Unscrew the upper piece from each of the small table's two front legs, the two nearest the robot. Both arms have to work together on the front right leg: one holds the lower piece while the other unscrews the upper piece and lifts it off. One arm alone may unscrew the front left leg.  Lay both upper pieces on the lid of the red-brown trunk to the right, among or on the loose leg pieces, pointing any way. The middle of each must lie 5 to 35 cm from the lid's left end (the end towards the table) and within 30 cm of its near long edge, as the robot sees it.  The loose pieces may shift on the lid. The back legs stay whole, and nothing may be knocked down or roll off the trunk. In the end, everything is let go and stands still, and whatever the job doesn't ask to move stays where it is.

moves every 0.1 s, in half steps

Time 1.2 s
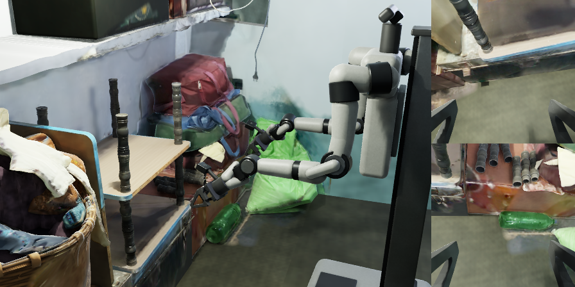C520 R536693765438566543539478589089e639641708 L482696638428567520542518589089e593641598

R501486476499494507500 L512492503505508502500 B500500499
R502470449497488514500 L524486505512516503500
R504466433496484517500 L534486503513520505500
R511480430495484513500 L537492499512520503500
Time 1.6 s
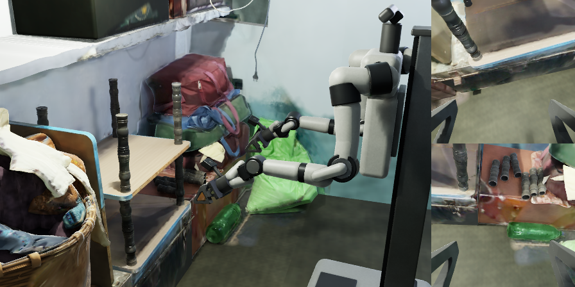C520 R535685757429559538534482592089e646643706 L487692641429562534551513585089e597642593

R510476433495484513500 L535490500514520503500
R504466433494484518500 L530486498512518503500
R505466435494484518500e542510476 L530484498513518505500
R507472434496484515500 L533484501515518504500
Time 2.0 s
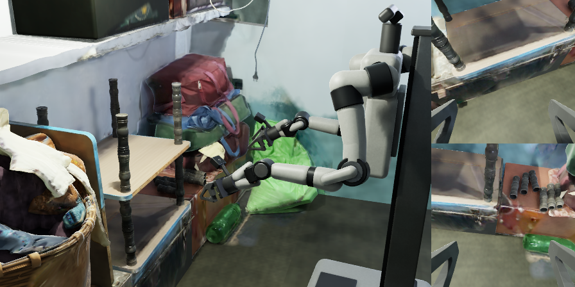C520 R536678744419551528526489596089e655645702 L493688643433555550563507577089e603642585

R507470434496486515500 L532486499512518503500
R505466435496486517500 L531486502512520503500
R505466435496484517500 L531482502513520505500
R506468432496484515500 L530482500513518505500
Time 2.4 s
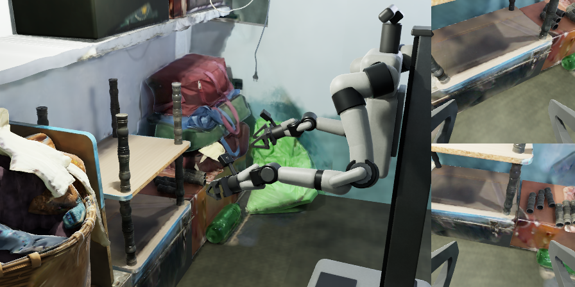C520 R537670732411541518517493598089e662645699 L500684645440548564574502568089e607641579

R507468434496484515500 L531484502514518503500
R505466435494484518500 L530484500514518503500
R507468436496484517500 L529482501513520505500
R507466434496484517500 L531482502513520505500
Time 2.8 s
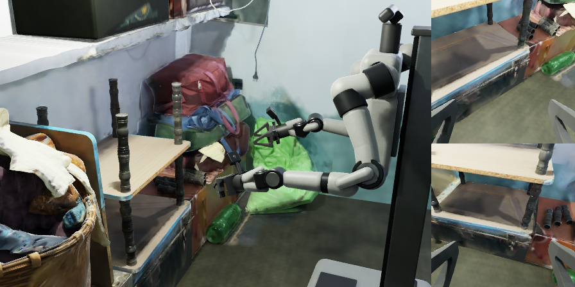C520 R537663719405530507507497600089e668645697 L506680646449539577583499556089e611640575

R506464432496484517500 L531482502515518504500
R505464435496486515500e524492505 L529482503515518504500
R507466434496484515500e522492510 L529482503513520505500
R507464440496486517500 L528482499513518505500
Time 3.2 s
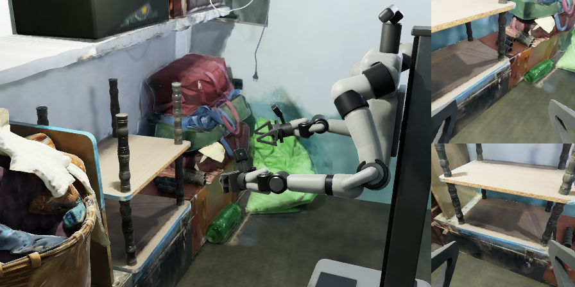C520 R538655707402519496496499600089e672644698 L513675649460528587590498543089e613639572

R507464440496486517500 L528484499512518503500
R507464434496484517500 L530488498512518502500
R506462437498484516500 L527486497512518503500
R506462437498486516500e507494512 L525484498515518504500
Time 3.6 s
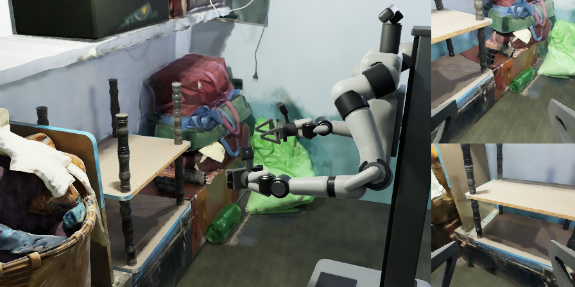C520 R539648693401507485485501599089e674643697 L520671651473518594596497528089e614638571

R506462439496486517500e504492515 L527486497514518503500
R505462441496486517500 L528484499512518503500
R502464449498488516500 L523484499512516503500
R502468454500488515500 L518488497511512504500
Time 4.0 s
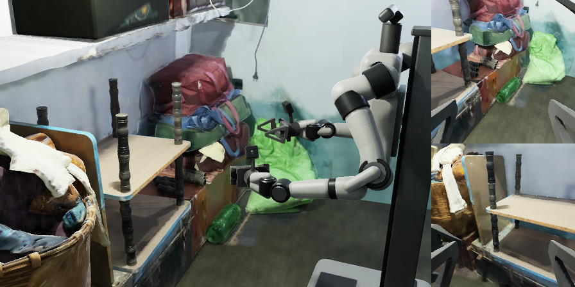C520 R541641682403496476476502597089e675642698 L526667652485509599599499515089e614638571

R502472464501490513500 L514492498510510502500
R500484480501494506500e492494521 L506494498506506499500
R499488483500496504500e491494524 L504496498504504498500
R497488484501496506500 L504492500505504502500
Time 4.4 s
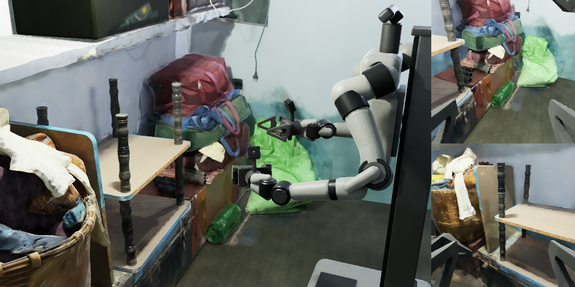C520 R541638677405491471471501596089e674642701 L528666652490505599600499510089e614638571

R499488483500496504500 L506492499505506502500
R501490487500498504500 L504494498506504499500
R499488487500498504500 L502496499
R498488486500496504500e490494522 L502496499504502500500
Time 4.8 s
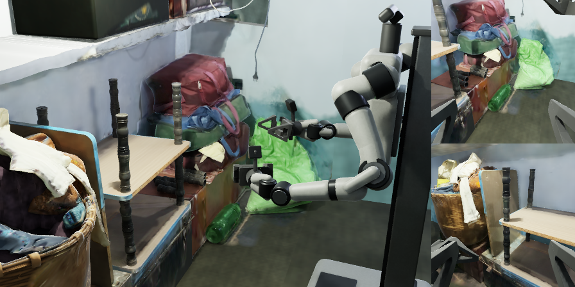C520 R541636673406488469469501595089e674642701 L530665652494503600600500506089e613638571

R499490487500496504500e488492527 L504496498504504500500
R499492492 L504496498504504500500
R500498496
L497498497
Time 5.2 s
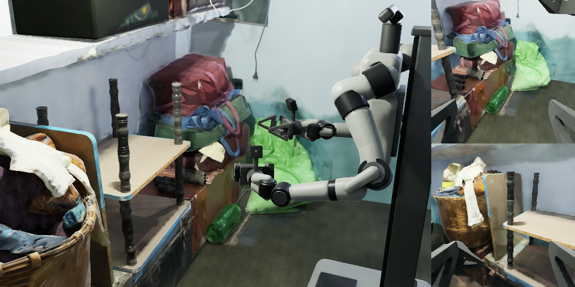C520 R541635672406486468467501594089e672641704 L531664652496501600600501504089e613638571

L495500498
L495500498
hold
hold
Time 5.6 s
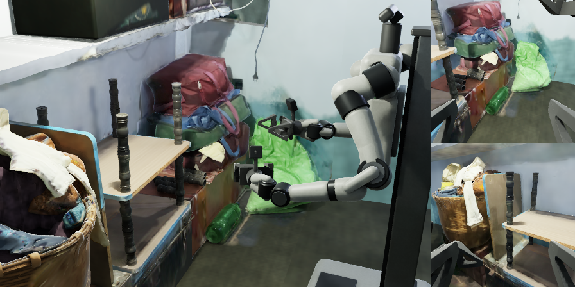C520 R541635672406486468468501595089e672641704 L531664652496501600600501504089e613638571

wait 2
B504497500
B508495500
B513493500
B516491500
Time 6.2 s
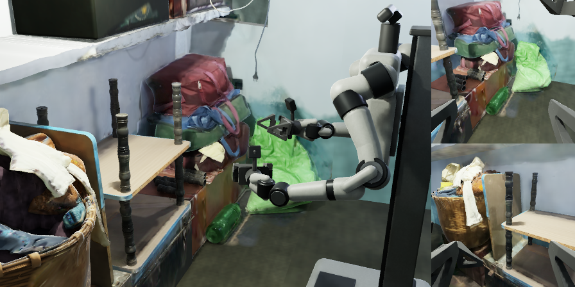C520 R540635673406486468468501595089e671641705 L529664653496501600600500504089e612638572

B517490500
B517489500
B517489500
B517489500
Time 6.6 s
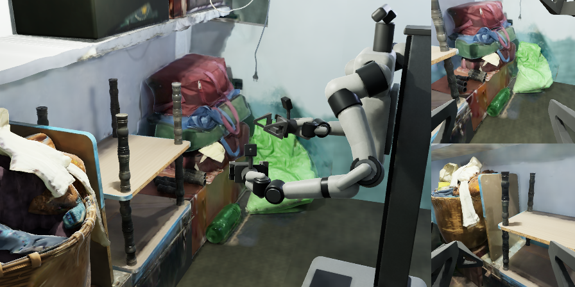C520 R537635677406486468468501595089e668641709 L526664657496501600600500504089e609638576

B517490501
B517490501
B517490500
B516489500
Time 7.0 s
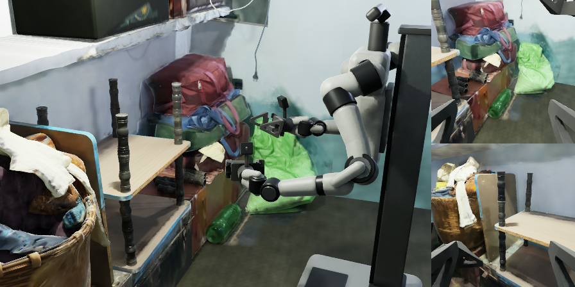C520 R534635681406486468468501595089e665641713 L523664661496501600600500504089e606638580

B516489500
B516489500
B517490500
B517490500
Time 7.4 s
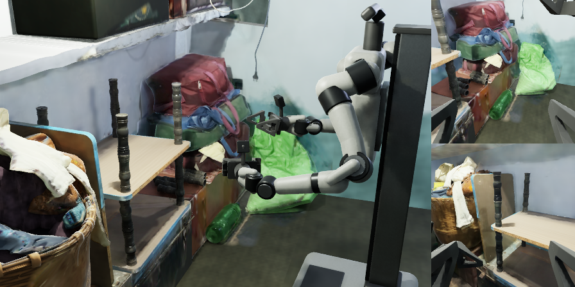C520 R531635685406486468468501595089e662641717 L521664665496501600600500504089e603638584

B517490500
B517490500
B517489501
B517489500
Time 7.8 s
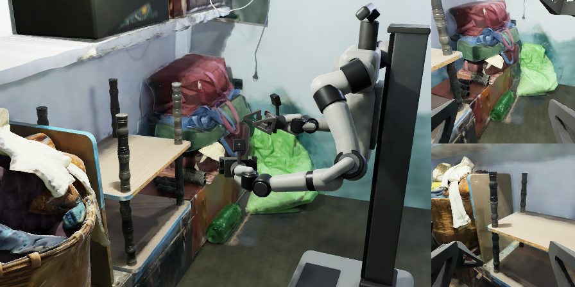C520 R528635689406486468468501595089e659641721 L517664669496501600600500504089e600638588

B517489500
B517489500
B517490500
B517490500
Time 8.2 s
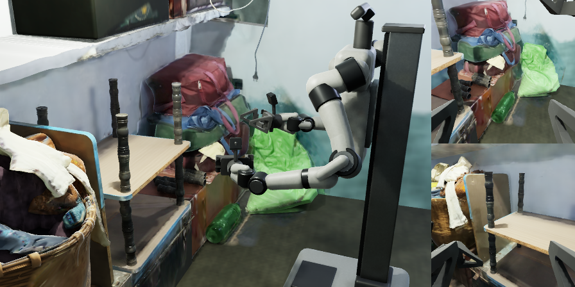C520 R525635693406486468468501595089e656641725 L514664674496501600600500504089e597638592

B517490500
B517490500
B517489501
B517489501
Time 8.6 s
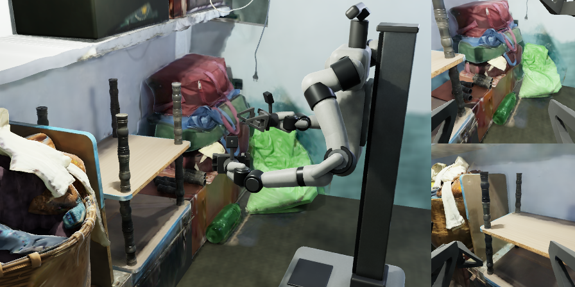C520 R522635697406486468468501595089e653641729 L511664678496501600600500504089e594638596

B516489500
B516490500
B516490500
B517490500
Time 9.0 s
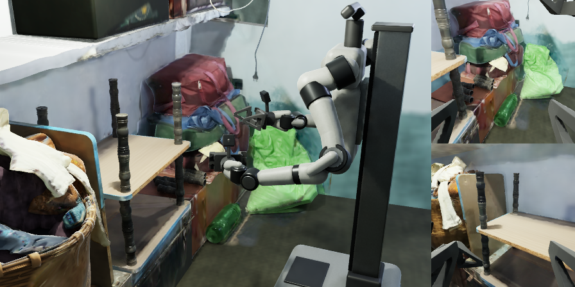C520 R520635701406486468468501595089e650641733 L509664682496501600600500504089e591638600

B517490500
B517489500
B517489500
B517489500
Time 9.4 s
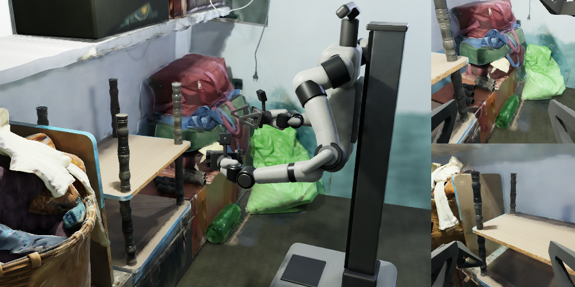C520 R517635705406486468468501595089e647641737 L506664686496501600600500504089e588638604

B517489500
B517490500
B517490500
B517490500
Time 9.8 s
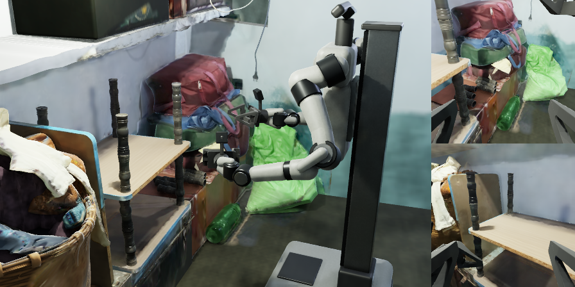C520 R514635709406486468468501595089e644641741 L503664690496501600600500504089e585638609

B517490501
B517489500
B517489500
B517489500
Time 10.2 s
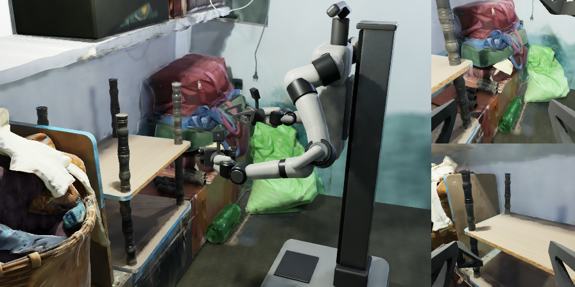C520 R511635713406486468468501595089e641641745 L500664694496501600600500504089e582638613

B517489500
B517490500
B517490501
B516490500
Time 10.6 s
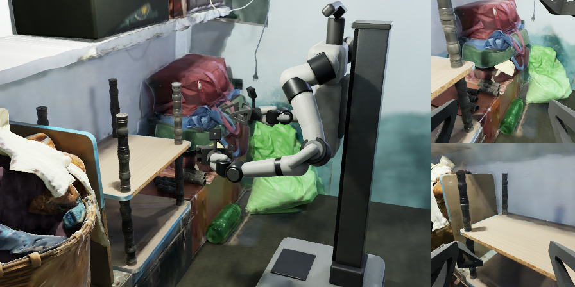C520 R508635717406486468468501595089e638641750 L497664698496501600600500504089e579638617

B516490500
B516489500
B517489500
B517489500
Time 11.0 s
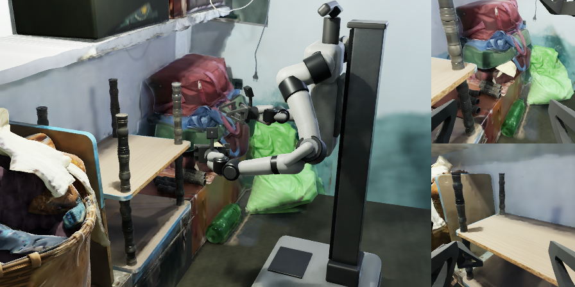C520 R505635721406486468468501595089e635641753 L494664702496501600600500504089e576638621

B517489501
B517490500
B517490500
B517490500
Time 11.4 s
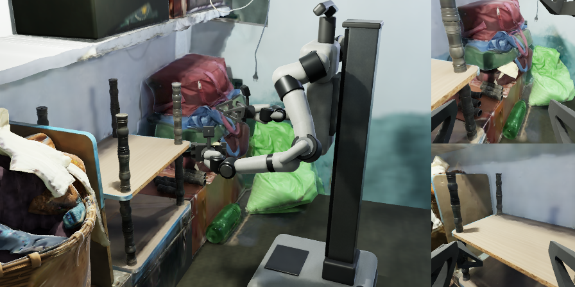C520 R502635725406486468468501595089e632641758 L491664706496501600600500504089e573638625

B517490500
B517489500
B517489500
B517489500
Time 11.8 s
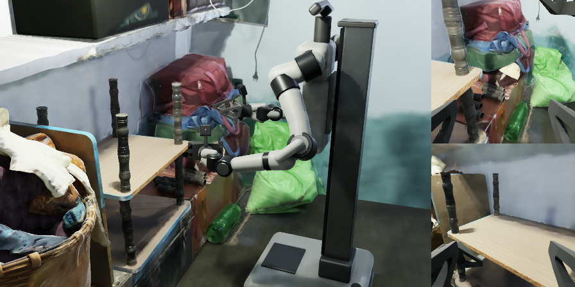C520 R499635729406486468468501595089e629641762 L488664710496501600600500504089e570638629

B517490500
B517490501
B517490501
B516489500
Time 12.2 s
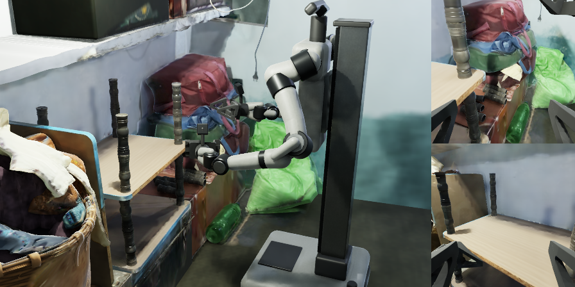C520 R496635733406486468468501595089e626641766 L485664714496501600600500504089e567638633

B516489500
B516489500
B517490500
B517490500
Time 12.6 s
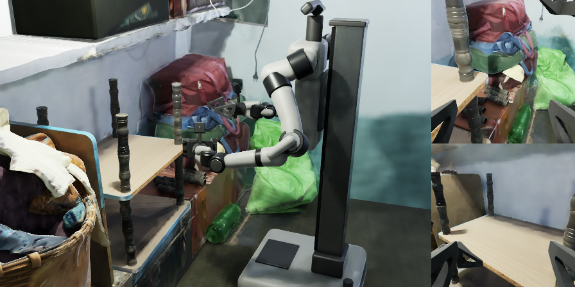C520 R493635737406486468468501595089e623641770 L482664718496501600600500504089e564638637

B517490501
B517490501
B517489500
B517489500
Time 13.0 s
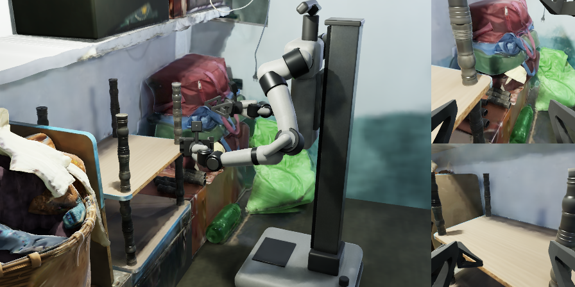C520 R490635741406486468468501595089e620641774 L479664722496501600600500504089e561638641

B517489500
B517489500
B517490501
B517490501
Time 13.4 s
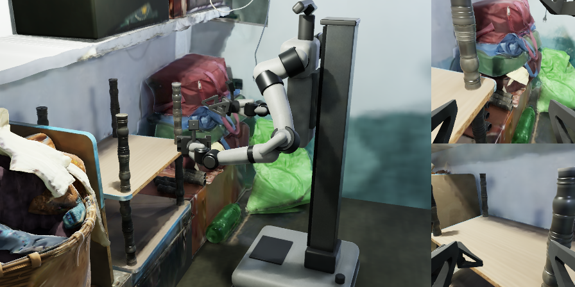C520 R487635745406486468468501595089e617641778 L476664726496501600600500504089e558638645

B517490500
B517490500
B517489500
B517489500
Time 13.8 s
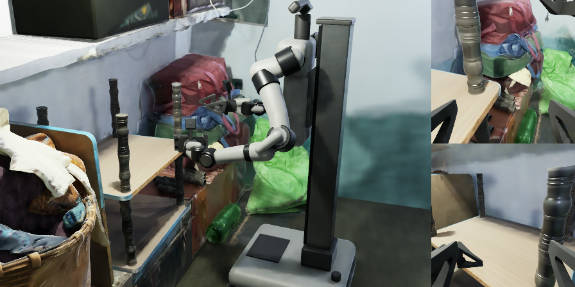C520 R484635749406486468468501595089e614641782 L473664730496501600600500504089e555638649

B517489500
B516490501
B516490501
B516490500
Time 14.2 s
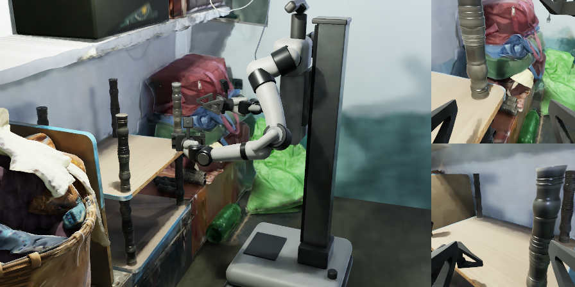C520 R481635753406486468468501595089e611641786 L470664733496501600600500504089e552638653

B517490500
B517489501
B517489500
B517489500
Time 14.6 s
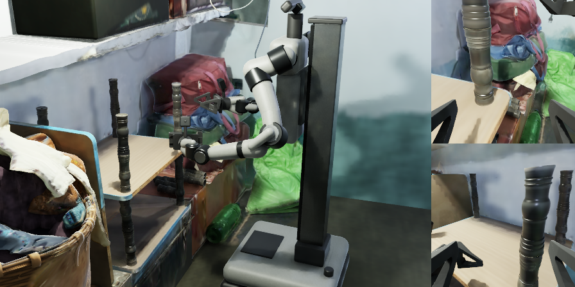C520 R478635757406486468468501595089e608641790 L467664737496501600600500504089e549638657

B517489501
B517490501
B517490500
B517490500
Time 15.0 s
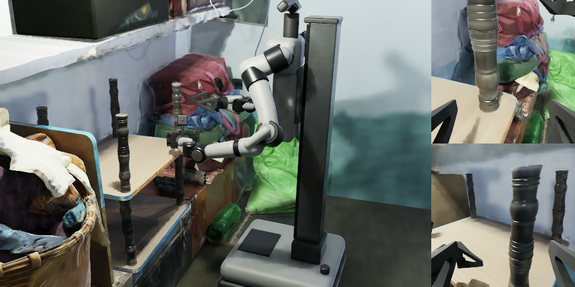C520 R475635761406486468467501595089e605641794 L464664741496501600600500504089e546638661

B517490500
B517489500
B517489500
B512492501
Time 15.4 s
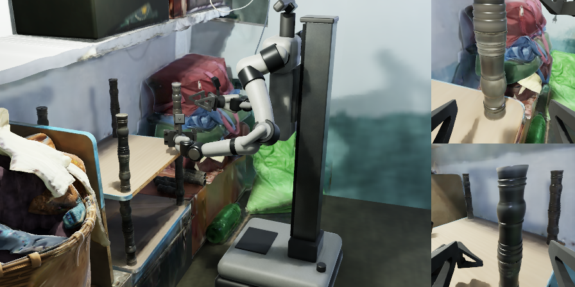C520 R472635765406486468467501595089e602641797 L461664745496501600600500504089e544638664

B508494501
B504497500
hold
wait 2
R476518490501510502500 L494506522
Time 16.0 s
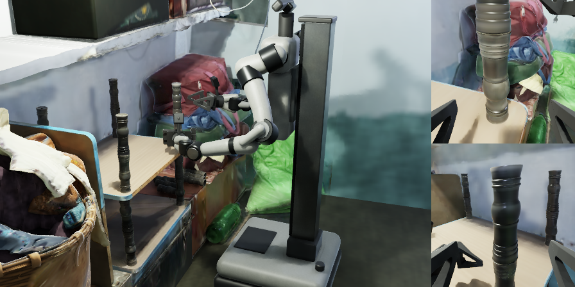C520 R470636766406487469469500595089e601641798 L460664747496500600600500504089e542638666

R455536482501520502500 L487510542
R462528481498516501500 L488508538
R457508490500518504489 L484506539500498500489
R449506491500524504489 L485510547497498499489
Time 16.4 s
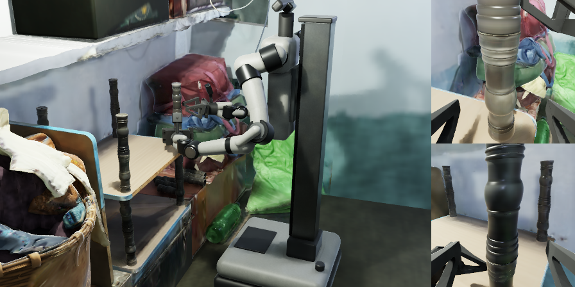C520 R462642763403487482482499598081e594645789 L458666756496500600600500504081e539640671

R460506489497516503495 L492504538499498498495
R467494494497514503489 L491502530500498500489
R465494500501516502488e471510447 L494506533498498501489
R472498496501512502493e477508451 L497504529500500500494
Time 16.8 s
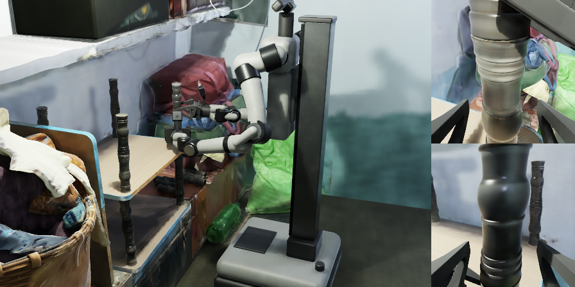C520 R454641762402484492492499600065e587647782 L457666763495499600600500505066e537641675

R488498498498506501491e486502488 L496502510499500498490e496502506
R494510496499504498491 L497506508497500499490
R488506497499506498495 L499506513497500499495
R488498498500504500469 L499504513498500501470
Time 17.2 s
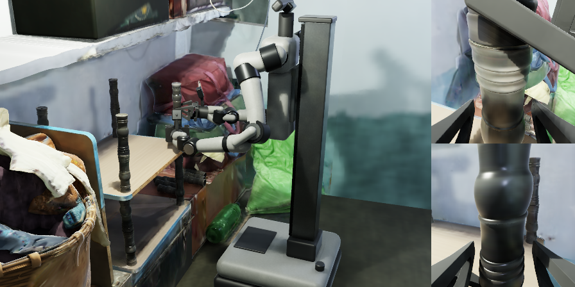C520 R453643762401486496496500600050e585648779 L457666765495499600600500505049e536641676

R493492499499502503469 L498504505498498501470
R499500498500500500482 L498504501499498498483
R500504500499500498488 L498506501499498498489
R500502500500500500488 L497504499499498498489
R500502500500500500488 L497504499499498498489
R499502498500484500490 L498504501
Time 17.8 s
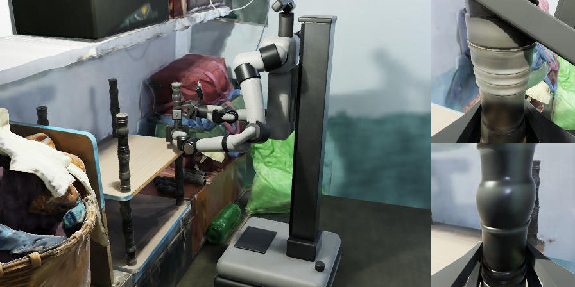C520 R452642762401485495495500600038e584647780 L457666765495499600600500505037e536641676

R500502496499466498490 L498506501
R499498492500456500490 L497506499
R501498493503456501490e498494546 L498504501
R501498493503456501490 L498504501
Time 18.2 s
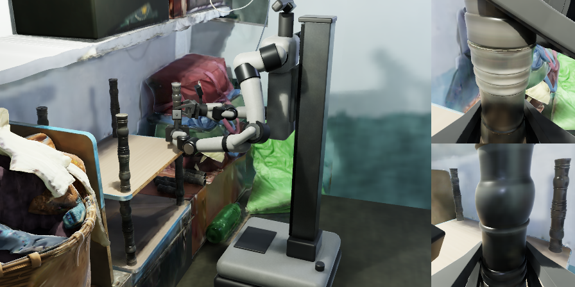C520 R453642761406485468468500595038e584646788 L457666765495499600600500505037e536641676

R501498493502458499490 L498504501
R501496493503458501490 L497504499
R502500495501456502490 L497504499
R504502494500456500490 L498504501
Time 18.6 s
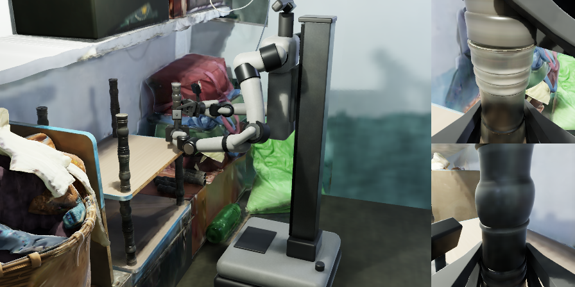C520 R453642760420485442441500581038e580644797 L457666765495499600600500505037e536641676

R504502494502458499490 L498504501
R503500497503458501490 L497506499
R503498497503458501490 L497506499
R504500498502458499490 L497504499
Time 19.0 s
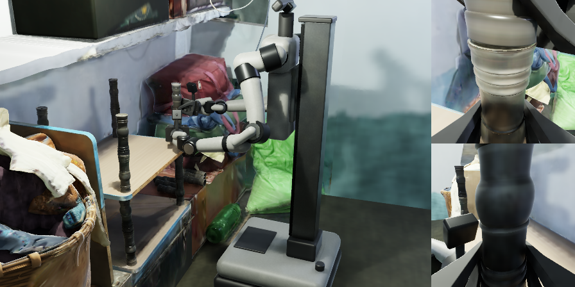C520 R454642759441485421420500560038e572640804 L457666765495499600600500505037e536641676

R504502498500458500490 L498504501
R504502498500460500490 L498504501
R504502498503460501490 L496504500
R504500500503460501490 L496504500
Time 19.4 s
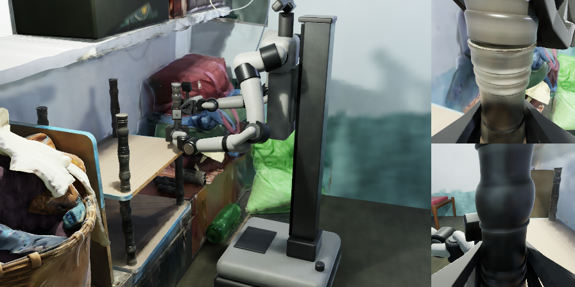C520 R455642758467485407406500534038e561635807 L457666765495499600600500505037e536641676

R503500501500458500490 L497504499
R503496501500458500490 L498504501
R503492501500460500490 L498504501
R500486500501478502490 L497504499
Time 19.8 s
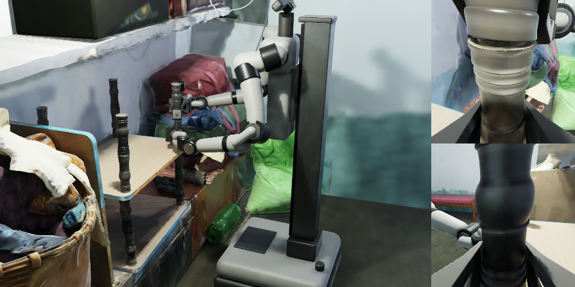C520 R456642758494484401400500506038e549630807 L457666765495499600600500505037e536641676

R496484502501494502490e484476518 L497504499
R496486502e497480523 L498504501
R495480504 L498504501
R499488503 L497502499
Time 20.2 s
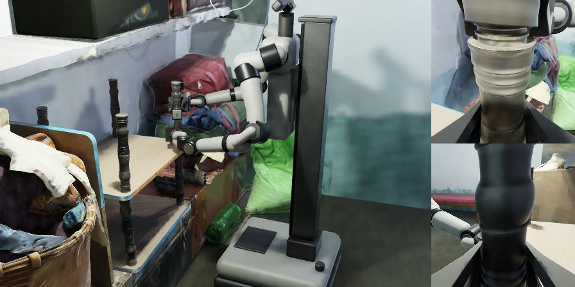C520 R456640758495485401400501505038e547627809 L457666765495499600600500505037e536641676

R495492504 L497502499
R496492502 L497502499
R496494502 L497502499
R496494502 L496502500
R496494502 L496502500
R496494502 L497504499
R498496501 L497504499
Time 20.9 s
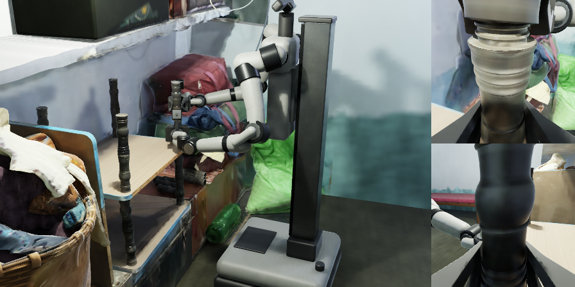C520 R456640758495485401400500505038e548626810 L457666765495500600600500505037e536641676

L497504499
L497504499
L497504499
L497504499
L497504499
R498472501 L497504499
R498444501 L497504499
R500454526506514500490 L497504499
R507486547514526496490 L497504499
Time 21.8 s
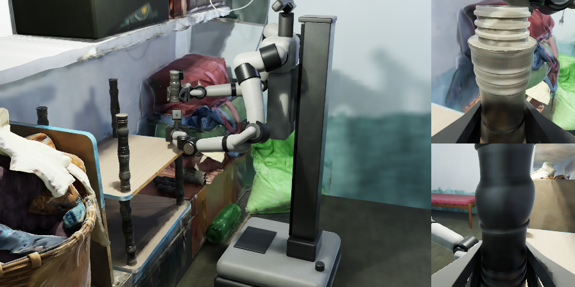C520 R454628761487487402401497513038e551625815 L456666765495499600600500505037e536641676

R515516561515534489490 L497504499500498500540
R515522561514534487490 L498504496498500501540
R517520556514532487490e568486547 L507500469498502501540
R513512557513534490490 L507496440498502501523
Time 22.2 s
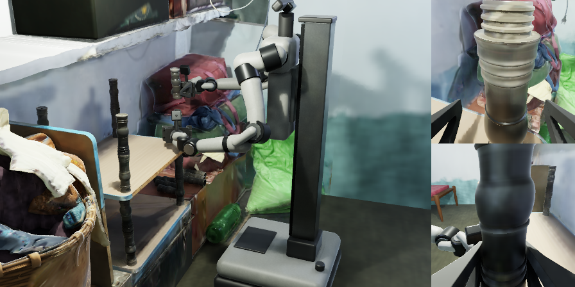C520 R454628773461497408408500539038e564622825 L456666762493500600600499507083e537641675

R513514557515534489490 L507496423500502500510
R513524555514532487490 L511496428
R510532550513530484490 L505488430501498502500
R508536549513532484490 L497484432502494504500
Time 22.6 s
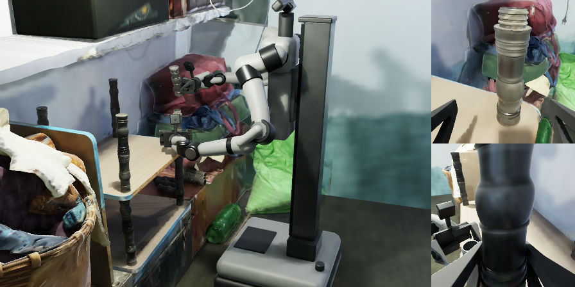C520 R454629785439509421421501561038e573618831 L455665747490500600600499510089e541639668

R505544543514530481490 L494480433502490504500
R505550542513530479490 L492480436501490502500
R499558539512528477490 L490478435503488501500
R498564536512526477490 L486478436503488503500
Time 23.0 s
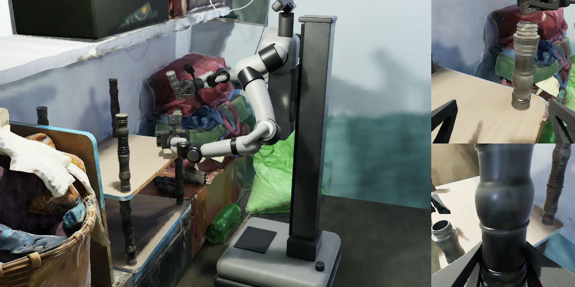C520 R452637795424525439438503578038e577616833 L452661733481498598598500519089e545637664

R495572530511524476490 L489480437503488501500
R494574522511522474490 L489478437503488501500
R493578520511522474490 L491478437501488502500
R490572522511522476490 L492480436501488502500
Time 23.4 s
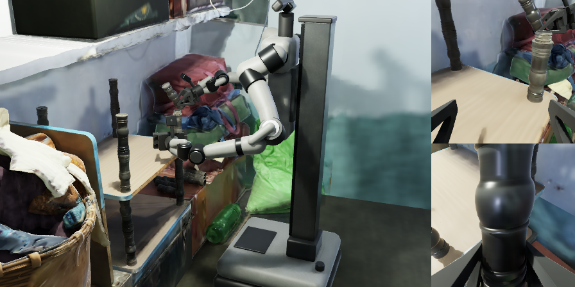C520 R451651801421543457455506589038e575617832 L448657719470497595595500530089e549636661

R488570523511522476490 L494480435503488501500
R487572521509520475490 L495480437503488501500
R488572518509520475490 L497482436503490503500
R488570518509522475490 L499482435502490504500
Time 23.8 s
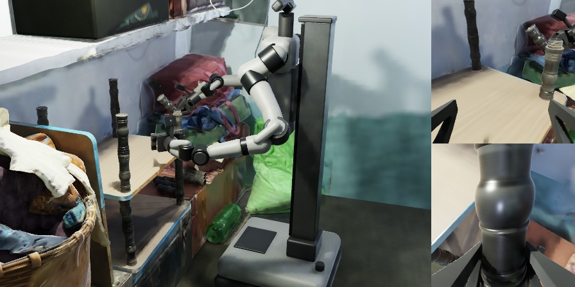C520 R448665808424559474472506596038e568620828 L446653706461495592592500539089e553635660

R488570514507520475490 L500482433501488502500
R488572514507520475490 L502484432503488501500
R490572513507520475490 L504486433503490501500
R490572507505518476490 L505486430503488501500e518508512
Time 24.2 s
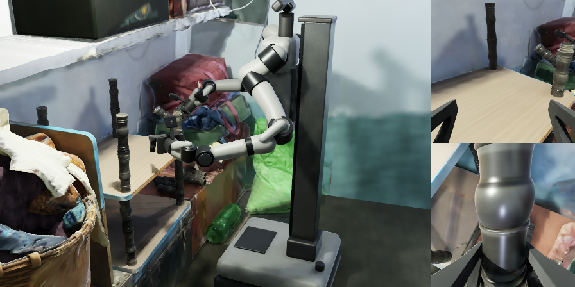C520 R446678813432572490489503599038e559624821 L445650692452493588588501548089e557634659

R491572504502518475490e450524449 L505484430503488501500e518510516
R493574503501518476490e449522446 L506486432503488503500
R491574499497520477490 L506484432503488503500
R497580497498518475490 L506484432503488503500
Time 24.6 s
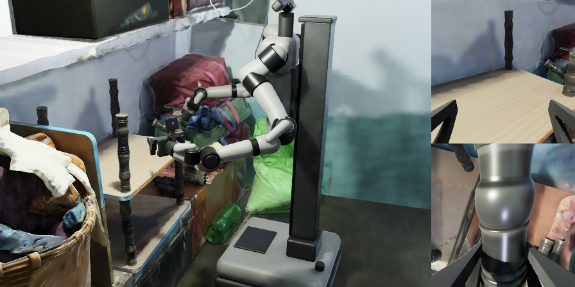C520 R444694815445583501505502600038e548625811 L445646678444491582582501557089e559635661

R493572499497518477490 L506484432501488502500
R490566496496516480490 L506484432501488502500e502508514
R488568492496516480490 L504482433503490503500e496512517
R486568488494516481490 L502482432503488503500
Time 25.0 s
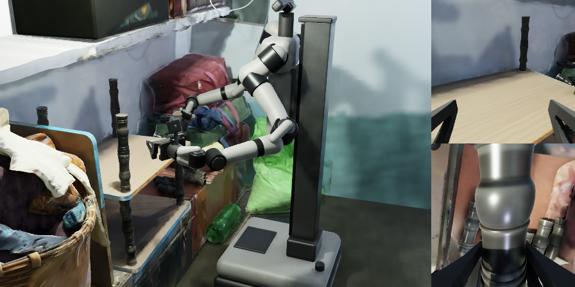C520 R445709821461591509522499598038e533620802 L446644663436490576576499565089e560637662

R475550476493510490490e419488421 L499478435502488504500
R474534459492500492490 L501492462500494504500
R489552459491502495490 L499504468501496502500
R506562474491504489490 L500504478e491562504
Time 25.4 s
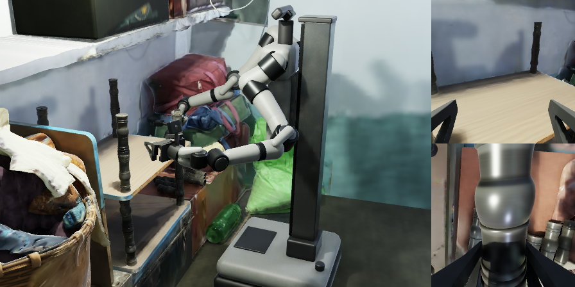C520 R440712818464593510527500596038e522620792 L445641652431488571572499570089e560643661

R517572495496506491490e489560468 L493494462499496503500e478562500
R503552486495502493490e487552475 L493498483
R494538481494498492490e484540483 L497500497
R500550485496500495490e489548485 L491502478499500503500
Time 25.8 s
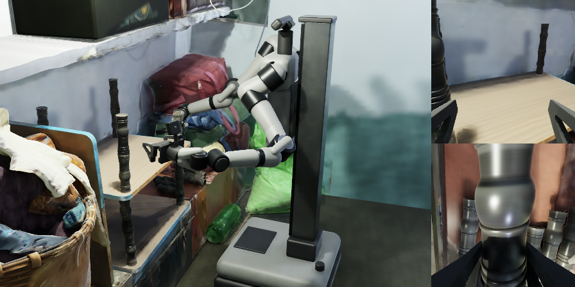C520 R442721819470595510531500595038e521628791 L444640647429488569570498571089e557652661

R491538495498502496490e488544488 L491498480
R495532487495500493490 L496500491e483556496
R494546485495498498490 L483500481499500503500e467550490
R492540490497498497490 L485496485
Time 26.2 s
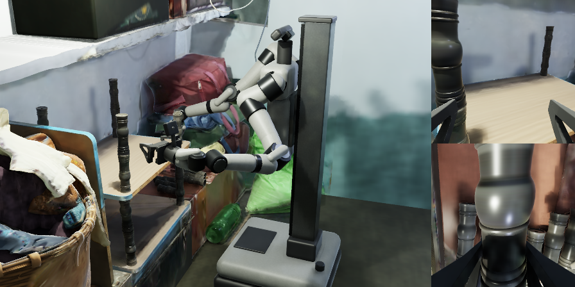C520 R441725819472595511532499595038e519635789 L442639642428487568568498573089e553660658

R502560490497500497490 L479496470
R502552490496500495490 L484500483
R501562493497500499490 L470494476
R496544495497500497490 L478496490
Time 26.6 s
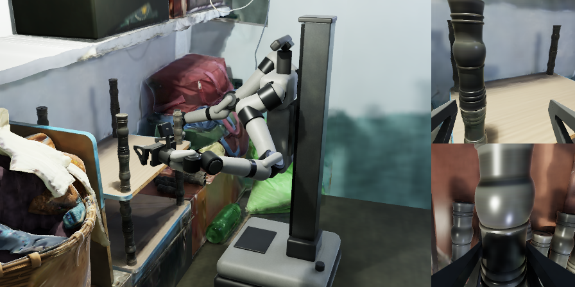C520 R441733819474596510533499594038e518643789 L437638636427488567568498574089e547665654

R497560493 L467492479
R496544495 L480496489499504503500
R500556496 L472494486499506503500
R498558496 L470494485497506503500
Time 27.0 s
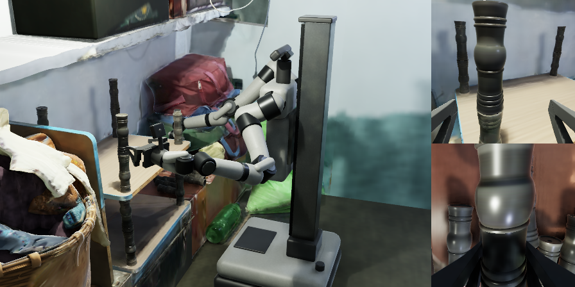C520 R440740818474596509534500594038e518652789 L432637631427488567568498573089e539668650

R500560496 L465492480497506503500
R500544496 L480502498497506503500
R500538496 L493504505
R500534494 L500502506
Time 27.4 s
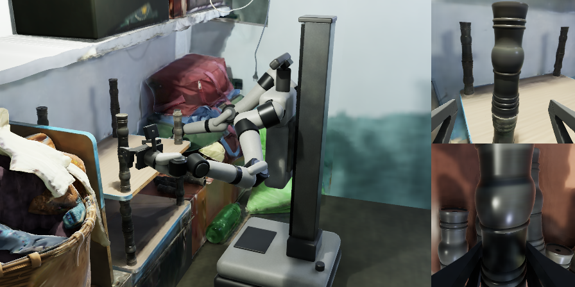C520 R439747818474596509534500594038e518659789 L428638629428488568569498572089e533670647

R501534493 L500498506
R503532492 L501492508
R504528494 L500494506
R502526495 L502496504
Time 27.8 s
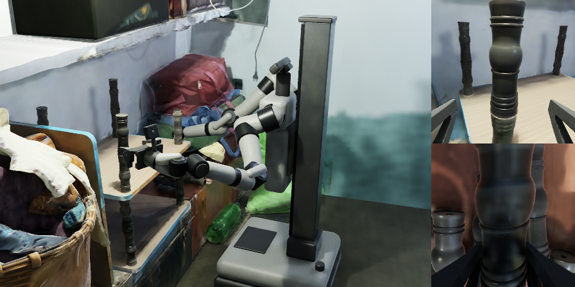C520 R439751818474596509534500594038e518663790 L428638630429488569570500572089e532673647

R502524495 L501494502
R502526495 L501496502
R504520494
R504516494
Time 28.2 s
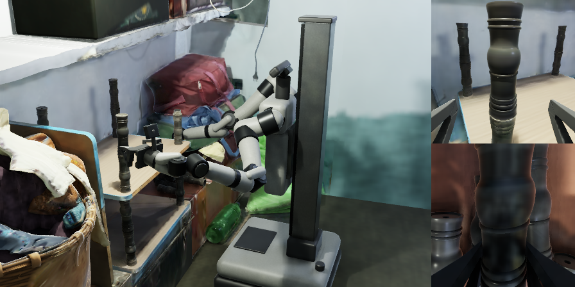C520 R439753819474596509534500594038e517666790 L428637630429487570570500571089e531675646

R504510494
R504508494 L500496500
R504508494 L500496500
R504508494
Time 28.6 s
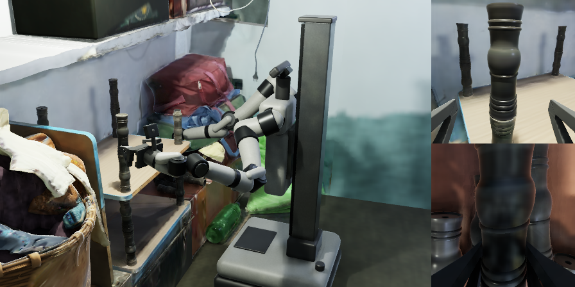C520 R439753818474596509534500594038e517666790 L428637630429487570570500571089e531675646

R504508494
R502506495
R502506495
R503506497
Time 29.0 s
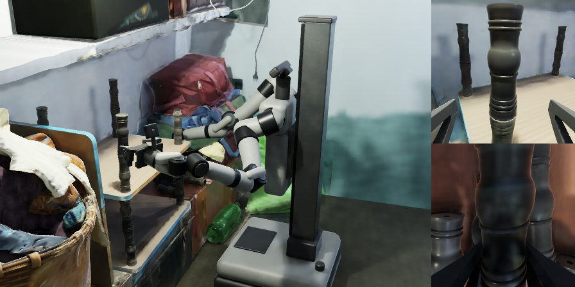C520 R439753818474596508533501594038e517666790 L428637630429487570570500571089e531675646

R502506499
hold
hold
R500502500500500500514 L484514513500512500500
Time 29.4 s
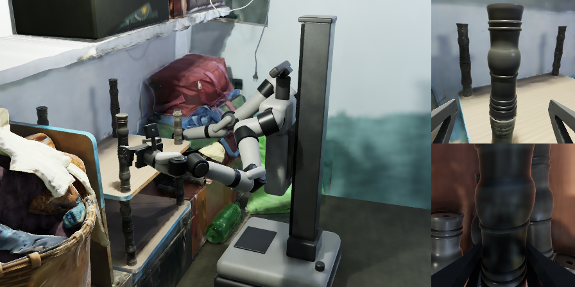C520 R439753818474596508533501594039e517666790 L428637630430487570571500571089e530674646

R500502500500500500513 L465526526500524500500
R500502500500500500510 L458528539499532498489
L465510541498530501489
R500488500500510500500 L473496539499526503482
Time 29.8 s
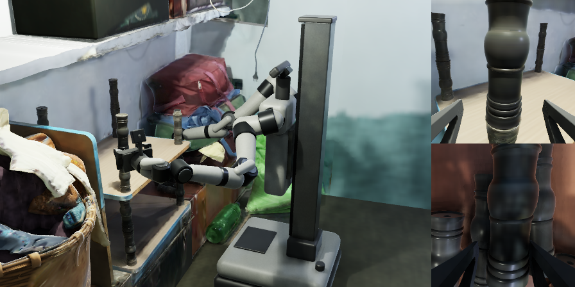C520 R439753818475596508534501594049e517667789 L421642637445487582583498555075e522667645

R500472500500520500500 L480494534499524503489
R499448509503514501500e509532455 L488496524499516503484e480462498
R504444505e515534468 L492498518498512501491e490470496
R535462496498490505540 L496502510497506499464
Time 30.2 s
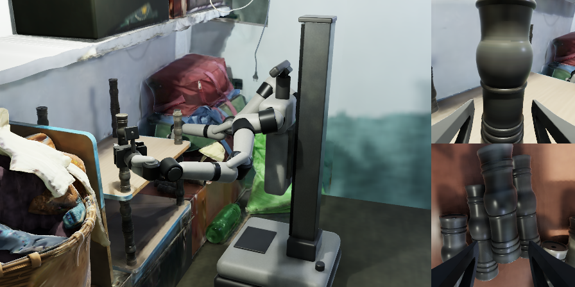C520 R438741820473596511538500592056e521674784 L419641641454487588589499546049e518662645

R558470498504482514540 L497504503499502498470
R586500494503480512527e623632529 L499500503500500500483
R605524502502482506507 L499500503500500500487
R594518506503482507500 L501502502500502500488
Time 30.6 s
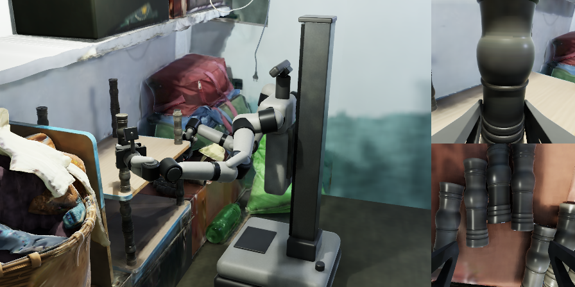C520 R452738819462592509525501597088e541695788 L419641641454487588589499546038e519662645

R579506497504480509500 L499502503500502500488
R573504489502480510500 L498498501500484500490e536508492
R572506490502480510500 L497498499500466500490e560540492
R577514492501482508500 L496504495499456498490
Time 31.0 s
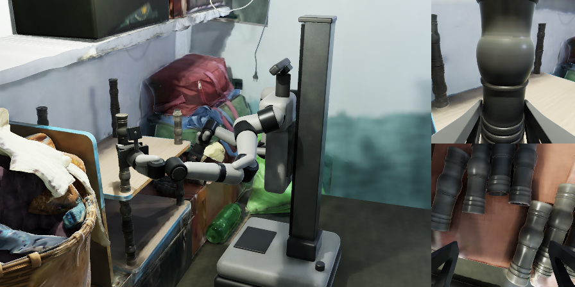C520 R466737817454589505512500599088e561702794 L418641641442487580581499559038e525665644

R577518487499482507500 L496504495500458500490
R573514489499482509500 L497504493500458500490
R572512492502482510500 L497502493500458500490
R574514502501484508500 L497502493498456501490
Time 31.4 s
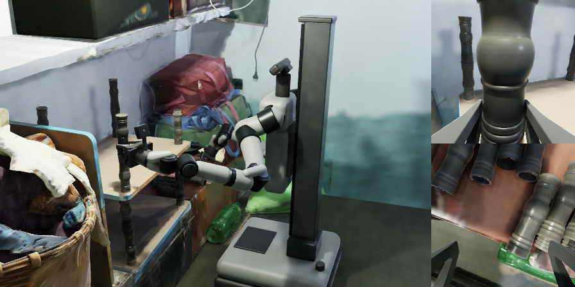C520 R480739816447585499499500600088e581705796 L418641640421487560561499579038e535674646

R574518502499486507500 L497502493498456501490
R571518510500490506500 L498502490500456500490
R570518508499490507500 L498502490500456500490
R567520516499492507500 L498502490499456498490
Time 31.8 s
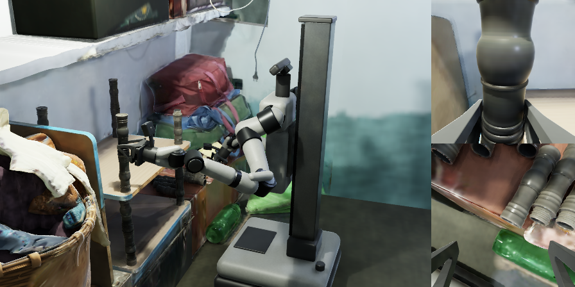C520 R493742819443582496492500600088e598705793 L417641640407486534535499594038e540681649

R565522521500494504500 L497500488499458498490
R560522525498496505500 L498500490498458501490
R555518529 L499498492498458501490e494522526
R552518532498500505500 L499498492500458500490e487522525
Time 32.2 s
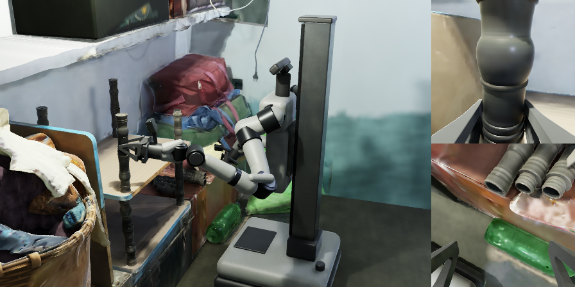C520 R505746827440580495490499599088e609703788 L417641639401487506506500600038e541684652

R546518528 L499496492500460500490
R533516517 L499496492498474501490
R524512512498502501500 L499496492498480501490
R521506515 L499498492500478500490
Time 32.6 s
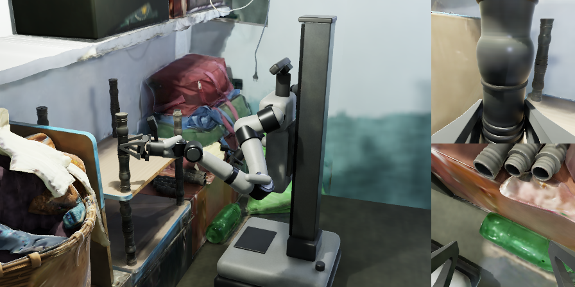C520 R511748831439579495491499600088e613702785 L417640639402486488488500599038e538687655

R527510519499502503500e517490495 L499498492500478500490e476518531
R520510511 L498504494500484500490e474522537
R515508511 L500506494502486499490
R509502507 L499506492502490499490
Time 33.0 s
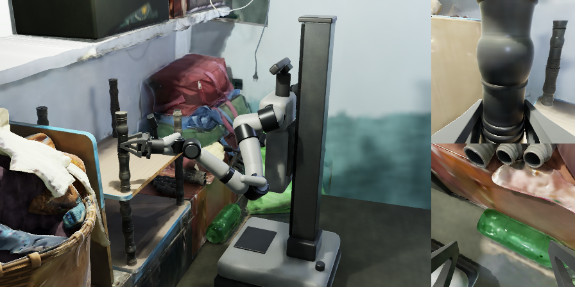C520 R515750834438578495492500600088e615702784 L417639638404486478478501597038e534689660

R505500502 L499502492501478497490e473514535
L501500491499464498490e456518551
L501494491503474501490
L499494492503492501490
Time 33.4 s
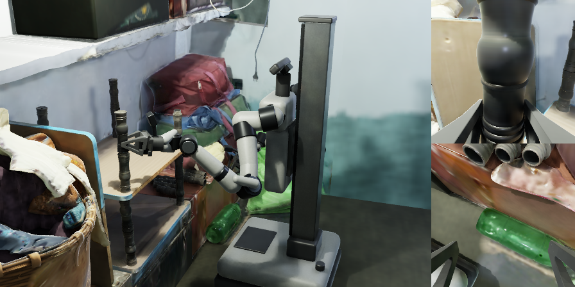C520 R515750834438578495492500600088e615702783 L417638638408486463463501593038e529692666

L498490494
L498486494e475506534
L498488494e478508535
L500488494
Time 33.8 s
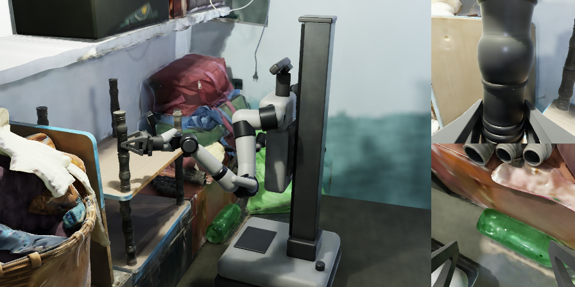C520 R516750834438578495492500600088e615701783 L417638638408488463463500593038e526693670

L500490496
L500490496
L500490496
L500490496
L500490496
L500488496
L500490496
L500488496
L500490496
L500490496
L500490496
L504488498500498504490
L506486500501498508490
L504476500501500508490e484508535
L502476499e475506539
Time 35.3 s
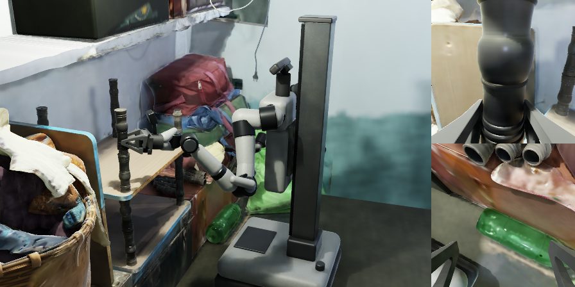C520 R516750834438578495492500600088e615701783 L417636638408485463463499593038e525694672

L502466499
L504456498
L503464501e478492516
L503480501e487498516
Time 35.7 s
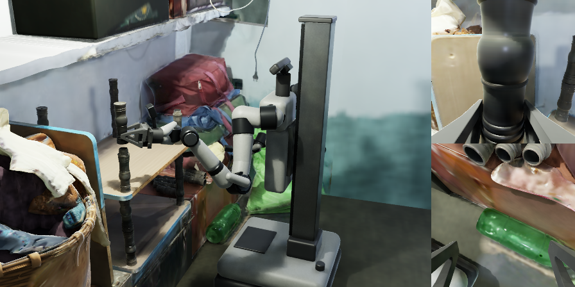C520 R516750834438578495492500600088e615701783 L417630637409484463462498593038e520693675

L501494502
L501500502
hold
hold
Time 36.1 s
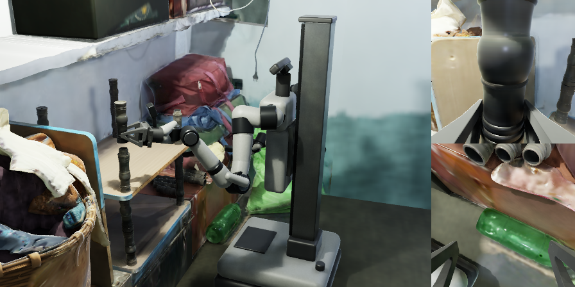C520 R516750834438578495492500600088e615701783 L418630637409484462462498593038e519693676

hold
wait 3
L493494529500510500490
L483490557498520501490
L477488570498524501490
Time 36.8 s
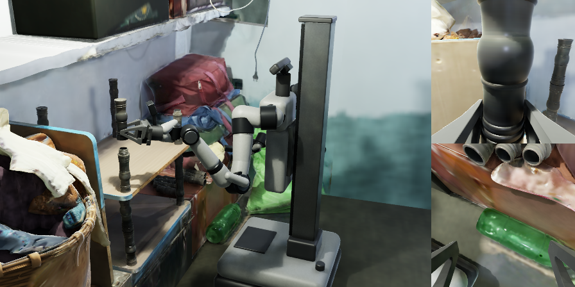C520 R516750834438578495492500600088e615701783 L416629644406484470469499595038e519693677

L476490573499526498490e484498518
L476486573499526498490e482496518
L479482569501524502490
L478484568501526502490
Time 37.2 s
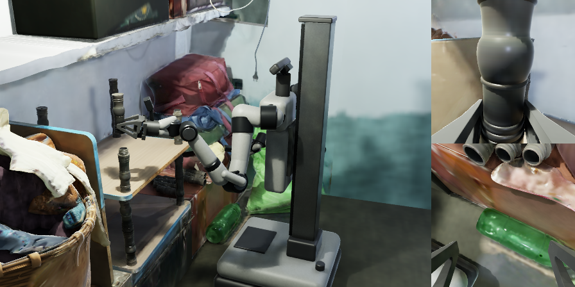C520 R516750834438578495492500600088e615701783 L411628658402485487487500599038e517692679

L478486572500526500490
L478484572499526498490
L480482571499526498490
L482482572500526500490
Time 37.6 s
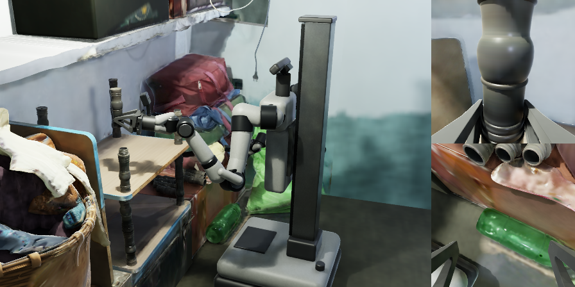C520 R516750834438578495492500600088e615701783 L407626672401485505505500600038e514691679

L484484572500524500490
L486486571497522499490
L490486574497522499490
L491488573499522498490
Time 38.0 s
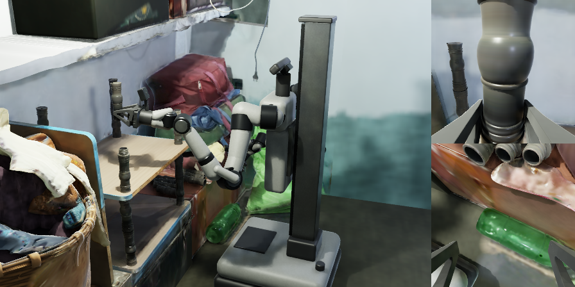C520 R516750834438578495492500600088e615701783 L405624687403487520520500598038e511689679

L495488571499522498490
L500488574499520498490e487484490
L502490573499520498490e489484489
L505492569497516499490
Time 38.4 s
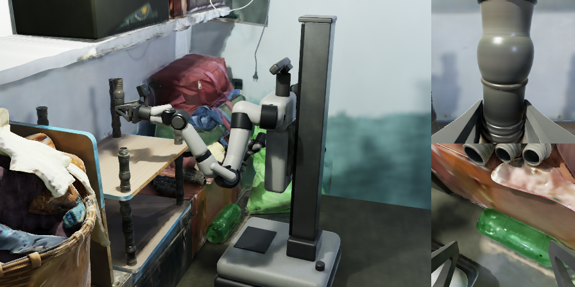C520 R516750834438578495492500600088e615701783 L405624702407489534534500594038e509687678

L508488570497516499490
L510488572497516499490
L513488568499514498490
L518492570498512496490
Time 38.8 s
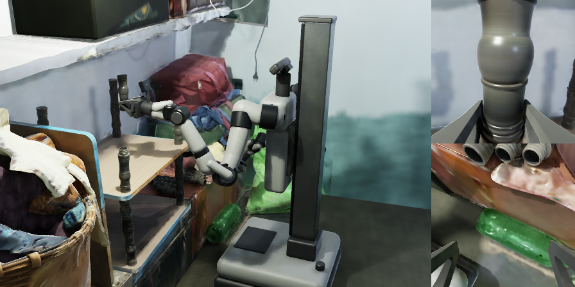C520 R516750834438578495492500600088e615701783 L407623716411491544544501590038e507686680

L520492568499512498490
L521492567499512498490
L524494568498510496490e488490507
L526492567499510498490
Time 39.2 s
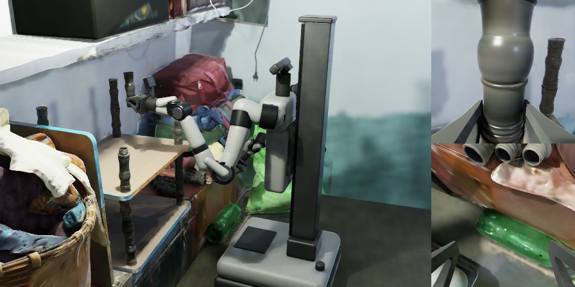C520 R516750834438578495492500600088e615701783 L412623730414494551551501586038e505685682

L525492565497510499490
L525496565497510497490
L525492565498510496490
L525490565499510498490e486498538
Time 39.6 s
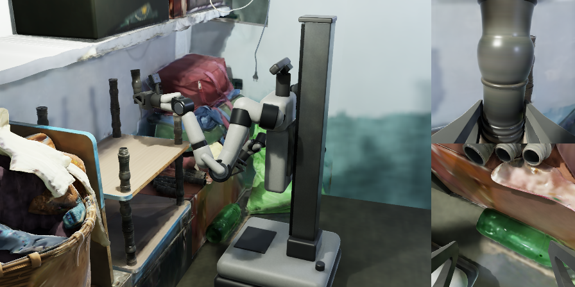C520 R516750834438578495492500600088e615701783 L417624744418497558558502582038e502684686

L526492567499510498490e487498542
L525494565499510498490
L524492564499508498490
L524492564497508499490
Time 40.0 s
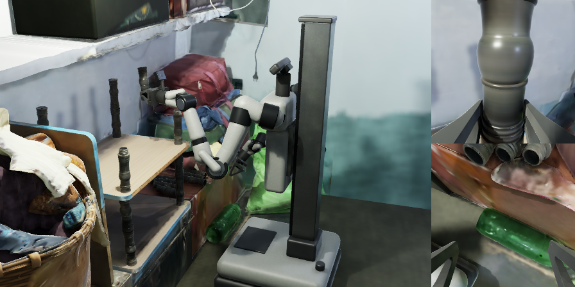C520 R516750834438578495492500600088e615701783 L422624758423500564564502577038e500684693

L524492564498508496490
L521494561498508496490e493498555
L523496566498508496490e497500560
L526496567498510496490
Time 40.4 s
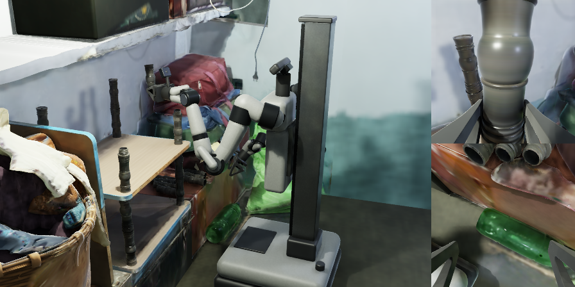C520 R516750834438578495492500600088e615701783 L428624771428502569569502572038e499683702

L523496566498510496490
L520500563498508496490
L520502563497508497490e503496553
L521508561496506495490e508498555
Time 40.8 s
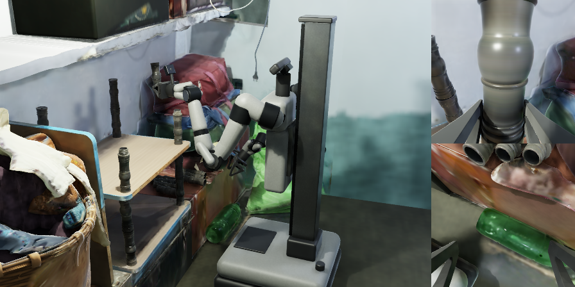C520 R516750834438578495492500600088e615701783 L433624784432505573573502568038e498682709

L528514566497510493490
L526520563494508492490
L524530553492504490490
L525540550490504491490e520506542
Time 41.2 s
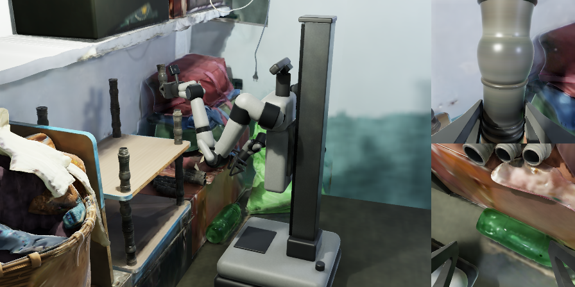C520 R516750834438578495492500600088e615701783 L439629796437512576577501564038e500682717

L521544545489504489490e523510540
L522556538490504487490
L522562532488502488490
L519566525488498486490
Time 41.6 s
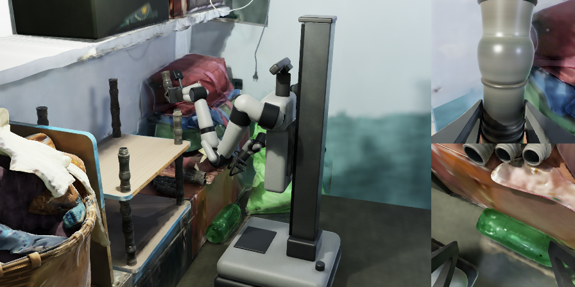C520 R516750834438578495492500600088e615701783 L444640803440523577579500562038e504684722

L513570516486496486490e532518524
L516572513486498486490e534520520
L518572512488500486490
L517572510488498486490
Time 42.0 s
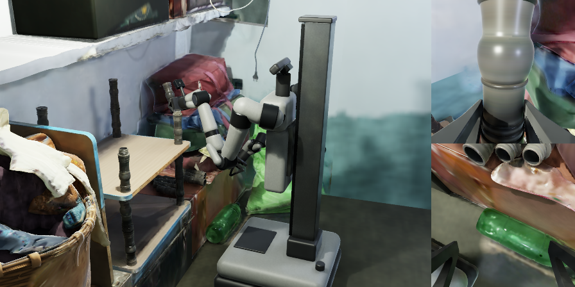C520 R516750834438578495492500600088e615701783 L447654806441535573578498563038e509688725

L516574506486496486490
L513574505485496489490
L513572505485496489490
L515574505484496487490e535516516
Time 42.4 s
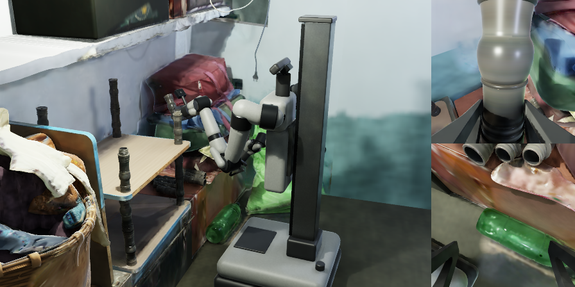C520 R516750834438578495492500600088e615701783 L450668807443547567576499565038e514691726

L515574505486498486490e538516519
L519572509488500486490
L518574508486498486490
L518572508486496486490
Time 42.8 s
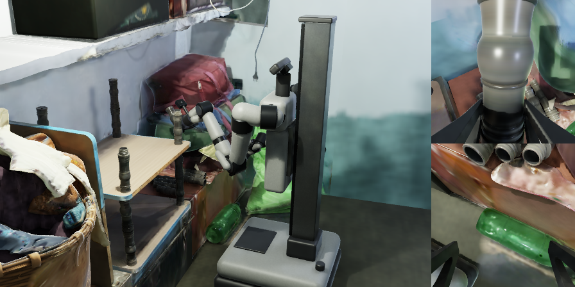C520 R516750834438578495492500600088e615701783 L453683808447558562575498566038e520694728

L518572506486496488490
L518572508486498488490
L518572506485498489490
L517570504485496489490e530504520
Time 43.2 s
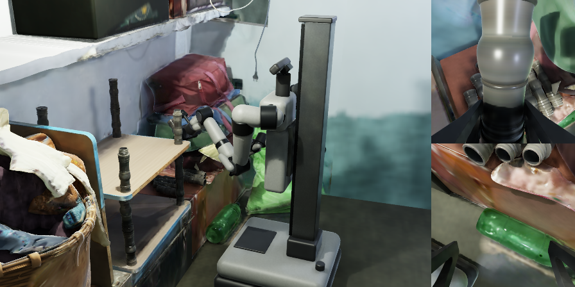C520 R516750834438578495492500600088e615701783 L456697808450568554573499568038e524695730

L518568506486496488490e532502524
L522566510488498486490
L514542507492500490490
L510530502493500494490
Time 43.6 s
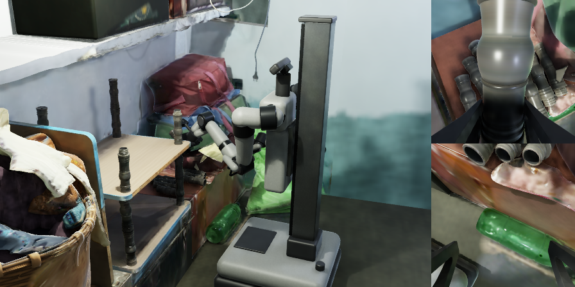C520 R516750834438578495492500600088e615701783 L459708810455575549572499569038e528696733

L507530501494498496490
L507534501491498495490
L507530501493498494490
L505520502e514498514
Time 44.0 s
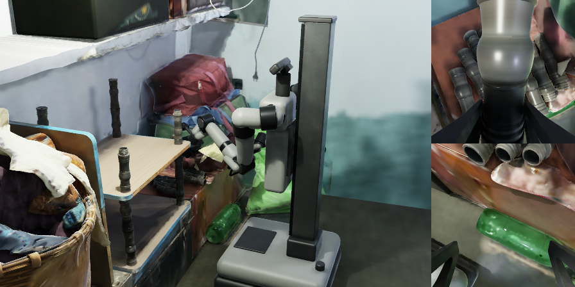C520 R516750834438578495492500600088e615701783 L460714810457578545571499570038e529696734

L502516499495498498490e515498511
L509518505
L510514509498502496490
L507514506497500497490
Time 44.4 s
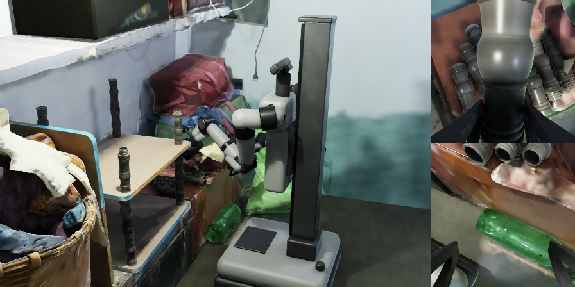C520 R516750834438578495492500600088e615701783 L460717810458580543571500571038e531696735

L507516506
L503508503
hold
hold
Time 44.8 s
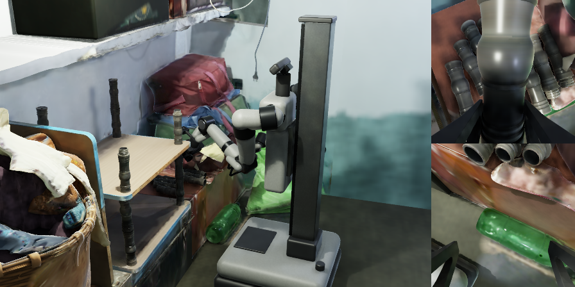C520 R516750834438578495492500600088e615701783 L461719810459581542571499571038e531696736

hold
L507524497493500494490
L517550493488500488490
L522564491485498485490
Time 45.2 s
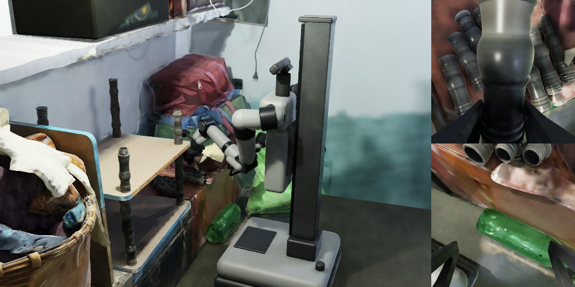C520 R516750834438578495492500600088e615701783 L463724810463584538571499570038e532696737

L521564487485496485490
L521560489486498486490
L519560488486496486490
L519562488485496485490
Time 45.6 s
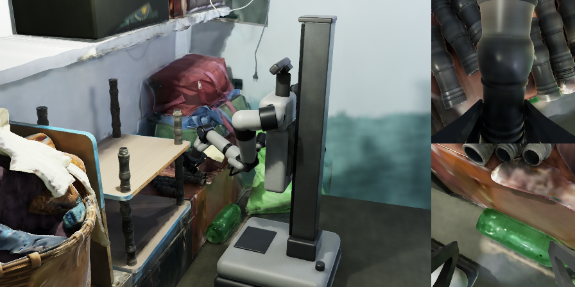C520 R516750834438578495492500600088e615701783 L467737808471591528570500572038e533695739

L521562489487498484490
L520558490488498486490
L518558490486498486490
L511558495492498492490
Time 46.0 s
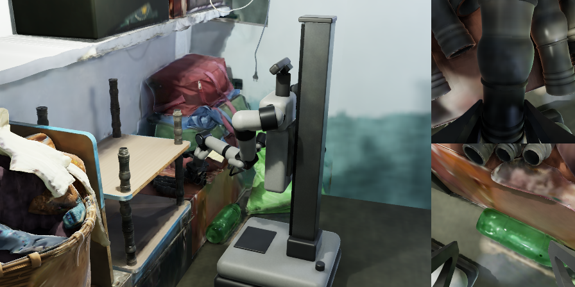C520 R516750834438578495492500600088e615701783 L472751806480596520569499573038e532693742

L502554499e506496508
L498546496
L507542501
L505530502
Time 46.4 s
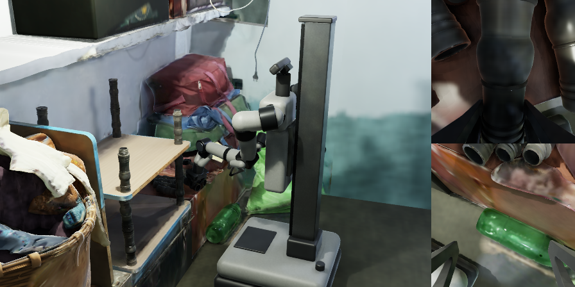C520 R516750834438578495492500600088e615701783 L471760806479596518568501573038e533693742

L503520501
L501506502501500497514
L501504502501500497513
L502504499499500498510
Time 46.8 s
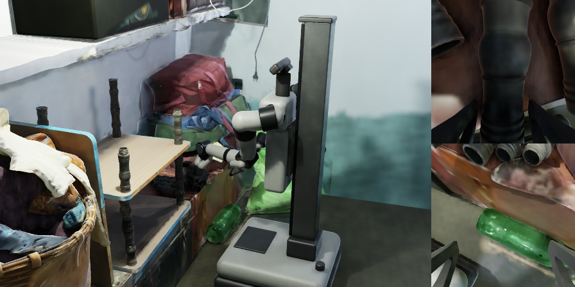C520 R516750834438578495492500600088e615701783 L471762806480596518568500573049e533693743

hold
hold
hold
L500484500500496500500
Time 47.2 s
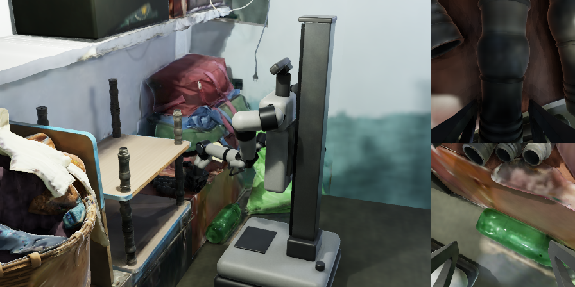C520 R516750834438578495492500600088e615701783 L471761806480596518568500573049e533693743

L500468500500492500500
L503446507500494500500
L508432518
L491414515508500508540
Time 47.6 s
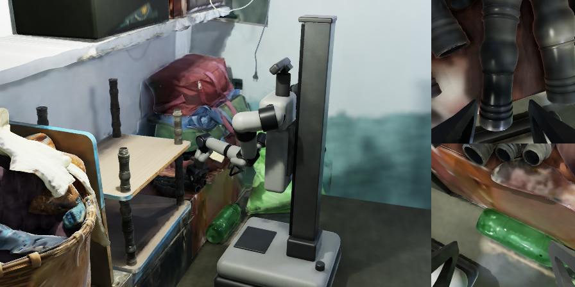C520 R516750834438578495492500600088e615701783 L471751808479596518566500575057e534692745

L476404504514498514540
L471406497513498516526
L478414494512502514507
L490448498508502510500
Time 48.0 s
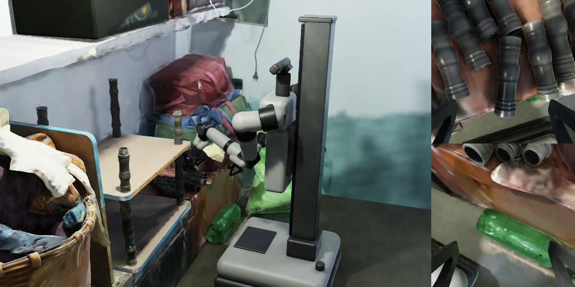C520 R516750834438578495492500600088e615701783 L465732808468591527565500576089e535693743

L495482498
L506504500
L508506499
L506504498
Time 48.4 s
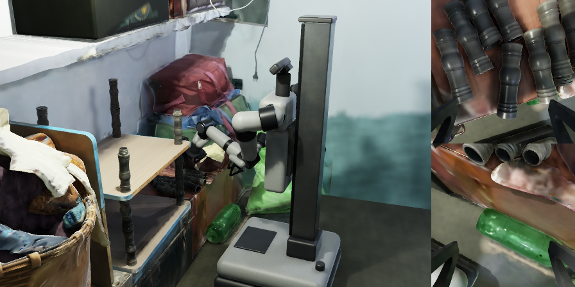C520 R516750834438578495492500600088e615701783 L465730808467590528565500576089e534693742

L506502498
L504502500
hold
hold
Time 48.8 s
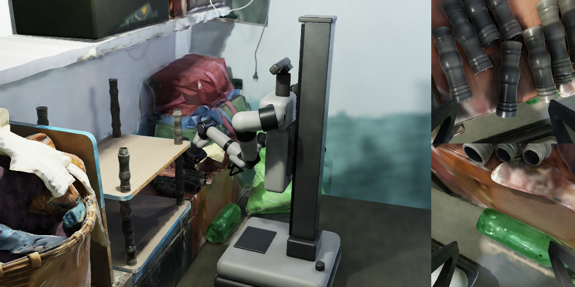C520 R516750834438578495492500600088e615701783 L465731808468590528565500576089e535693742

hold
hold
hold
hold
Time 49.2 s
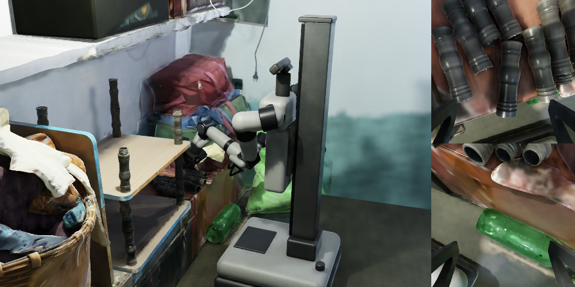C520 R516750834438578495492500600088e615701783 L465731808468590528565500576089e535693742

hold
hold
hold
hold
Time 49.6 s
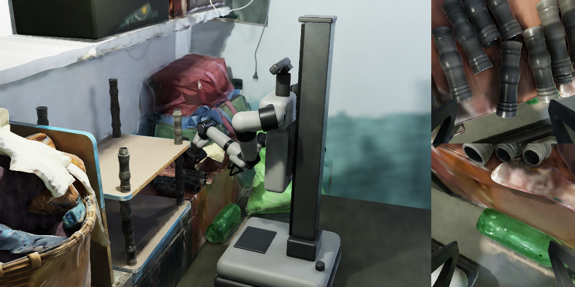C520 R516750834438578495492500600088e615701783 L465731808467590528565500576089e535693742

hold
hold
hold
hold
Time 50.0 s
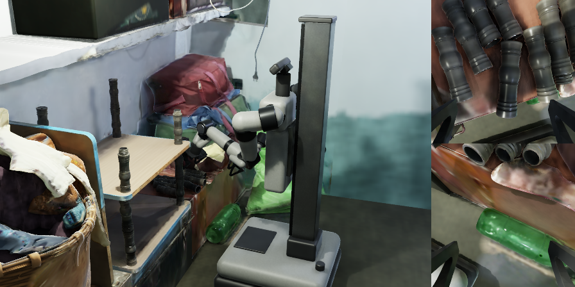C520 R516750834438578495492500600088e615701783 L465731808467590528565500576089e535693742

done
